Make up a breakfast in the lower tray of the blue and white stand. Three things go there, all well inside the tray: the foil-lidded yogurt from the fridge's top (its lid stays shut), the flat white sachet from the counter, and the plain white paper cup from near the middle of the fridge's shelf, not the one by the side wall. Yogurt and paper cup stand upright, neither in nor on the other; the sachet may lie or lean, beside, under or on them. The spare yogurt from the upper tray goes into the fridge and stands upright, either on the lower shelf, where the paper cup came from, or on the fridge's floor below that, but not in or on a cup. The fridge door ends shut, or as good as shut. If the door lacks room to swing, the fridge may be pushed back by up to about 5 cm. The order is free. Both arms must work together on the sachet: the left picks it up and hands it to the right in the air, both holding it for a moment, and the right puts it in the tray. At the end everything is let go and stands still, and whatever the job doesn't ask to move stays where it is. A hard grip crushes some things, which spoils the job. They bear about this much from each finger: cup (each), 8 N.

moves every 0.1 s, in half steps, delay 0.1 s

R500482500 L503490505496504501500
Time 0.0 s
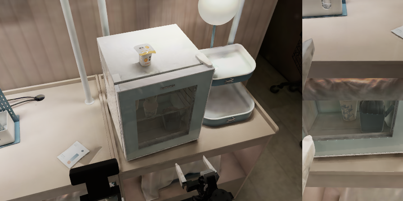C545 R533702370468499595595502532098 L376704319470504595595501530099

R498468499498498499500 L506478508493506504500
R495432503496496499493 L513458525481514507500
R491406503496494499493 L518442537473520506500
R489404509496494499492 L518446545472520504500
R490416512496494499500 L515456546475518505500
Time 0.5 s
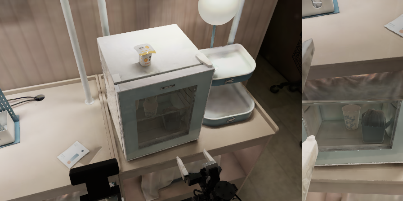C545 R532685370466500594594502534090 L379694325481518597598508518099

R490430514496494499500 L510468543480514504500
R485428516496494499500 L509474545480514504500
R483430522496494499500 L504476547482512503500
R487434523 L499480546483508501500
R480438525497494497494 L504486547484510504500
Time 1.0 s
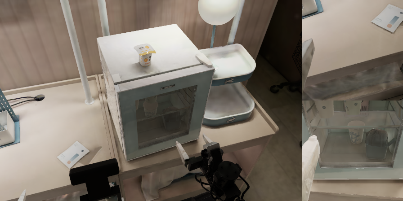C545 R530670374462503592592502538088 L382689335491532594599513505099

R482436530497496497494 L506488550484510504500
R482444530 L509490547487512502500
R479446533496496499500 L508492550487512502500
R474444536496494499500 L509498553484512504500
R475450534496496499500 L510500549487510502500
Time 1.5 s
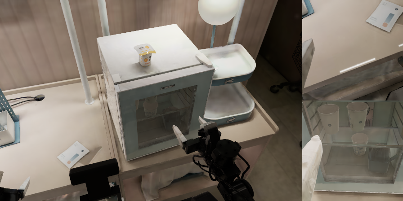C545 R525655380459505591591501541082 L383686347498543590599515495099

R474454536496496499494 L510504549487512502500
R465452539497492497494 L511506554487514502500
R472460535 L509506547489510503500
R471464539496496499500 L509512551487510502500
R466460542496496499500 L513516559485512502500
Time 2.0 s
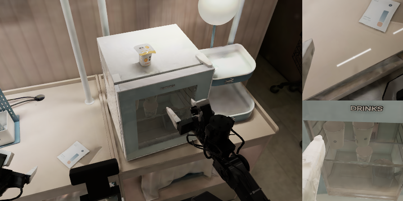C545 R519644389456507590590500544077 L385688359505552585597516484099

R475470534 L509512545489510501500
R474480530496496499494 L512518543489510501500
R474478530496496499494 L515520553489512503500
R468472536498496499495 L519530567487516502500
R467480538 L519538567485516502500
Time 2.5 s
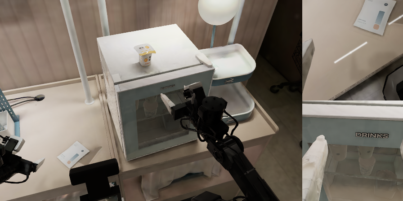C545 R514636396454508589589500546071 L388692371512561579595515474099

R470482535496496499500 L519542562485514502500
R472484535 L519544560485514502500
R474486536 L520548556487514502500
R476488537 L521548555487512500500
R477488535496498499500 L522552551487512500500
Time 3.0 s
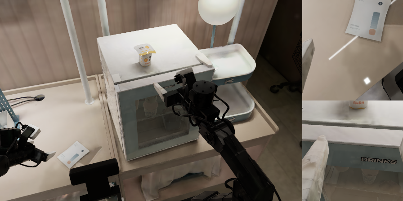C545 R508631404453510588588500547070 L392702386520570569591512461099

R479488533 L520552550487514500500
R482490532 L521558546487514500500
R482492532 L522560544489512501500
R484492531496500499500 L523562541489512501500
R484492531 L524562539489512501500
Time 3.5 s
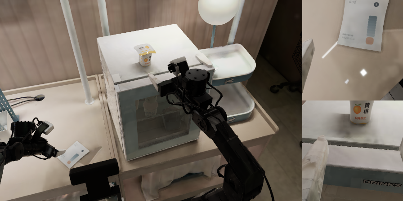C545 R504627411452511587588500548070 L397716397526576559587508451099

R485492529 L522562536489512501500
R485492529 L524564532489512501500
R488494526498500499495 L521562527490512499500
R489496522498500499495 L519554520492510500500
R493498517 L514544517494508500500
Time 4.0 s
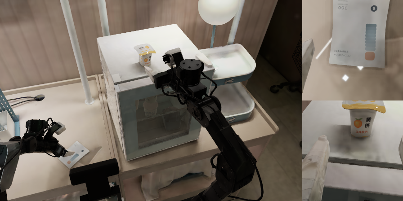C545 R500624417452512587588500548067 L402731404531581550582503443099

R495502511 L510524509496506501500
R497502510 L508518507
R496502511 L508518507498504499500
R496502511 L510518507
R497504510 L508518507498504501500
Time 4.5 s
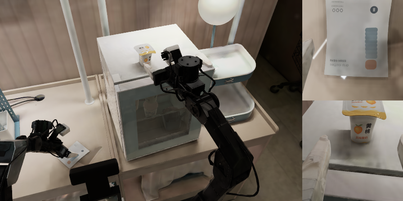C545 R499623419452512587588500548066 L403737407533582546580501440099

R495504509 L507514504
R498502508496500499500 L506512506498504499500
R498504508 L505508504
R498502508 L505508504
R498504508 L505510504498502499500
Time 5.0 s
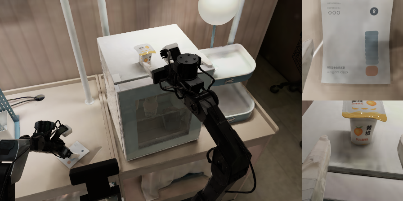C545 R499623420452513587588500548066 L404741408534583544579500439099

R498506506 L503508503
R498506506 L504502501
R498504506
R499504504 L502496501
R499504504
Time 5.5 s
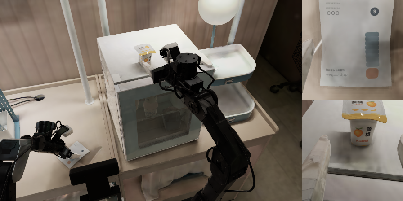C545 R499623420452513587588500548066 L405742408534584543579499438099

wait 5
R496508505498502499500 L500506500499500502500
R495514511495504496500 L499514502497500503500
R487528523489506495500 L496526505494500506500
R476540530483506493500 L494538506489500509500
R472540537486506491495 L494540505491500508500
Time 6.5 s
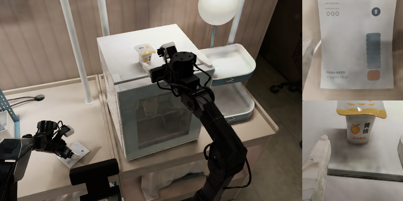C545 R498627424456519588589500545066 L405745409533586540578500438099

R471534539488504492495 L496536505494500505500
R474520538493502496495 L498528501
R476508539 L498524501
R478502539500500500495 L498518501
R479504540 L498518499
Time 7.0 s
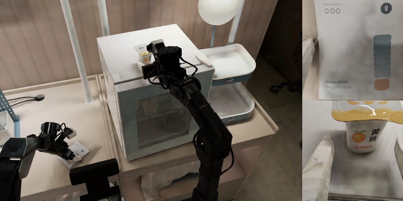C545 R492633433459527587591499542058 L405751410531587538578500437099

R483504535 L499514498
R487504529 L499510498
R490500518 L498504499
R495498509 L498504499
R499498502501500502495 L498504499499500502495
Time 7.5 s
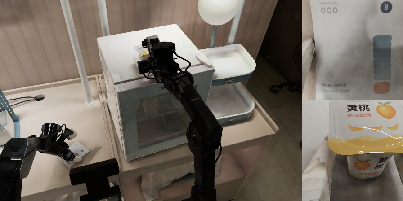C545 R489634440460528587591500542056 L405752410531587538578500437099

R500498500501500502495 L498504499499500502495
R501500498500500500495 L498502499499500502495
R501498498500500500495 L500502500500500500495
R501498498500500500495 L498502499500500500495
R501498498500500500495 L498502499500500500495
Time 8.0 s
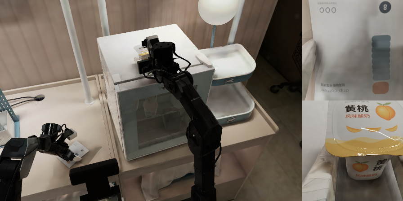C545 R489634441459527587591500542048 L405752410530588538578500437091

R500498500500500500495 L499502498498500499495
R500498500500500500495 L499502498498500499495
R500498500500500500495 L498502499500500500495
R500498500500500500495 L498502499500500500508
R500500500500500500495
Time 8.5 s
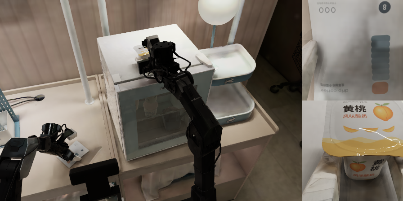C545 R489634440459528587591500542041 L405752410530588538578500437089

hold
R500500500502500501508
hold
hold
R502492494 L501492498
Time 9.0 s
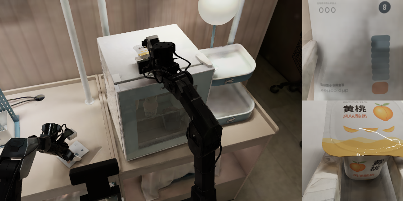C545 R489634441459527587591500542040 L405752410530587538578500437089

R503486490 L500480500
R504476487 L500462500
R504470487 L501442502
R503474490 L500448506
R500482494 L500454513506500500500
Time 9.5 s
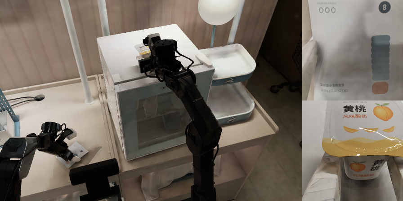C545 R490630438459528587591500542040 L405748408530589535578498437089

R499492498 L500474508
R498496499 L500484506
R496498501 L501488504
L500488506
L500488506
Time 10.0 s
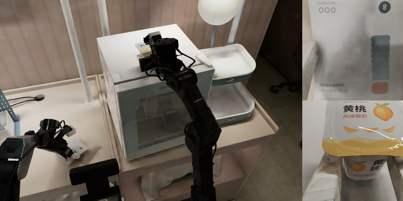C545 R490630438459528587591500542040 L405746409530589535577499437089

L501490504
L501494502
L499496502
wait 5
R509500492 L510494501504502499500
R519500487500502500500 L519490500507504496500
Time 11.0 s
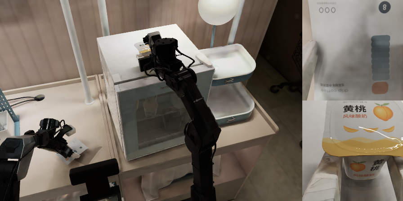C545 R490629438459527587591500542040 L405744410530588537577500437089

R538496472500506500500 L539480497514510494500
R553496464500510500500 L557476492518516495500
R564494455500512500500 L568470489520518496500
R567496453500512500500 L567466487520518498500
R566498455499512502500 L564468482520518498500
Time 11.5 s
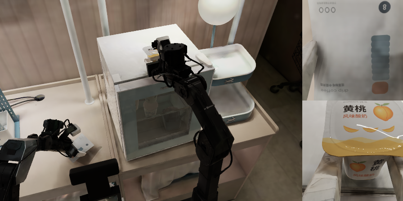C545 R499629430464528589593499538040 L414738409537581546572507431089

R566498455499512502500 L563468479522518496500
R564500455500512500500 L561468477520516496500
R566500455500512500500 L558468474518516497500
R565500453498510499500 L556468473518516497500
R564500455498512499500 L553470470518516495500
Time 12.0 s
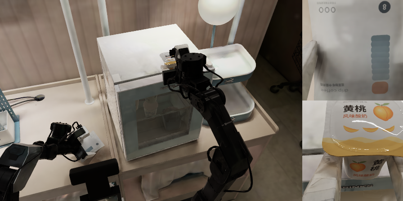C545 R516628417473527592596500528040 L429729405546570555562519424089

R562498454500512500500 L552470468518516495500
R564498455500510500500 L550472467516516496500
R563506459498510499500 L548470465516516496500
R563512465498512499500 L545470463516514495500
R557530484498512499500 L543472463516514495500
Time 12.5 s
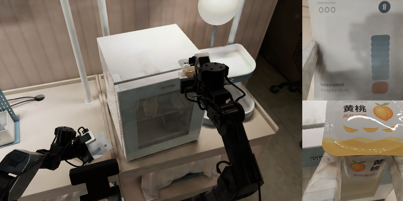C545 R528628408480527594598500521040 L439722399555560558554528421089

R554546500498512499500 L541474462514514496500
R550562513496512499500 L537474461514514496500
R549566517496512501500 L537472461514514494500
R549566517496512501500 L533474460514514494500
R552564516496514499500 L534476458514512496500
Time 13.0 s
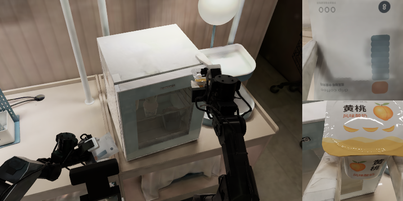C545 R540639409488528595599500513040 L448714391563549560547536420089

R550564515496512499500 L529476459512512495500
R548564515498512501500 L529476459512512495500
R550564515498512501500 L525476460512512495500
R550564515496512501500 L526478458512512495500
R550564515496512501500 L523478459512512495500
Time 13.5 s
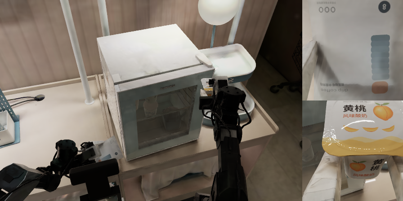C545 R551653413497529596600500504040 L454708382571540559542543420089

R550562515498510499500 L521480460512510495500
R549566517496510501500 L520480462510510495500
R550568515496512501500 L520480462510510495500
R549568517496512501500 L523480474509510497500
R548566515496512501500 L528480483509510497500
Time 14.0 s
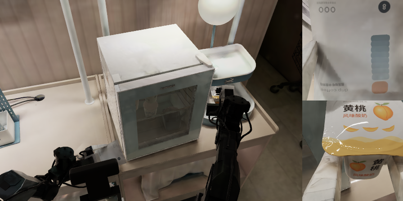C545 R562667417505530595600499495040 L459702374577531556538549422089

R547564517496510501500 L531480495511510497500
R547566517496510501500 L535478502511510497500
R542566521496508501500 L534480506509510497500
R534566525495504503500 L534484506509508497500
R525568535 L533484508509508497500
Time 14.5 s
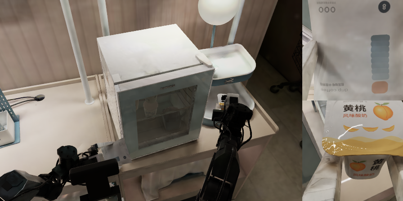C545 R572683422512532594599499488040 L466696374582523553534555424089

R519566541496498501500 L534484506509508499500
R514568544496494501500 L531484507509508499500
R512568543495492503500 L530484505509508499500
R514568542495494503500 L528486504507508498500
R516566543496496501500 L528486504507508498500
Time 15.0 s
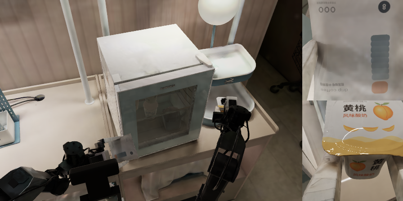C545 R575696432508534594600499491040 L472692376585517550531560427089

R514566544496496501500 L528488504507506498500
R512566543496494501500 L528490504507506498500
R512566543496494501500 L526490504507508498500
R511564545496494501500 L524488503507508498500
R513560546496494501500 L524488503507506498500
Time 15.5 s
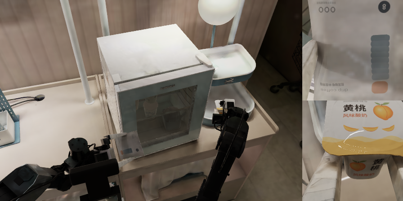C545 R578711442505537593600499495040 L477688378587513547529564429089

R511560547498494501500 L524490503506506500500
R511558547498494501500 L522492503506506500500
R511560547498494501500 L520492502504506499500
R506552554 L520494502504506499500
R504542562498496499500 L520492502504504499500
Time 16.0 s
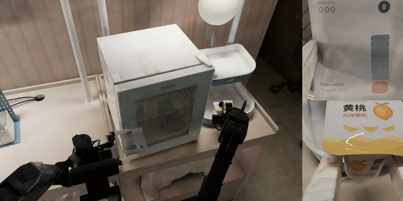C545 R581725453501539592600500499040 L482684379589509544527568431089

R500530569 L520494502504504499500
R501524571 L519494500504504499500
R499524573 L516496501504504499500
R498524575 L516496501504506499500
R499526573 L516498501504504499500
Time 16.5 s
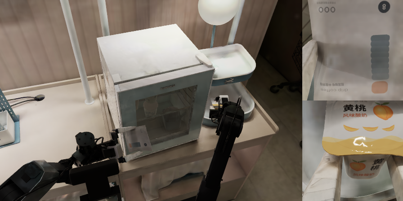C545 R581732470500539592600499501040 L485682380591506542526570434089

R499526573 L514498502
R499528571 L515498500502504501500
R499530571 L513498500
R499530571 L511500499502504499500
R498526566 L511500499
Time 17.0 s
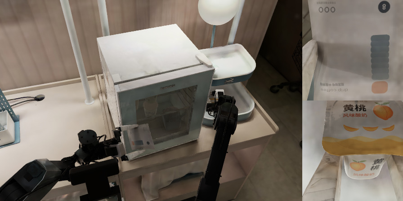C545 R581740488499540592600499501040 L488680381592504540525572435089

R499516544 L508502500
R500510535 L509502499
R502510536 L507502498
R500510534 L507502498502502501500
R498512527 L507502498
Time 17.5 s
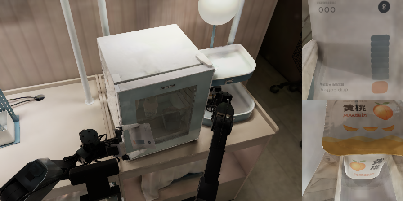C545 R581743497499539592600499501040 L489680381592503540525572436089

R501510523 L507504498
R502508520 L507504498
R500508515 L505504497
R499510510 L505504497
R500512508 L505504497
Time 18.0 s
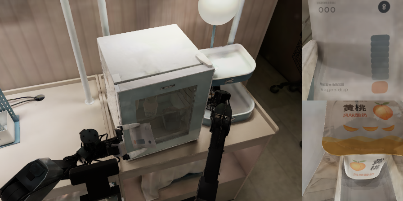C545 R581745501499539592600499501040 L489679381592503540525573436089

R500514506 L505504497
R501512504 L504504499
R499510504
R499506502
hold
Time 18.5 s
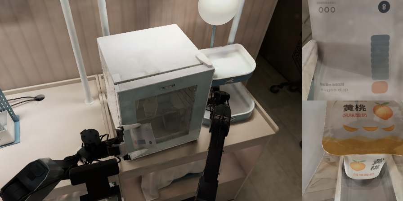C545 R581747502499539592600499501040 L490680381592503539525573436089

hold
hold
R500500500499500502529
R500500500499500502529
R500502500500500500518
hold
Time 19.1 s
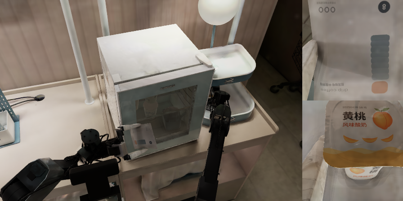C545 R581747503499539592600500501068 L490680381592503539525573436089

R499504498
R499504498
hold
R500498492
R500494481
R502484461
R504476447
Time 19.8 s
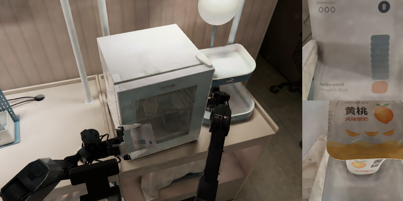C545 R580747500499539592600500501069 L490680381592503539525573436089

R507472435
R508472431
R507472429
R507470429
R508468427
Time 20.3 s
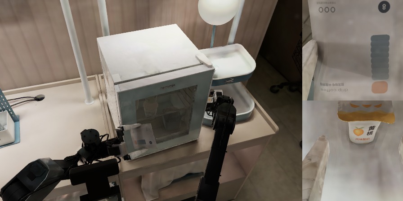C545 R580739484499539592600500501069 L490680381592503539525573436089

R508464427502502501500
R506478454
R505466449506500500500
R504450432513500500500
R509424417519502500500
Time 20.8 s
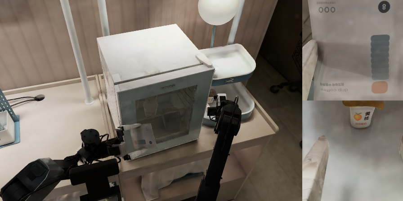C545 R580732472498535594600500502069 L490680381592503539525573436089

R509412417523502501500
R505406428523502501500
R506400439521502500500
R505414456516502501500
R507428469513502500500
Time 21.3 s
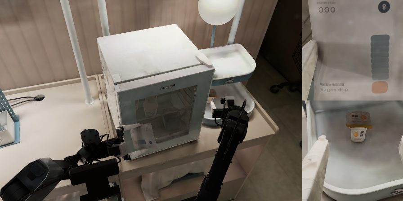C545 R581710456499518598600499502069 L490680381592503539525573436089

R505466483506502500500
R505490491
R504504495
R505504497
R505504497
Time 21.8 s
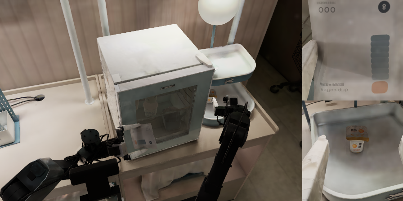C545 R581702453499513599600499501069 L490680381592503539525573436089

R505502497
R502502499
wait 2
R500490485496502501495
R500480473494506500495
R499450443490516499492
R497434420485522500494
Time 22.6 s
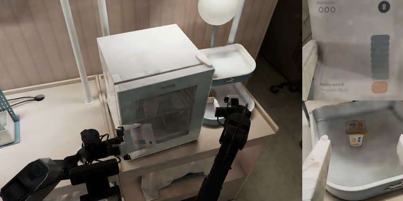C545 R581702449503518598600501497063 L490680381592503539525573436089

R491418405483522501492
R489414405484522499495
R476422422485514500495
R462430438487506502500
R446448458488494505500
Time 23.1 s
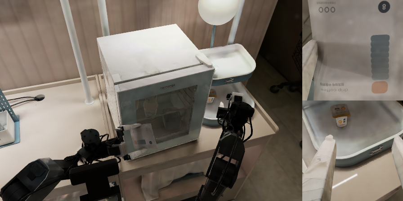C545 R578685426520536591598501479053 L490680381592503539525573436089

R433456471492486506500
R430464475492482506500
R432466471492482506500
R433466465492482506495
R435468461492482506495
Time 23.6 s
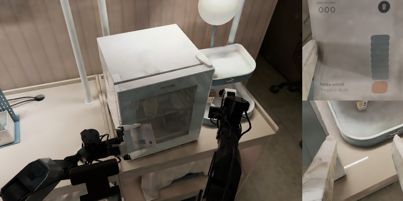C545 R565679419508545589599505488052 L490680381592503539525573436089

R438470456493482504500
R439470452494482505500
R442472449494484505500
R445474448493484504500
R441478453494480505500
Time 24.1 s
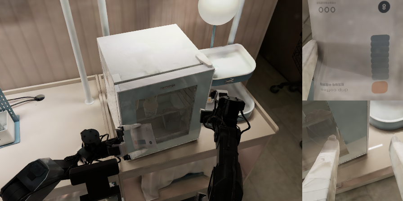C545 R551674408494552585600510501048 L490680381592503539525573436089

R437480460496478507500
R430486468496474507500
R426488475496470507500
R424488475496468507495
R425488473495468509495
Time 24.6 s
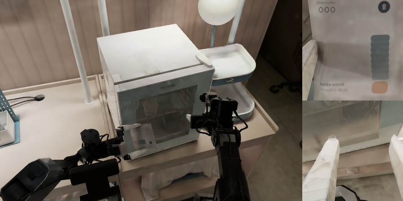C545 R536672399475556579597516520047 L490680381592503539525573436089

R426490467495468509500
R428490463496468507500
R431490460496468507500
R432490456496468507500
R436490449494468506500
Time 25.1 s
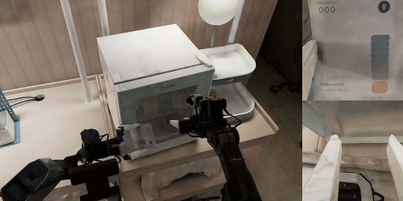C545 R518670390450557565586525544044 L490680381592503539525573436089

R437490445494468506500
R444488443494468506500
R445490439492466506500
R451496449493472504495
R454502459495476503495
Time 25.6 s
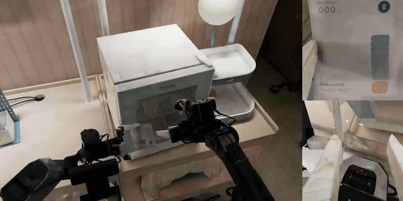C545 R506669378434558547573533560043 L490680381592503539525573436089

R455514484498484501494
R457524504500492500500
R470522508
R475522507
R476518511
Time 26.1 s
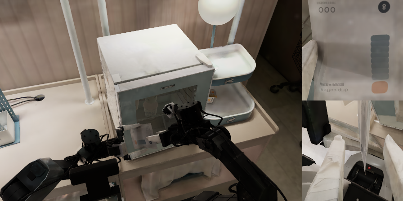C545 R497672376430558540567535566036 L490680381592503539525573436089

R474518509
R479516508
R482512505
R486512504
R486510504
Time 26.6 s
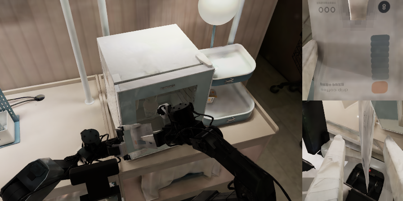C545 R492676379430558540567535566036 L490680381592503539525573436089

R486510504
R486508504
R491506503
R493504502
R496502501500498500463
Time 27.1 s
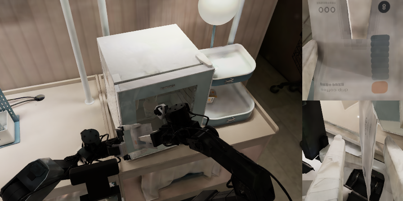C545 R490678380430558540567535566036 L490680381592503539525573436089

R496502499500498500463
R496500499500500500477
R492498493499496502494
R494498494499496502494
R494496494501496502494
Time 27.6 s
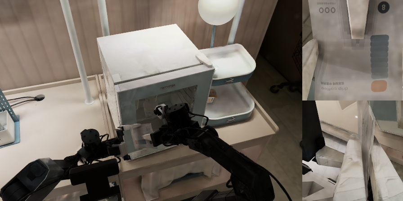C545 R491679381431559541568534565006 L490680381592503539525573436089

R494496494
R494496494
R495498496
R495498496
R495498496
R495496494
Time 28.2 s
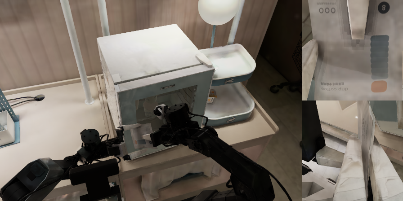C545 R490679381430559541567534565006 L490680381592503539525573436089

R497498495
R497498497
R497498497
R497498497
R497498497
R497498497
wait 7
L501500498500502500514
L501500498500502500508
L499500502500500500505
R511504512501508496494
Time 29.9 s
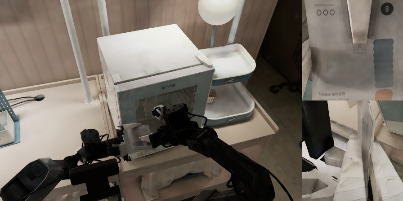C545 R488678378427558538564536568006 L490680381592503538524573436096

R512504510499506498494
R506502506
R505500506 L494498498
R503500503 L490500497
L481500492
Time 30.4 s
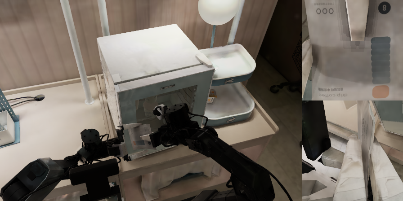C545 R489678379429558539566536567006 L490680381592503538524573436097

L472500489
R515498505502508499494 L464498487
R531496509504514499494 L462498488
R551494511504520499494 L464498489
R567494514504526499494 L467498490
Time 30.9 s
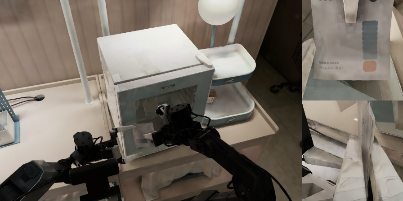C545 R495677382433557546571534562006 L483680378593503538524573435097

R575496515504530499494 L477498493
R577496515504530499494 L484498497
R577496515504530499494 L490500499
R577496515504530499494 L493500502
R575496515504530499494 L495500503
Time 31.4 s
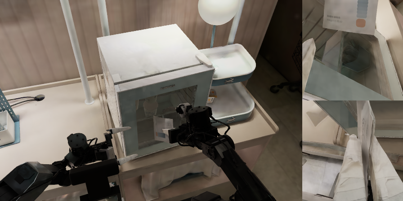C545 R511676386446556563584531545006 L481680376592503538524573435097

R575496515504530499494 L495498503
R574496517504530501494 L491490501496500499495
R574496517504532501494 L485482502492502498495
R566500522500534506494 L476466503487504496495
R557502526497534510494 L471456506485504495495
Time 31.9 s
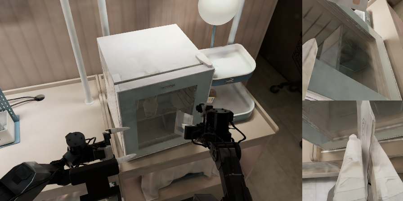C545 R531674390466553578593531521006 L479678376593505536523568430092

R551506532493534515494 L469448507485504495495
R548508536493536517494 L471448506483504495495
R548512534492536519494 L471452506483504495495
R547510531495534517494 L471454506485504495495
R551510530495536517494 L471454506485504495495
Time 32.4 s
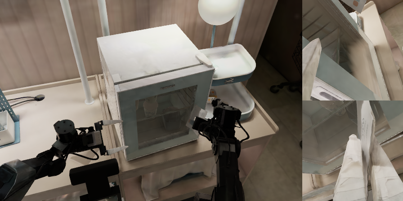C545 R541675397481552583590543494006 L473668377595506531522556420084

R550510528496534520494 L473454506485504495495
R551512526496534520494 L473456506485504495495
R554512523497536518494 L473458506487504496495
R554512521499536518494 L473460506486502498495
R555512519499534518494 L474460504486502498495
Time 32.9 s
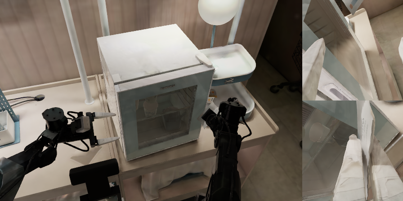C545 R554676404498552585575557466006 L467659378596507526520543412076

R557514518499534518494 L476460503487504496495
R558514516500536519494 L475460505487504496495
R557514513502536520494 L480472511489502496495
R555514511503534518494 L485482514489502496495
R558516509503534518494 L490500518489502496495
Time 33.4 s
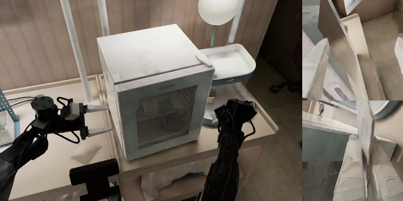C545 R568678408516552584550569448006 L462650378597507521518532407067

R558516509503534518494 L495512524488502498495
R548524521503526518494 L497516524490502499495
R536532532504520516494 L497514524490502497495
R528544544502514515494 L495514522490502497495
R520550552502510515494 L495514522490502497495
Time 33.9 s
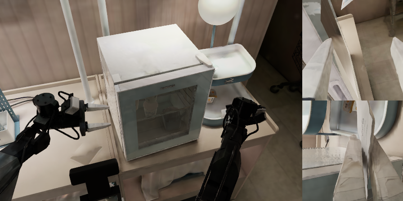C545 R580682413528551581526577442006 L462652383598507518516523404059

R516552557502508515494 L496512520490504497495
R513554559500506513494 L495510522492502500495
R513552560500506513494 L495510522492502500495
R513552560502506515494 L497510518492502498495
R513550560502506513494 L497512518492502498495
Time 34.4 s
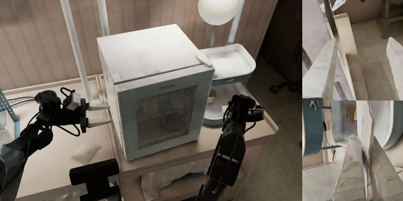C545 R585693427529552580511581443006 L461654387599506515514515402051

R513550559502506513494 L497512518494502498495
R511550560502506513494 L497510518494502498495
R513548560502506513494 L497508516494502498495
R512546562504506514494 L495508515494500498495
R514546563504506514494 L495508515494500498495
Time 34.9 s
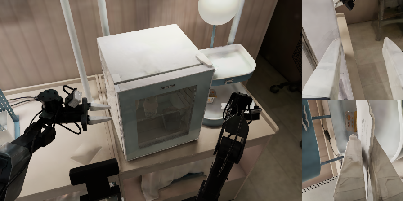C545 R591705442528553580496584446006 L461657391599506513513509401042

R512546562502506513494 L496506513494502498495
R512546562502506513494 L496508513494502500495
R512542562503504509494 L496506513496500501495
R514542563504504507494 L496506511496500499495
R514542565 L497506510496502499495
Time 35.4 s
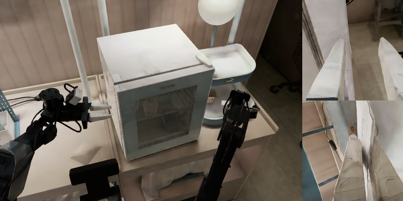C545 R595716457527554580484584449006 L461658393599505512512504401033

R514540565 L497508510496502499495
R513536567 L497506510496500499495
R514536565 L497504510496500499495
R513536567 L498502508496500499495
R514540565 L496504507498500499495
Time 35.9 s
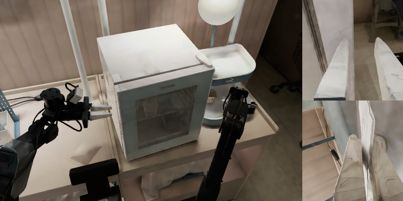C545 R600723470528553580484585450006 L461659395599505511511501401026

R514540565 L496504507498500499495
R512540564 L496502507498500499495
R510540557 L496502505500500500495
R505538545 L497502503500500500495
R502534534 L497502503498500499495
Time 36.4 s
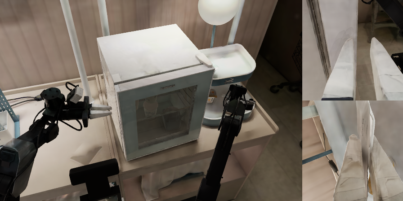C545 R605733484527553580484585449006 L461660396599505510510500401018

R498520520 L497502503498500499495
R497516518 L497502503500500500495
R497516518 L499500502500500500495
R496516520 L500500500500500500495
R495518515 L500500500500500500495
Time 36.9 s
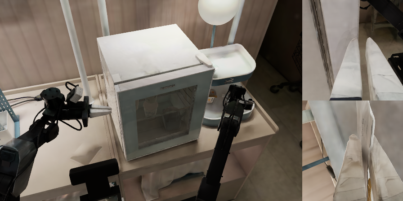C545 R607737489528553580484585450006 L461660396599505510510500401008

R494516513 L500500500500500500495
R494512513
R493508508
R493510508
R493512510
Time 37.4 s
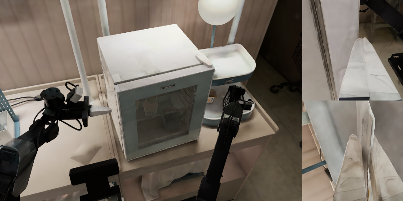C545 R607740491528553580484585450006 L461660396599505510510500401000

R491510508
R490506505
R491502503
R493500504
R491500503
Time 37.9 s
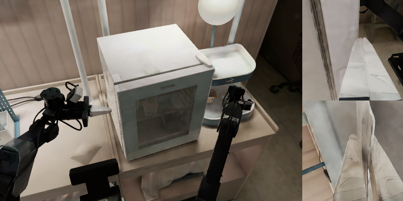C545 R607741492527553580484585450006 L461660396599505510510500401000

R491500501
R493502502
hold
hold
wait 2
R498500499499500502540
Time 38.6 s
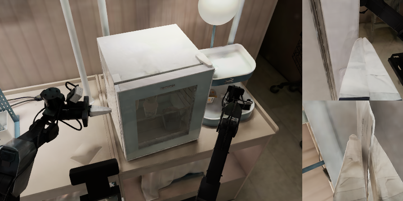C545 R606741492527553580484585449006 L461660396599505510510500401000

R500500500499500502540
R500498500500500500540
R500498500500500500537
R500500500500500500523
R500500500500500500510
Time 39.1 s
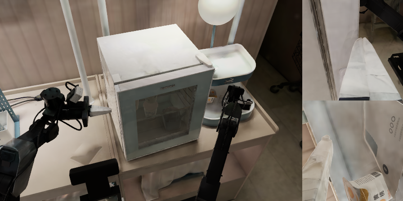C545 R606741492527554580483584449066 L461660396599505510510500401000

hold
hold
hold
R497496491498500501500
R493492481496500501500
R486480462489500503500
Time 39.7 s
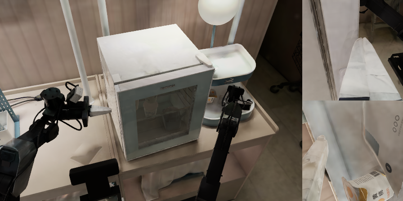C545 R606742491527555579483584448071 L461660396599505510510500401000

R483470447486500504500
R482454442489498501500
R483448440492496498500
R487462452494498498500
R489460455497498495500
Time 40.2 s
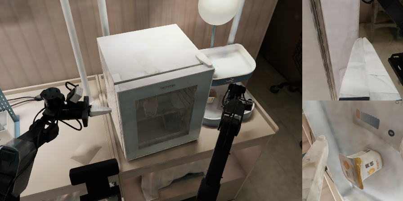C545 R602733480525561575483579442071 L461660396599505510510500401000

R487454452500496492500
R487444448503494490500
R495456467505496491500
R495458467504496493500
R492458458502496492500
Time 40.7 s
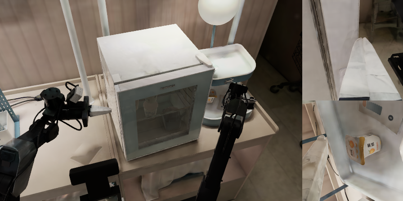C545 R598722471526558577491581442071 L461660396599505510510500401000

R489444448504494489500
R496452465505496491500
R496458465505494491492
R492458458504490489492
R491446449506490487495
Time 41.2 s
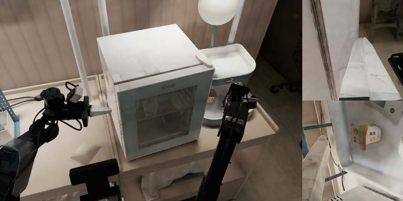C545 R595712462525554580502583444066 L461660396599505510510500401000

R491436449510486482492
R489442446508482480493
R492456451507486483500
R490456451508486481492
R483454445508484480492
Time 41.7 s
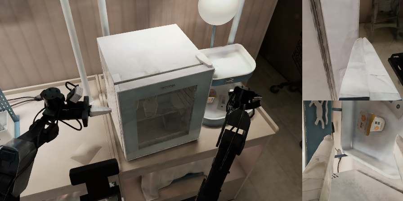C545 R590698450520545587525584451054 L461660396599505510510500401000

R489462453507488483500
R487462452508488481493
R480466448507486477493
R487476460506492487500
R487472460509492486493
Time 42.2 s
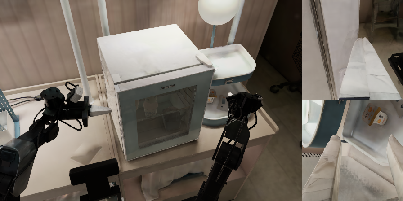C545 R586689439516537592543581460043 L461660396599505510510500401000

R480474450507486477493
R471470437508484473489
R471464437513486472492
R469474438511486472490
R464478439511486470493
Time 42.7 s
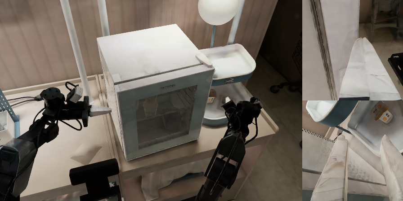C545 R579683428510527596564572473028 L461660396599505510510500401000

R465470452514488469492
R465464464516488469495
R464454483516486469493
R462448495518486468495
R460442502520484469493
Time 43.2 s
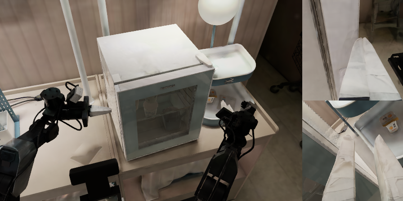C545 R570674419504513599584553489016 L461660396599505510510500401000

R460440502520484469495
R462440501518484468494
R462436501521484467500
R462436501523486467500
R460440502520486469500
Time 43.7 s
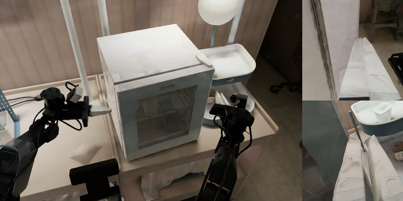C545 R561660420492498600596528508006 L461660396599505510510500401000

R460442502520484470494 L502500501
R466446502517486472494 L505500504
R479462502512492481500 L505500504
R482474511508494488500 L515500507
R482482518505494491500 L522498509
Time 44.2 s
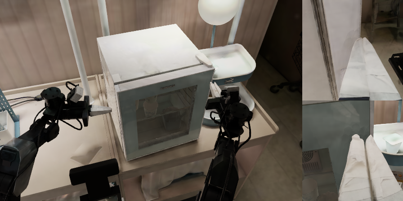C545 R553649420481487597598504520000 L461660397599505511511500401000

R485486516504496493500 L522500509
R491492514 L524500505
R493496515 L522500505
R495500515 L522500505
R496498511 L516500501
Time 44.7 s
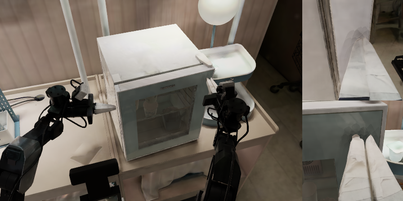C545 R550647424478486597597500522000 L465660400599505511511500401000

R497498510 L515500500
R496498511 L516498501
R498500512 L516498501
R499500510 L515500500
R500498508 L515500500
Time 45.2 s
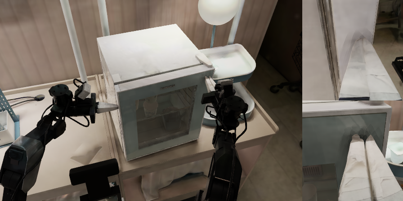C545 R549647426478486597597500522000 L466660400599505511511499401000

R500498508 L515500500
R500498508 L515500500
R500498508 L515500500
R500498508 L515500500
R500498508 L515500500
R500498508 L515500500
R500498508 L515500500
R500498508 L515500500
R500498508 L515500500
R500498508 L515500500
R500500508 L515500500
R500498508 L515500500
R500498508 L515500500
R500500508 L515500500
R500500508 L516500501
R499500510 L516500501
R500502513 L520500504
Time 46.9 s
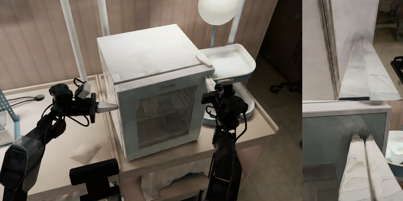C545 R549647426478486597597500522000 L466660400599505510510499400000

R500504513 L524498505
R502504515 L525498506
R503506518 L527498506
R505506518 L530498505
R505504518 L530498503
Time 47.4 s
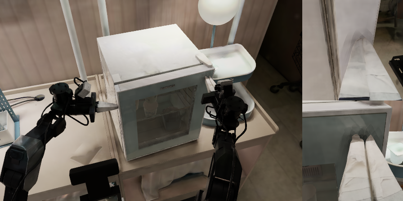C545 R549647426478485596597499522000 L466660400600505508508498400000

R507506519498498501500 L533498502
R509504519 L535498500
R511504520 L537498501
R510504522 L538498499
R512504522499500502500 L540498500
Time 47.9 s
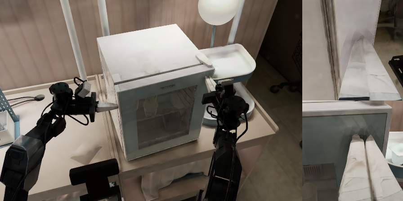C545 R549647426476486596597499524000 L466660401600506508508497400000

R514504523 L540498500
R516504524 L542498498
R516504524 L543498496
R516504524 L545496497
R516504524498502499500 L545498497
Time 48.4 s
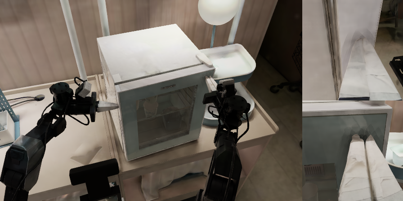C545 R550647426474485596597499526000 L467659401599506509509498400000

R516504524 L544498494
R516504524 L544498494
R516504524499502502500 L544498494
R516504524 L546498493
R518504524 L546498493
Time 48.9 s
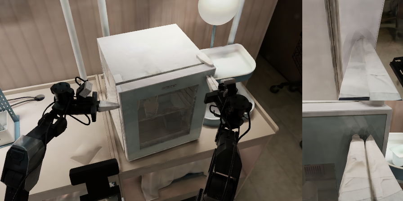C545 R551647427473486595596499527000 L468659401599506509510498400000

R516504524 L544498493
R516504524498502501500 L544498493
R500500500500500500500 L500500500500500500500
R500500500
R493500496 L493502502
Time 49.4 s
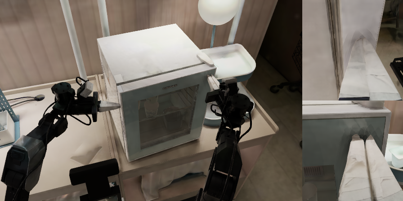C545 R552646427472485595596498528000 L468659401599506510510498401000

R492500498 L495502503
R492500498
hold
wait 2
R498502501 L502498501
R499502504 L504498501
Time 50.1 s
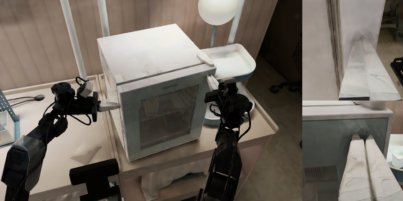C545 R551646427473485595596498527000 L468659401599505510510498400000

R500504508 L511500504
R501504511 L519498506
R500506515 L520500508
R499508516 L524500510
R501508517 L525500508
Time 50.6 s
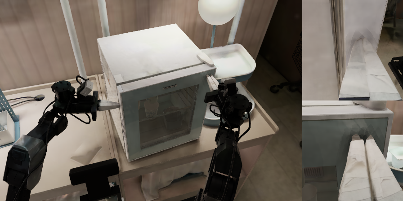C545 R551646427473485595596498527000 L468659401600506508508497400000

R501508517 L527500506
R501508517 L528502504502494499500
R503508518 L528502504504494499500
R503508518 L530502503504496499500
R505508518498496501500 L530502503
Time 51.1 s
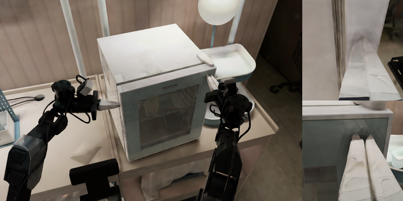C545 R551646427473485595596498527000 L468659401600506507507496400000

R505508518 L532500504502494499500
R507508519 L533500502502494499500
R506508521 L535500502504494499500
R508508521 L535500502504494499500
R508508521 L535500502504494499500
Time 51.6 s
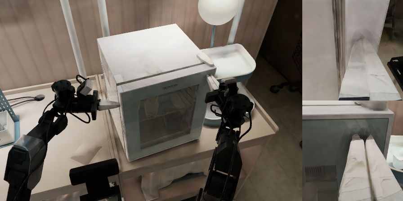C545 R551646427471485594596497529000 L468659401600506507508496400000

R510508522 L537500501504496499500
R510508522 L537500501504496499500
R510508522 L539500502504496499500
R512508522498500501500 L540500500504496499500
R512508522 L540502500507494498500
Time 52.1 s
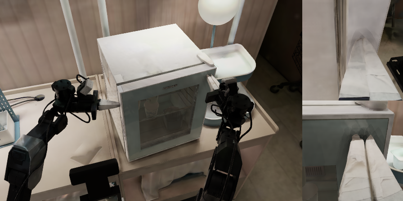C545 R551646427469485594595497530000 L468658402600506507508495400000

R512508522 L540502498507496498500
R514508523 L542502498504496499500
R513508525 L542502498
R513508525497502503500 L542500498
R513508525 L542502498504496499500
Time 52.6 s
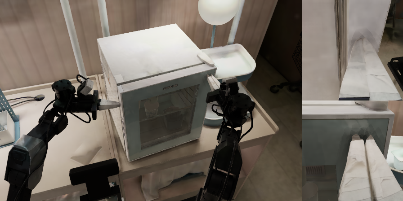C545 R551646427469485594595497531000 L468658402600506507508496400000

R513508525 L542502498504496499500
R513508525 L542500498504496499500
R513508525499500502500 L542500498504496499500
R513508525 L542500498504494499500
R511508524 L542502498505494497500
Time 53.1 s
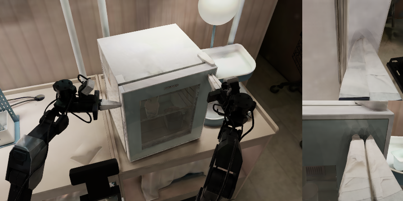C545 R552646427467485593595496532000 L469658401600506507507495400000

R511508524 L540502500505494497500
R510508522 L540500500504496499500
R511508524 L540500500504496499500
R511508524 L540500500506496500500
R511508524 L540500500506494500500
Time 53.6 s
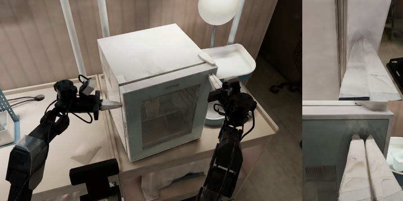C545 R553645428468484593595496532000 L470658401600506507507495400000

R511508524497500503500 L540500500504494499500
R511508524 L540500500505494497500
R511508524 L540500500505494497500
R511508524 L540500500504494499500
R511508524 L540500500504494499500
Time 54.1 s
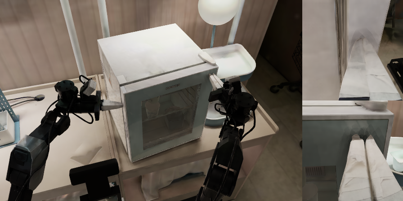C545 R553645428467484593594497533000 L471658401600506507507496400000

R509508524 L538500499504496499500
R509508524 L538500499504496499500
R509508524497500503500 L540500500504496499500
R509508524 L540500500505496497500
R509508524 L538500499507494498500
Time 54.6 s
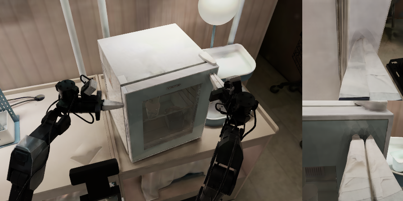C545 R554645428467485593594497533000 L471658401600507507507495400000

R509508524 L538500499507494498500
R509508524 L538500499504494499500
R509508524 L538500499504496499500
R511508524498500501500 L540500500504496499500
R511508524 L540500500504496499500
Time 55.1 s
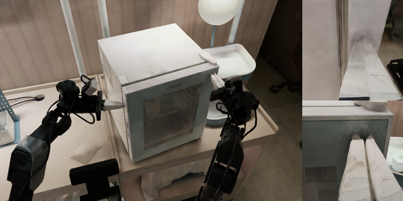C545 R554645429466485593594497534000 L472658400600506507508495400000

R509508524 L538500499505496497500
R508508523 L536500498505496497500
R508508523 L536500498504494499500
R508508523 L536500498504494499500
R509508524497500503500 L538500499504496499500
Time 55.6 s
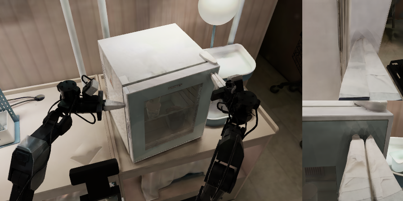C545 R555645429466485593594497534000 L473658400600506507508495400000

R509508524 L538500499504496499500
R509508524 L538500499505496497500
R509508524 L538500499505496497500
R509508524498500501500 L538502499506494500500
R508508523 L536500498504494499500
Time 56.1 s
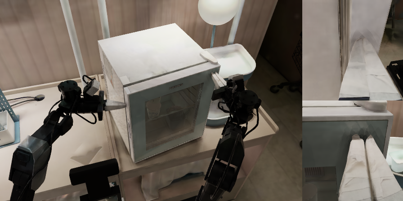C545 R556645430465485592594497535000 L474658400600506507507496400000

R509508524 L538500499502494499500
R509508524 L538500499504496499500
R509508524499500504500 L538500499504496499500
R508508523 L538500499505496497500
R508508523 L536500498505496497500
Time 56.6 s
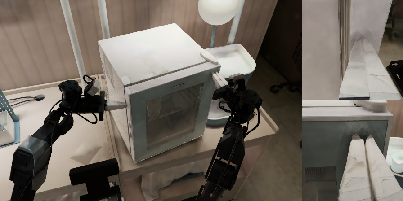C545 R556645430464485592593497536000 L474658400600506507508495400000

R508508523 L536500498505494497500
R506508523 L536500498504494499500
R508508523498500501500 L536500498504496499500
R508508523 L536500498
R508508523 L536500498505496497500
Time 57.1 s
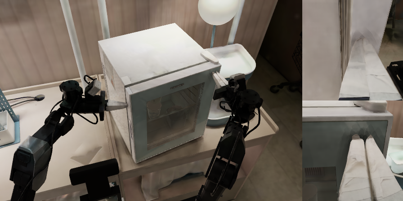C545 R557645430464485592593497536000 L475658400600506507508495400000

R508508523 L536500498504496499500
R508508523497500503500 L536500498504494499500
R508508523 L536500498504494499500
R508508523 L536500498505496497500
R508508523499500502500 L536500498505496497500
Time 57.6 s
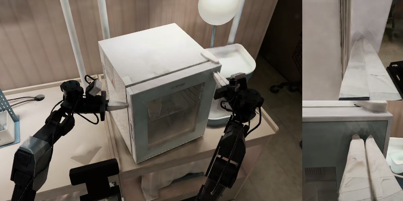C545 R557645431463485592593497537000 L476658400600506507508495400000

R508508523 L536500498505496497500
R508508523 L535500500504494499500
R508508523 L535500500504494499500
R508508523 L535500500504496499500
R506510523 L534500500505496497500
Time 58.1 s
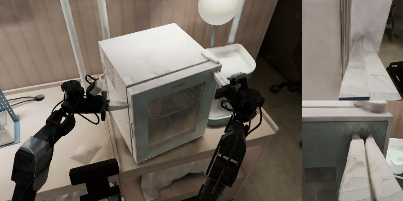C545 R558645431462485591593496537000 L477657399600507507508495400000

R504510522 L532500499505496497500
R504510522 L531502501504494499500
R504510520 L531502501504494499500
R504510520 L531500501504494499500
R504508520 L531500501504494499500
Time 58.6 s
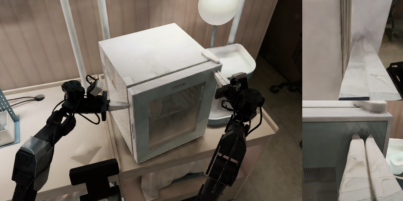C545 R558645431462485591593496537000 L477657399600506507507496400000

R504510522 L529500501504494499500
R502510521 L529500501505496497500
R504510520 L531500501505496497500
R504510520 L531502501504494499500
R502510520 L529500501504494499500
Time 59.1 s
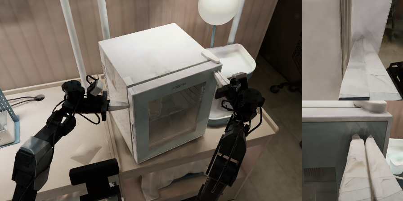C545 R558645431463485591593496537000 L477657399600506507507496400000

R502510520 L529500501504494499500
R502510521 L529500501504496499500
R504510522497498503500 L531500501504494499500
R504508522 L532500499505496497500
R506510523 L534500500505496497500
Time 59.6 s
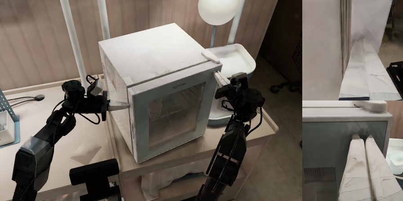C545 R558645431462485591592496538000 L477657399600507507507496400000

R506510523 L534500500504494499500
R506508523 L534500500504494499500
R506508523 L534500500504494499500
R508508523 L535500500505494497500
R508508523 L535500500505496497500
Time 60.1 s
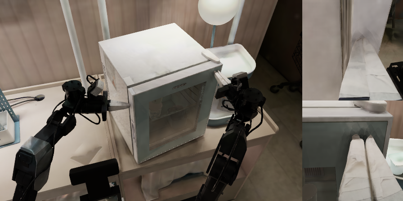C545 R558645432461485591592496539000 L477657399600507507508496400000

R508508523 L535500500505496497500
R506510523497500503500 L534500500504494499500
R506510523 L534500500504494499500
R506508523 L534500500504494499500
R507508525 L534500500505494497500
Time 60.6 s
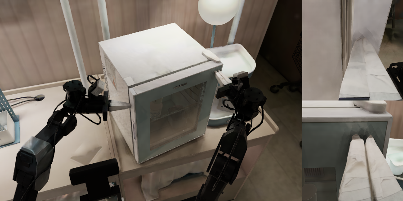C545 R559645432461485591592496539000 L478657399600507507507496400000

R507510525497500503500 L535500500505494497500
R505508525 L534500500504496499500
R506510523 L534500500502496499500
R506510523498498501500 L534500500504494499500
R506510523 L532500499505494497500
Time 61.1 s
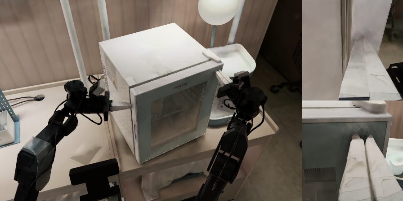C545 R560645433460485591592497540000 L479657399600507507507496400000

R506510523 L534500500505494497500
R506510523 L534500500504494499500
R506510523 L534500500504494499500
R504510522 L531500501505496497500
R504510522 L531500501505496497500
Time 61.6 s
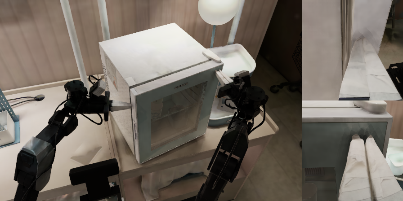C545 R560645433459486590591496541000 L479657399600507507508495400000

R504510522 L531500501505494497500
R504510522 L531500501505494497500
R504510522 L529500501504494499500
R502510521 L529500501504494499500
R504510522 L529500501504494499500
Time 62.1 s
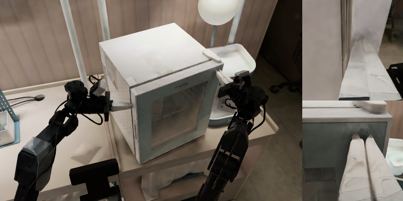C545 R560645433459486590591496541000 L479657399600506507507496400000

R502510521 L529500501505494497500
R502510521 L529500501505494497500
R504510522 L529500502504494499500
R504510522 L529500501504494499500
R502510521 L529500501504496499500
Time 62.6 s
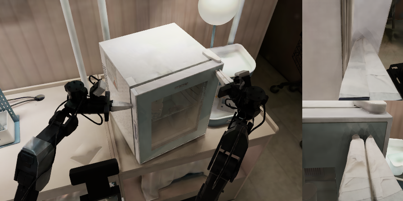C545 R560645433459486590591496541000 L479657399600507507508496400000

R502510521 L529500501505496497500
R502510521 L529500502505494497500
R502510521 L529500502505494497500
R502510521 L529500502504494499500
R502510521 L529500502504494499500
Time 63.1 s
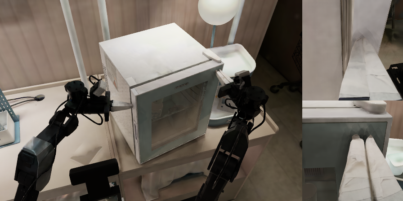C545 R560645433460486590591496540000 L479657399600506507507496400000

R502510521 L529500502504494499500
R502510521 L529500502505494497500
R502510521 L529500502505494497500
R506510514 L525500501505496497500
R508512507 L523500501505496497500
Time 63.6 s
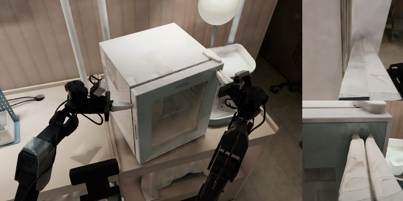C545 R560645433460485590591496540000 L479657399600506507507496400000

R517516491497502503514 L523500492507498498500
R528518477497504503507 L526500483507498498500
R544518486496508501508 L535502469
R552514499494514498500 L544500453
R557516518492516498511 L552498441
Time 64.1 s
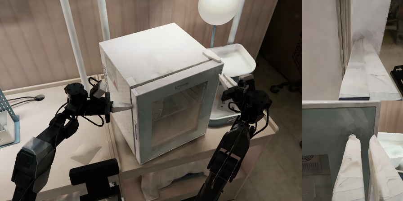C545 R565648431462487592592498538009 L480657397599505509510499400000

R564520530490518499509 L552500441
R565520534489520501512 L552500447
R563518532490520499508 L551502451
R560518531490518499512 L550500453
R557518532490516499508 L549502456
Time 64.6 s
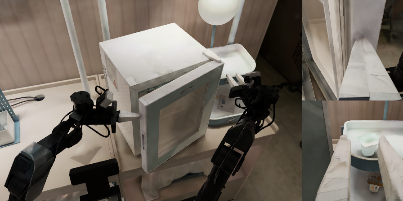C545 R579653439476496597597499524029 L488657384600505506506498400000

R542524534492514500512 L548500460
R529528536492512500509 L544502465
R509534540492510500513 L541502469
R495536543494508500508 L536502471502494499500
R490538541494506500512 L525514474
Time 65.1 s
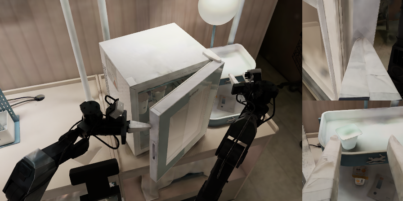C545 R584660448486503599599500514048 L497657373600505505505499400000

R492538539494506498508 L515524477
R492538539494506500512 L500546481
R492536539494506500508 L491560483499500504500
R493534536494504500511 L488564486
R495528530494504498507 L487554488
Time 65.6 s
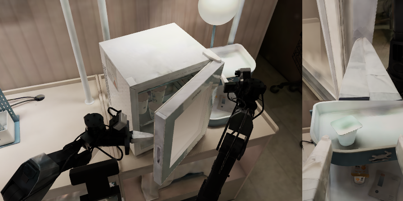C545 R582668456491508599600500509064 L498667371600505508508500400000

R499518525 L491538489
R497516522498504499507 L494528492
R500516521498504499507 L496516493
R499516518498504501500 L497512495
R500512515 L497510495
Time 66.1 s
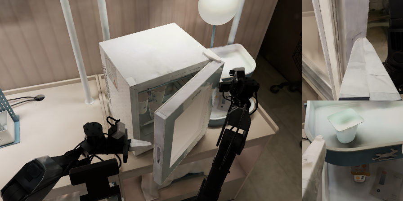C545 R580674462494512599600500506075 L496675369600506508508500400000

R501504509 L499506498
R501504509498502499500
R503506511
R500510513
R501512511498502499500
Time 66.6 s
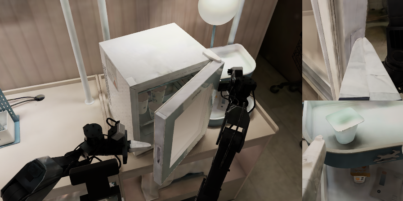C545 R580675464495513599600500505075 L496676369600506508508500400000

R500508508
R499502504
R499498504
hold
hold
hold
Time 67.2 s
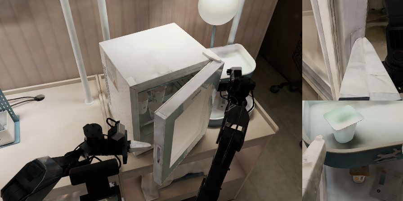C545 R580676465496513599600499504075 L496676369600506508508500400000

hold
R497504510498496499505 L497508503499496502500
R495508517494490500505 L492516506499490502500
R493518538488480498507 L483534514499482504500
R493522550484474497505 L478546518499476504500
R496526560482470497507 L477552522497480503500
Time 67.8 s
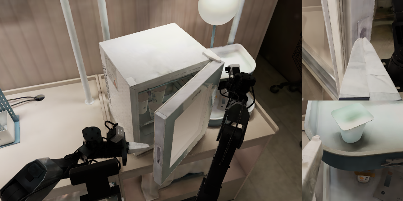C545 R577678470485519597599498515083 L494680371598507516516500401000

R496526561482468497505 L476552524497488503500
R499522558486476498500 L478546531499496504500
R500520554488482498500 L478550537
R497514545494490500500 L489540536497502503500
R492512541 L498534535
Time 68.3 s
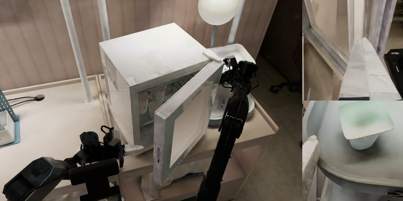C545 R574685484465532588593499537088 L489691376597510522522500402000

R489514534 L511524533500502500500
R489514534 L520520531500504500500
R492518533 L525516528
R492518533 L523516528500502500500
R493516529 L519512520
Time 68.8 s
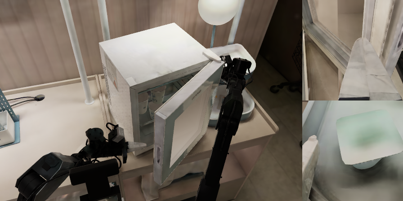C545 R571688493464532587592500538088 L492696383598510519519500402000

R494512525 L516510515
R500506515 L512506508
R505502506 L507502504500502500500
R508500500500502500495
R508498500500502500495
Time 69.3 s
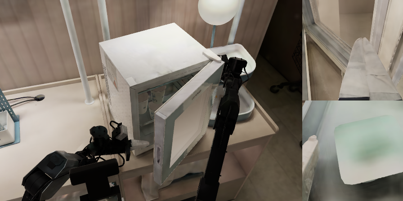C545 R569690497463532587592500539087 L494697386598510519519500402000

R507498498500502500494
R507500498500500500494
R504502499500500500494
R506500500500502500494
R504500499500500500494
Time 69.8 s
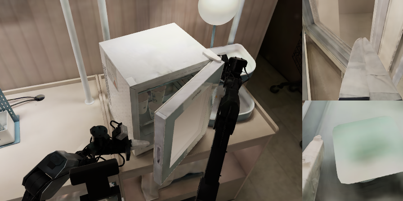C545 R569690497464532587592500538077 L494698387598510518518500402000

R502500499500500500494
R502500501500500500494
R500500500500500500494
R500500500500500500494
R500500500500500500494
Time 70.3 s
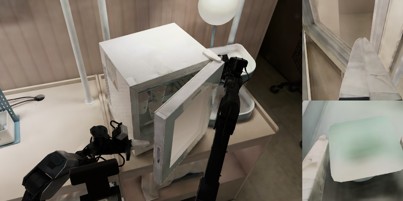C545 R570690497464532588592499538068 L494698387598510518518500402000

R500500500500500500495
R500500500500500500495
R500500500500500500507
hold
hold
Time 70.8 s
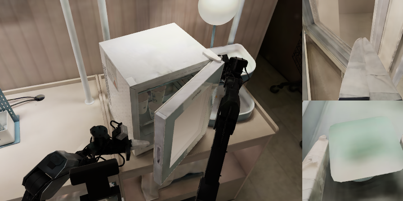C545 R570690497464532588592499538068 L494698387598510518518500402000

hold
R501492498
R502484494502500501500
R502478492
R505476491504500501500
R504474493
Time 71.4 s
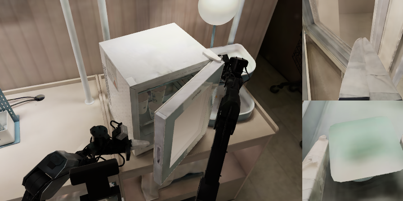C545 R570690496464533587592500538068 L494698387598510518518500402000

R504472493506500500500
R502474492
R502474492
R504478495504500501500
R503484497
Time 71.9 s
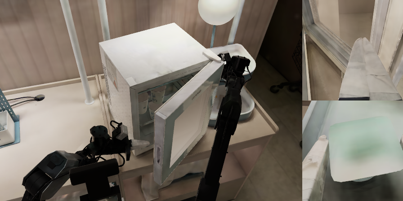C545 R570686495464531588592500538068 L494698387598510518518500402000

R501486498
R501486498
R500488500
R500490500
R500490500
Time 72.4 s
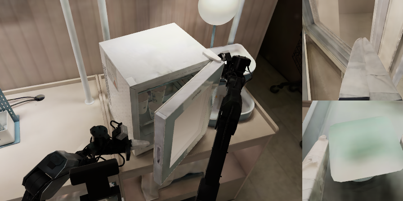C545 R571685494464530588593500538068 L494698387598510518518500402000

R500494500
R500494500
R500496500
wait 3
R504486489
R509474478502500501500
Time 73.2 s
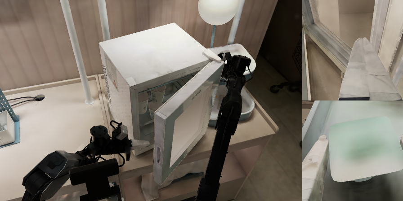C545 R571684494464530588592500538068 L494698387598510518518500402000

R516458461504500501500
R522450450506500502500
R520454454
R521460452
R518466447500498500500
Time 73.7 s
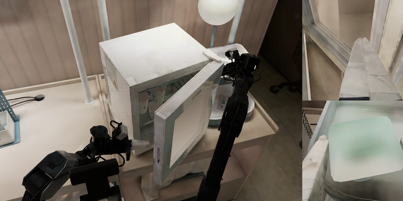C545 R574674485463526589592500538068 L494698387598510518518500402000

R514476460
R517476457
R515476450
R519468439498498501500
R521462437
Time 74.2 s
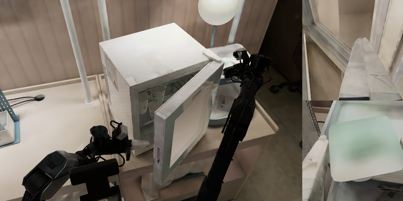C545 R578666473461526588592500540068 L494698387598510518518500402000

R521458439500502500500
R518454441
R510468461
R504462468502512499500
R498454466502518501500
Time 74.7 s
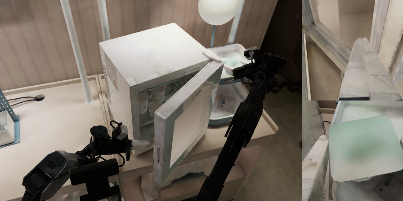C545 R582656460464525590593500537068 L494698387598510518518500402000

R494440456502520501500
R494432456504520499500
R494438458502522499500
R491442460502522501500
R489462476500514500500
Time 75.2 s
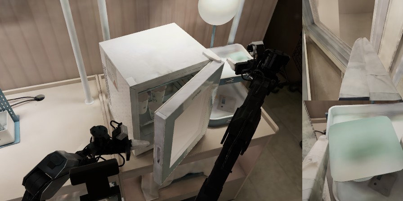C545 R583642450481523595598500520068 L494698387598510518518500402000

R489456474502514499500
R491450468502520501500
R487438460502522501500
R485450473503512497500
R473462471503508497500
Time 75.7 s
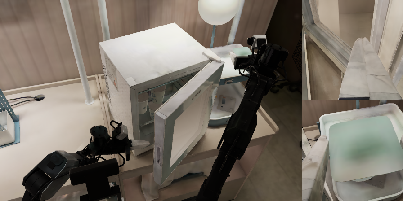C545 R581628441497521598600499503068 L494698387598510518518500402000

R467472463500510500500
R470478470
R460480467
R450492464 L501500498
R438498458 L502500499
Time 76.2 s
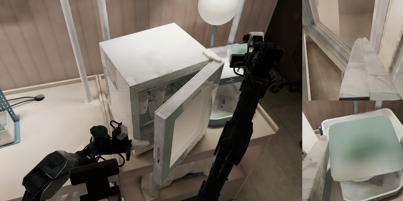C545 R574624433502521598600500498068 L494698387598510518518500402000

R432492454 L512498489
R432494454 L523498478
R434498457 L530496470
R433504461 L542494458500508500500
R430506464 L553488451500510500500
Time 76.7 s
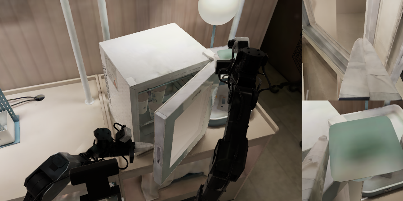C545 R560621423503520598600499497068 L498698383598511518518500402000

R427508465 L559488445498512499500
R426506467498494501500 L561484443498514499500
R425506466498494501500 L565484445500514500500
R425508466496494499500 L565484451500512500500
R423508464496494499500 L566486455500512500500
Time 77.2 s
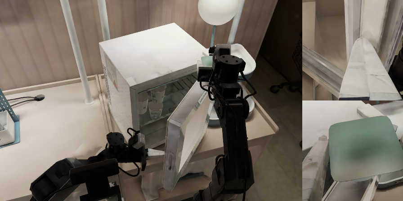C545 R545622414503521598600500497068 L512694371599511508509499400000

R425508466498494499500 L567490458500512500500
R423506466499492498500 L569490460500512500500
R423506464499492498500 L569488465500512500500
R421506465497492497500 L571488467500512500500
R422506468496492499500 L558488474501510498500
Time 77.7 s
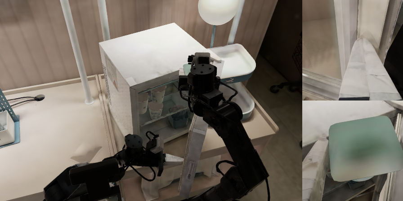C545 R530623405502521598600501498067 L527691363599511499499499400000

R421510470497494497500 L546488479501510498500
R434522476497494497500 L514488494500506500500
R446532479495494496500 L489488503500504500500
R470552489491498495500 L459490512
R480566496489496495500 L439484523
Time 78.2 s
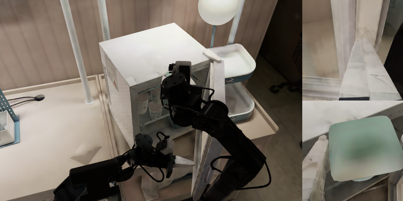C545 R516626399499524597600502501067 L533689359599511492492499400000

R492578500489498495500 L426482530
R498578499489500496500 L426484523500494500500
R504578501489500496500 L424488515500490500500
R505578504489500495500 L423488506500488500500
R519566506490502497500 L423488499501486498500
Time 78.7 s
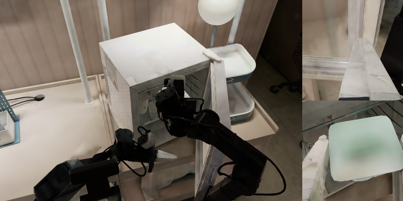C545 R515643399498532595600501502067 L517686363599511495495499400000

R527554506492502498500 L421490497501484498500
R543534509 L422492495500482500500
R553524510 L422490495498482499500
R561516512 L422488495500482500500
R563512513498504499500 L420490494500482500500
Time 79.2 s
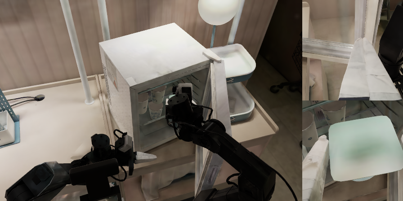C545 R523652401497536593600501503067 L499684362599510508508499400000

R563512513 L420490494500482500500
R565510514 L422488495500482500500
R563512513 L421488497501482498500
R567516514499506498500 L421488497501482498500
R553524518499500498500 L422492495500482500500
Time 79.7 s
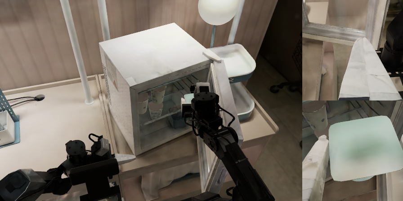C545 R536654404496536593600501504067 L481681360597509522522500402000

R545534522500500500500 L425490494500482500500
R531550528500496500500 L434490497501486498500
R519562533500492500500 L444490498501488498500
R510570536502490501500 L463496499498492499500
R507574538502490499500 L477500499
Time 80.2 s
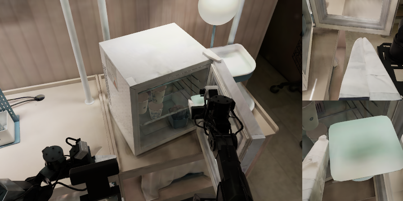C545 R542663411489532594599501511067 L465679359594509534534500406000

R502578540500488500500 L490500499
R500574542498488499500 L496500501
R492564548498490499500
R485554550498492499500
R477546556496492499500
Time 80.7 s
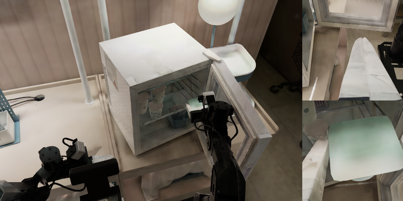C545 R542676420481530593598500520067 L464679359594509534534499406000

R467540559494494498500
R467532565496496499500
R469530568
R475528570
R478528566
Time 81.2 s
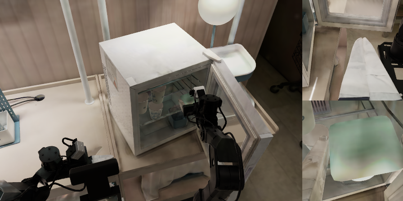C545 R536684435478531592597500523067 L464679359594509534534499406000

R485520543
R486516538
R486512538
R486514540
R488518532
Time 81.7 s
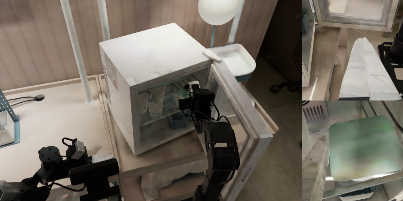C545 R533688447478532592597500524067 L464679359594509534534499406000

R490516526
R490510520
R491512516
R491512514
R494514513
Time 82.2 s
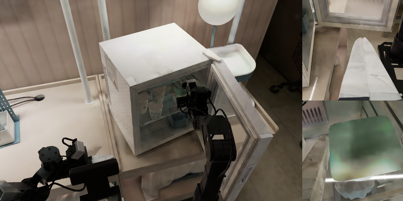C545 R531690451478532592597500524067 L464679359594509534534499406000

R493514508
R494512505
R495512503
R496512501
R496512501
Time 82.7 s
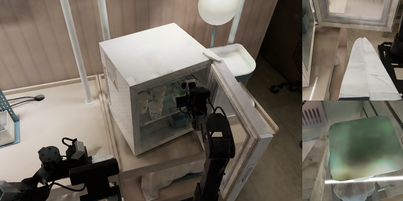C545 R531691452478532592597500524067 L464679359594509534534499406000

R496510499
R496508499
R496506499
R496506501
R496506501
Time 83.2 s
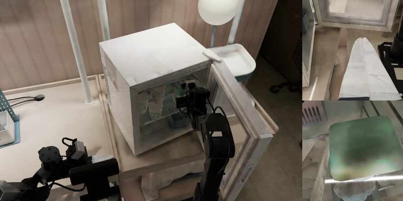C545 R531692452478532592597500524067 L464679359594509534534499406000

R498504499
hold
hold
R500504500498498499514
R500502500498498499511
R500502500500500500506
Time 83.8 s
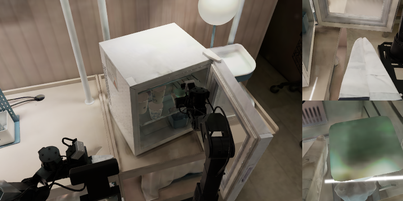C545 R531692452477532592597500524075 L464679359594509534534499406000

hold
hold
hold
R503498490
R505494483
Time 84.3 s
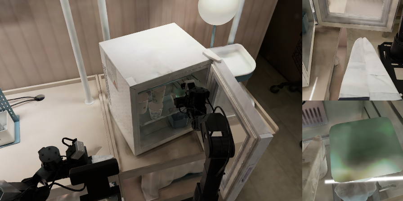C545 R531692452477532592597500524079 L464679359594509534534499406000

R511486466
R515478452
R519470439504500501500
R520464433508500502500
R515476457508502502500
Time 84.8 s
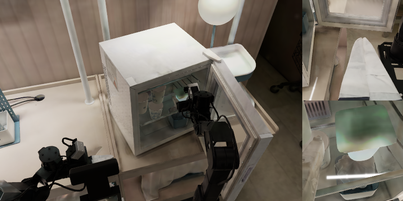C545 R533688442476531592597500525079 L464679359594509534534499406000

R505474457512500502500
R497470449517498505500
R473472452519496506500
R451488468515494505500
R432510481508492502500
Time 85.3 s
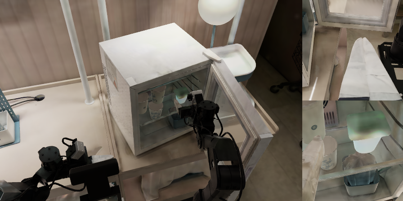C545 R529681431474517595596500527079 L464679359594509534534499406000

R438514485504492501500
R449510491504492501500
R459508492504494501500
R466506494
R470506495502496501500
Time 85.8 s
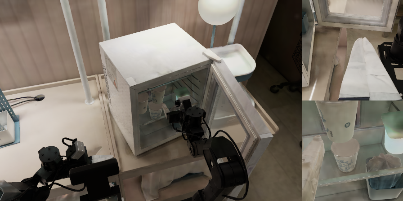C545 R519683429470514594595500531079 L464679359594509534534499406000

R474502496
R480504496502498501500
R483502495
R484504497502498501500
R482502497
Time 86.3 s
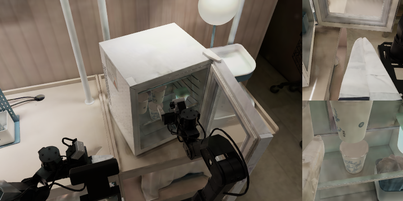C545 R514684428468512594595499532079 L464679359594509534534499406000

R484504497501498502500
R489502496
R496502499
hold
hold
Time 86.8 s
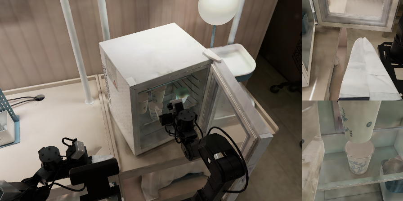C545 R512685428467512594594500533079 L464679359594509534534499406000

hold
R498500508498496499500
R497500518494492498500
R497504539489488495500
R496504555488484492500
R494504561487486494500
R494504561490490497500
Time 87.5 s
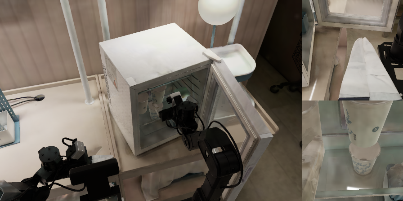C545 R509686435457520588590500544079 L464679359594509534534499406000

R488502553496494499500
R487504548
R483504543
R479502542
R478502539
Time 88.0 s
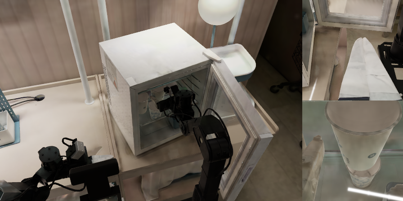C545 R506687447454523586588500547079 L464679359594509534534499406000

R481502536
R487502523
R491500514
R496500507500500500495
R497498503500500500495
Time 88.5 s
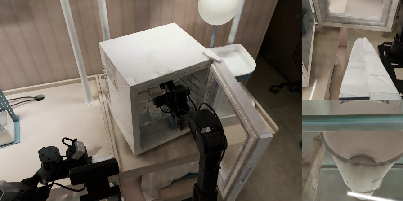C545 R503688453454523586588500547078 L464679359594509534534499406000

R498500499500500500495
R498498499500500500495
R500498500500500500495
R500498500500500500495
R500498500500500500495
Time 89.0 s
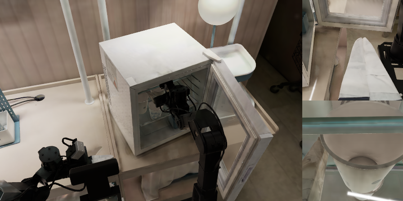C545 R502688453454524586588500547069 L464679359594509534534499406000

R500500500500500500495
R500500500500500500495
R500500500500500500495
R500500500500500500508
hold
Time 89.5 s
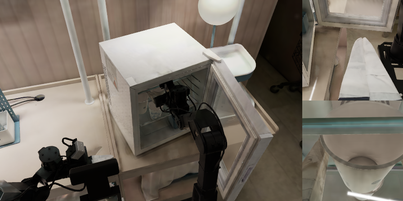C545 R502688453454524586588500547068 L464679359594509534534499406000

R501496498
R501492496
R510488482
R516484469
R528486450
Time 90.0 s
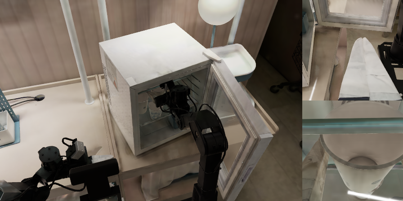C545 R503686451454524586588500547068 L464679359594509534534499406000

R537494440
R541498435
R541498433
R543496434501504498500
R545492436501508498500
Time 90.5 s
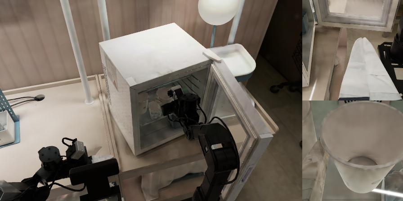C545 R510685437454523586588500547068 L464679359594509534534499406000

R544486438500512500500
R546482439500516500500
R547474441500518500500
R547468443500518500500
R530476463502510501500
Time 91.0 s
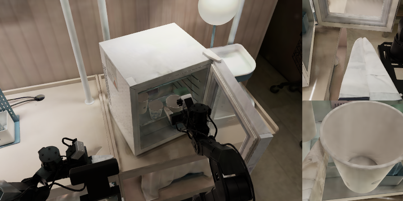C545 R520681422464525590593500537068 L464679359594509534534499406000

R529452467502512501500
R536430463500518500500
R536404457504520499500
R529400461506516500500
R516436474504508501500
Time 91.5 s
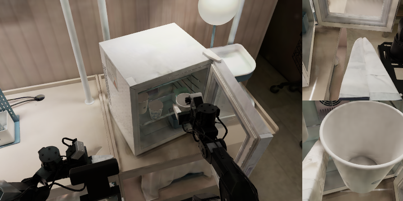C545 R529665411478525594597500523068 L464679359594509534534499406000

R508464488504504501500
R504490495
hold
hold
hold
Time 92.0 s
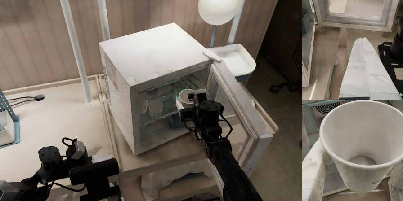C545 R530661410480524595598500521068 L464679359594509534534499406000

R507484498500502500500
R514468496502506501500
R525444495504508501500
R531430493506510502500
R531424493506512500500
R531426493506512500500
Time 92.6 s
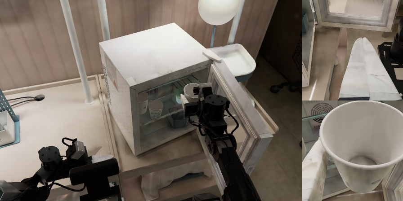C545 R535650408485522596599500516068 L464679359594509534534499406000

R531426495506510500500
R533424493506512500500
R522448496504508501500
R524450497504508501500
R531444495502510499500
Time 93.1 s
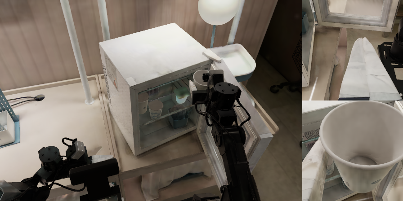C545 R541635406492518598600500508068 L464679359594509534534499406000

R535430494504512499500
R549434498508516500500
R560446504506518500500
R544472505502514499500
R550484509502514499500
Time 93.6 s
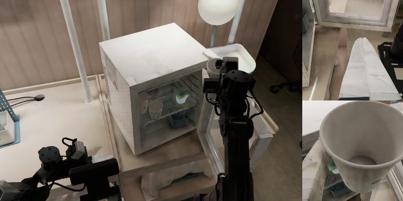C545 R550622406503514599600500497068 L464679359594509534534499406000

R565490514502518499500
R579490516504522499500
R578494518502518499500
R581498516500516500500
R582500519500516500500
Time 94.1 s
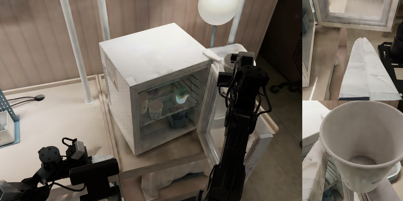C545 R567619409516512598599500483068 L464679359594509534534499406000

R582504519500516500500
R580508518498514499500
R574510517498512499500
R569518519496508501500
R563528519494504500500
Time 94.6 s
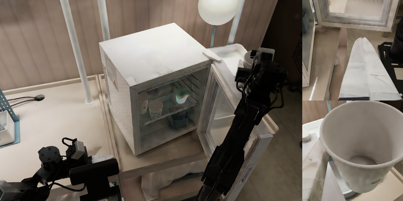C545 R582621413525513596597500475068 L464679359594509534534499406000

R563540521491500501500
R561548521489498503500
R554556521486498504500
R549558519486496504500
R535564515486494504500
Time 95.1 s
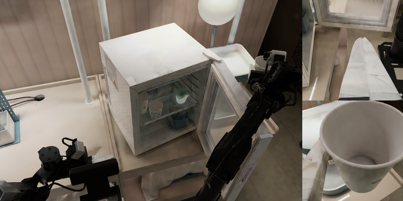C545 R595630418523521595597499477068 L464679359594509534534499406000

R528570513484494504500
R515574511484490504500
R510572507484490504500
R503564497486492504500
R495554488490494505500
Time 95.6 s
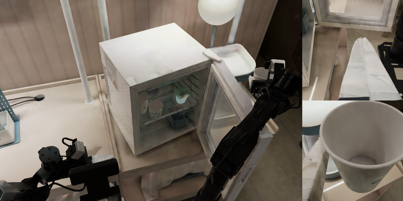C545 R598646421515533593599499485068 L464679359594509534534499406000

R485536473493498502500
R478520462
R470506455
R468504455500502500500
R465504458500508500500
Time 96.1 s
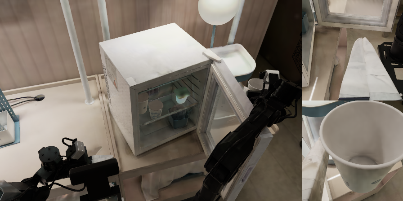C545 R594653415513537592599499486068 L464679359594509534534499406000

R457504462500514500500
R449500468500518500500
R446500473502518501500
R444500479502518499500
R443500482501518498500
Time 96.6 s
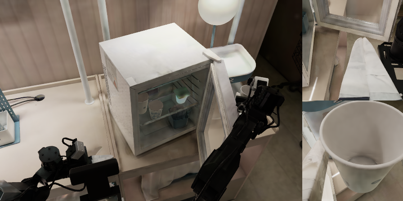C545 R584653406527538588595500470068 L464679359594509534534499406000

R443500489501516498500
R444502493501514498500
R455512505501508498500
R466520517501502498500
R489534530502498499500
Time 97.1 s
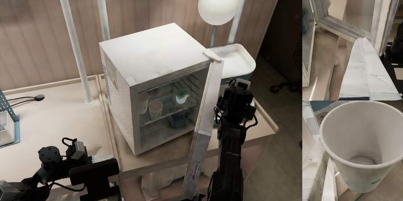C545 R574654404541536584590500456068 L464679359594509534534499406000

R504544541502492499500
R519554546500490500500
R530558547500490500500
R533562543502490499500
R529566540502490499500
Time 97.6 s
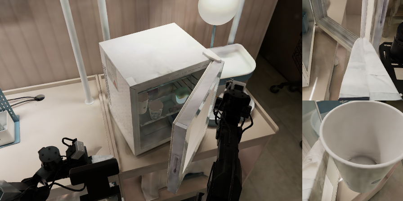C545 R575663415534532588593500464068 L464679359594509534534499406000

R525570533500490500500
R522572530500490500500
R520576525500490500500
R518578524500490500500
R516580524500490500500 L502502499
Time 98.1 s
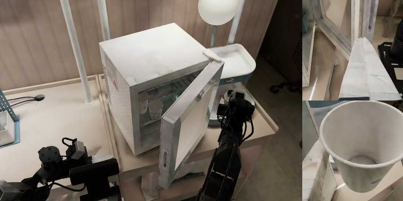C545 R579678424525529592597500474068 L464679359594509534534499406000

R516578524500488500500 L504502499
R516580524500488500500 L518504495
R518578524500488500500 L531504495
R513576527500484500500 L554506487500506500500
R512574531500482500500 L567510485500508500500
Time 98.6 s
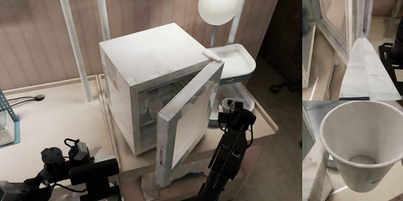C545 R582696432512526596599500488068 L468680359593509535535499406000

R510572535498480501500 L577512482500510500500
R510572536498478501500 L579512482500510500500
R510564541498480499500 L579512482500508500500
R511558545500482500500 L579512480500508500500
R506546554500486500500 L580512478500508500500
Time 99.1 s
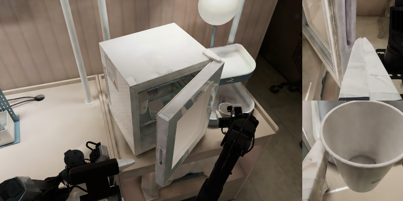C545 R582712441493527596600500507068 L486682356595509529530500404000

R505538560500492500500 L579512480500508500500
R496526568 L575512481498508499500
R490520572 L570512484498508499500
R490522572 L552510487500506500500
R491524570 L539508489
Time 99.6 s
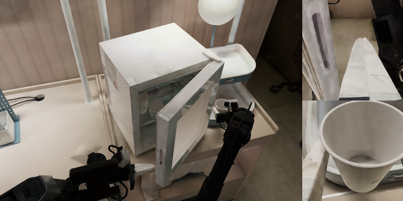C545 R582718455490527596599500510068 L500684353596508525525500403000

R493534565 L521504492
R493540558 L512502493
R492548552 L506502495
R495546544 L505502497
R495534530 L504502495
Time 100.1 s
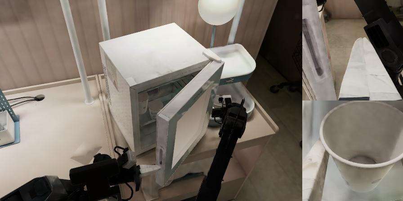C545 R581727470490528596599500511068 L504684352597508524525500403000

R499526523 L504502495
R499522518 L503502497
R499520516
R498520512
R500516508
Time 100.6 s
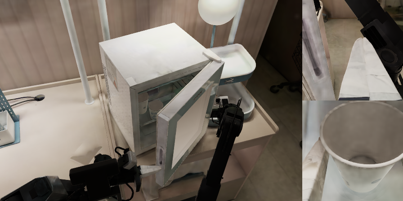C545 R580734475490528596599500511068 L504685352597509524524500403000

R500512506
R500516506
R500514506
R499512504
R499512502
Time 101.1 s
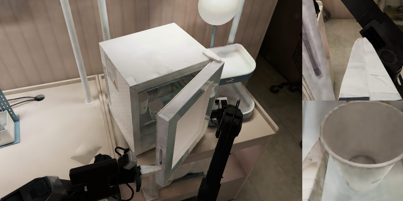C545 R580737476490528596599500511068 L504684352597509524524500403000

R500508500
R500506500
hold
hold
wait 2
R500500500500500500516
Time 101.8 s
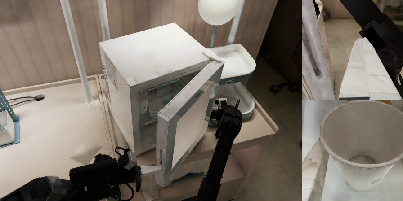C545 R580738476490527596599500511068 L504684352597509524524500403000

R500500500500500500516
R500500500500500500510
hold
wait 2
R501496490 L510502503
R503494482 L519504506
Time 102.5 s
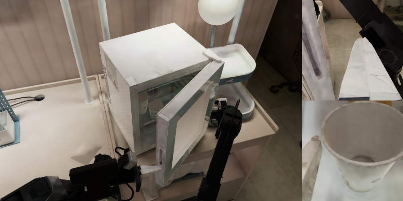C545 R580738476490527596599500511083 L505684352597508524524500403000

R505486462 L537508516
R509476449 L551510526
R514468435 L550510541
R515464431 L545510551
R510476453 L526504537
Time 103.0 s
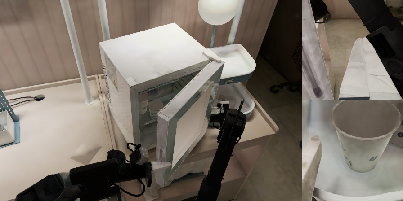C545 R580734466489527596599500511083 L514686357597509524524500403000

R510470455 L512502535
R508464446 L509502538
R514452435 L511498547
R515446438 L494504546
R510448440 L480506544499496502500
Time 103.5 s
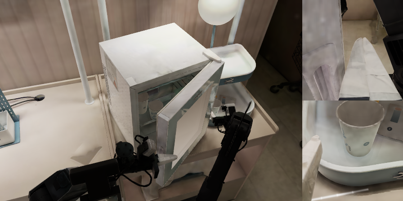C545 R582723453489527596599500511083 L519687364597508521521500402000

R510446440500504500500 L467502555500490500500
R508462461 L473502546500490500500
R507460464502504501500 L469502539500486500500
R505452462502506501500 L465500531500484500500
R508434454504508499500 L461500532500484500500
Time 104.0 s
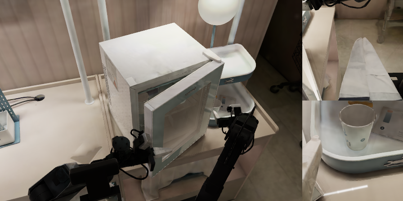C545 R583714444491527596600500509083 L514688372596509528528499404000

R507452471504504499500 L470496524501490498500
R507460471502504501500 L463496531501484498500
R506458466499506502500 L452498542500476500500
R506458475502506499500 L441496555500470500500
R505476489 L440494559500470500500
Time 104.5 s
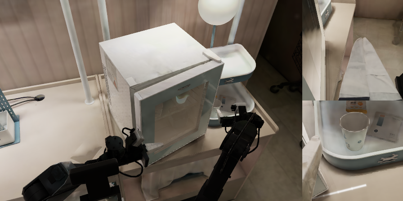C545 R584702436495525597600500505083 L506688380590509543543499410000

R503502497 L447498557500472500500
R503504497 L449498558500474500500
R505504497 L461498547500482500500
R505502497 L469498539501488498500
R503502497 L477498526
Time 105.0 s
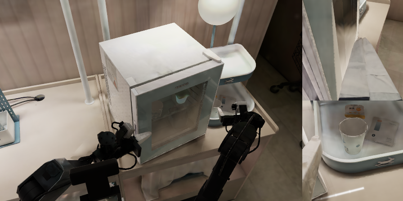C545 R584700435496524597600499504083 L495688392580510559560500420000

L481492519
L481472492500502500500
L481452467500506500500
L485454473
L487456473
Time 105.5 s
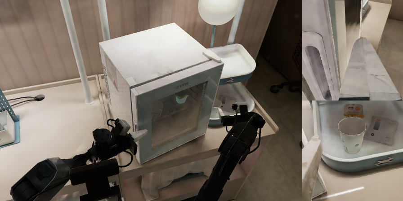C545 R585700435497524597600499504083 L492683391580509559560499420000

L490472472500504500500
L490474470
L492466470502504501500
L495474475
L495482482500504500500
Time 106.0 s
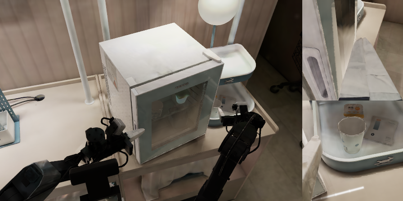C545 R585700435497524597600499504083 L489675385581509558558500419000

L497490489
L497492491
L497490489
L496488486
L498486487500504500500
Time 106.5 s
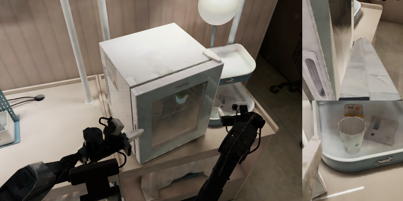C545 R585700435497524597600499504083 L489673383582509557557500418000

L497488489
L498492493
L497494497
hold
hold
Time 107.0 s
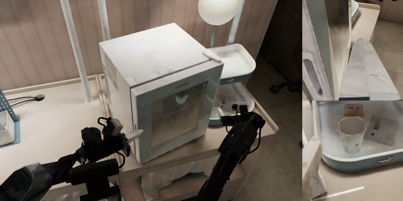C545 R585701435497524597600499504083 L488671381583510556556499417000

hold
hold
hold
hold
hold
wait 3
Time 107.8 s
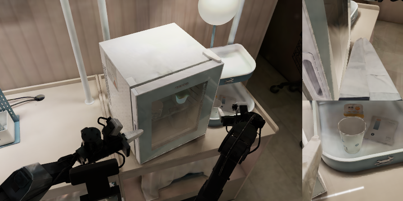C545 R585701435497524597600499504083 L488671381583509555556499417000

hold
hold
hold
hold
hold
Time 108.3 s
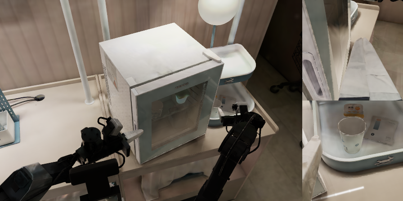C545 R585701435497524597600499504083 L488671381583509555556499417000

done
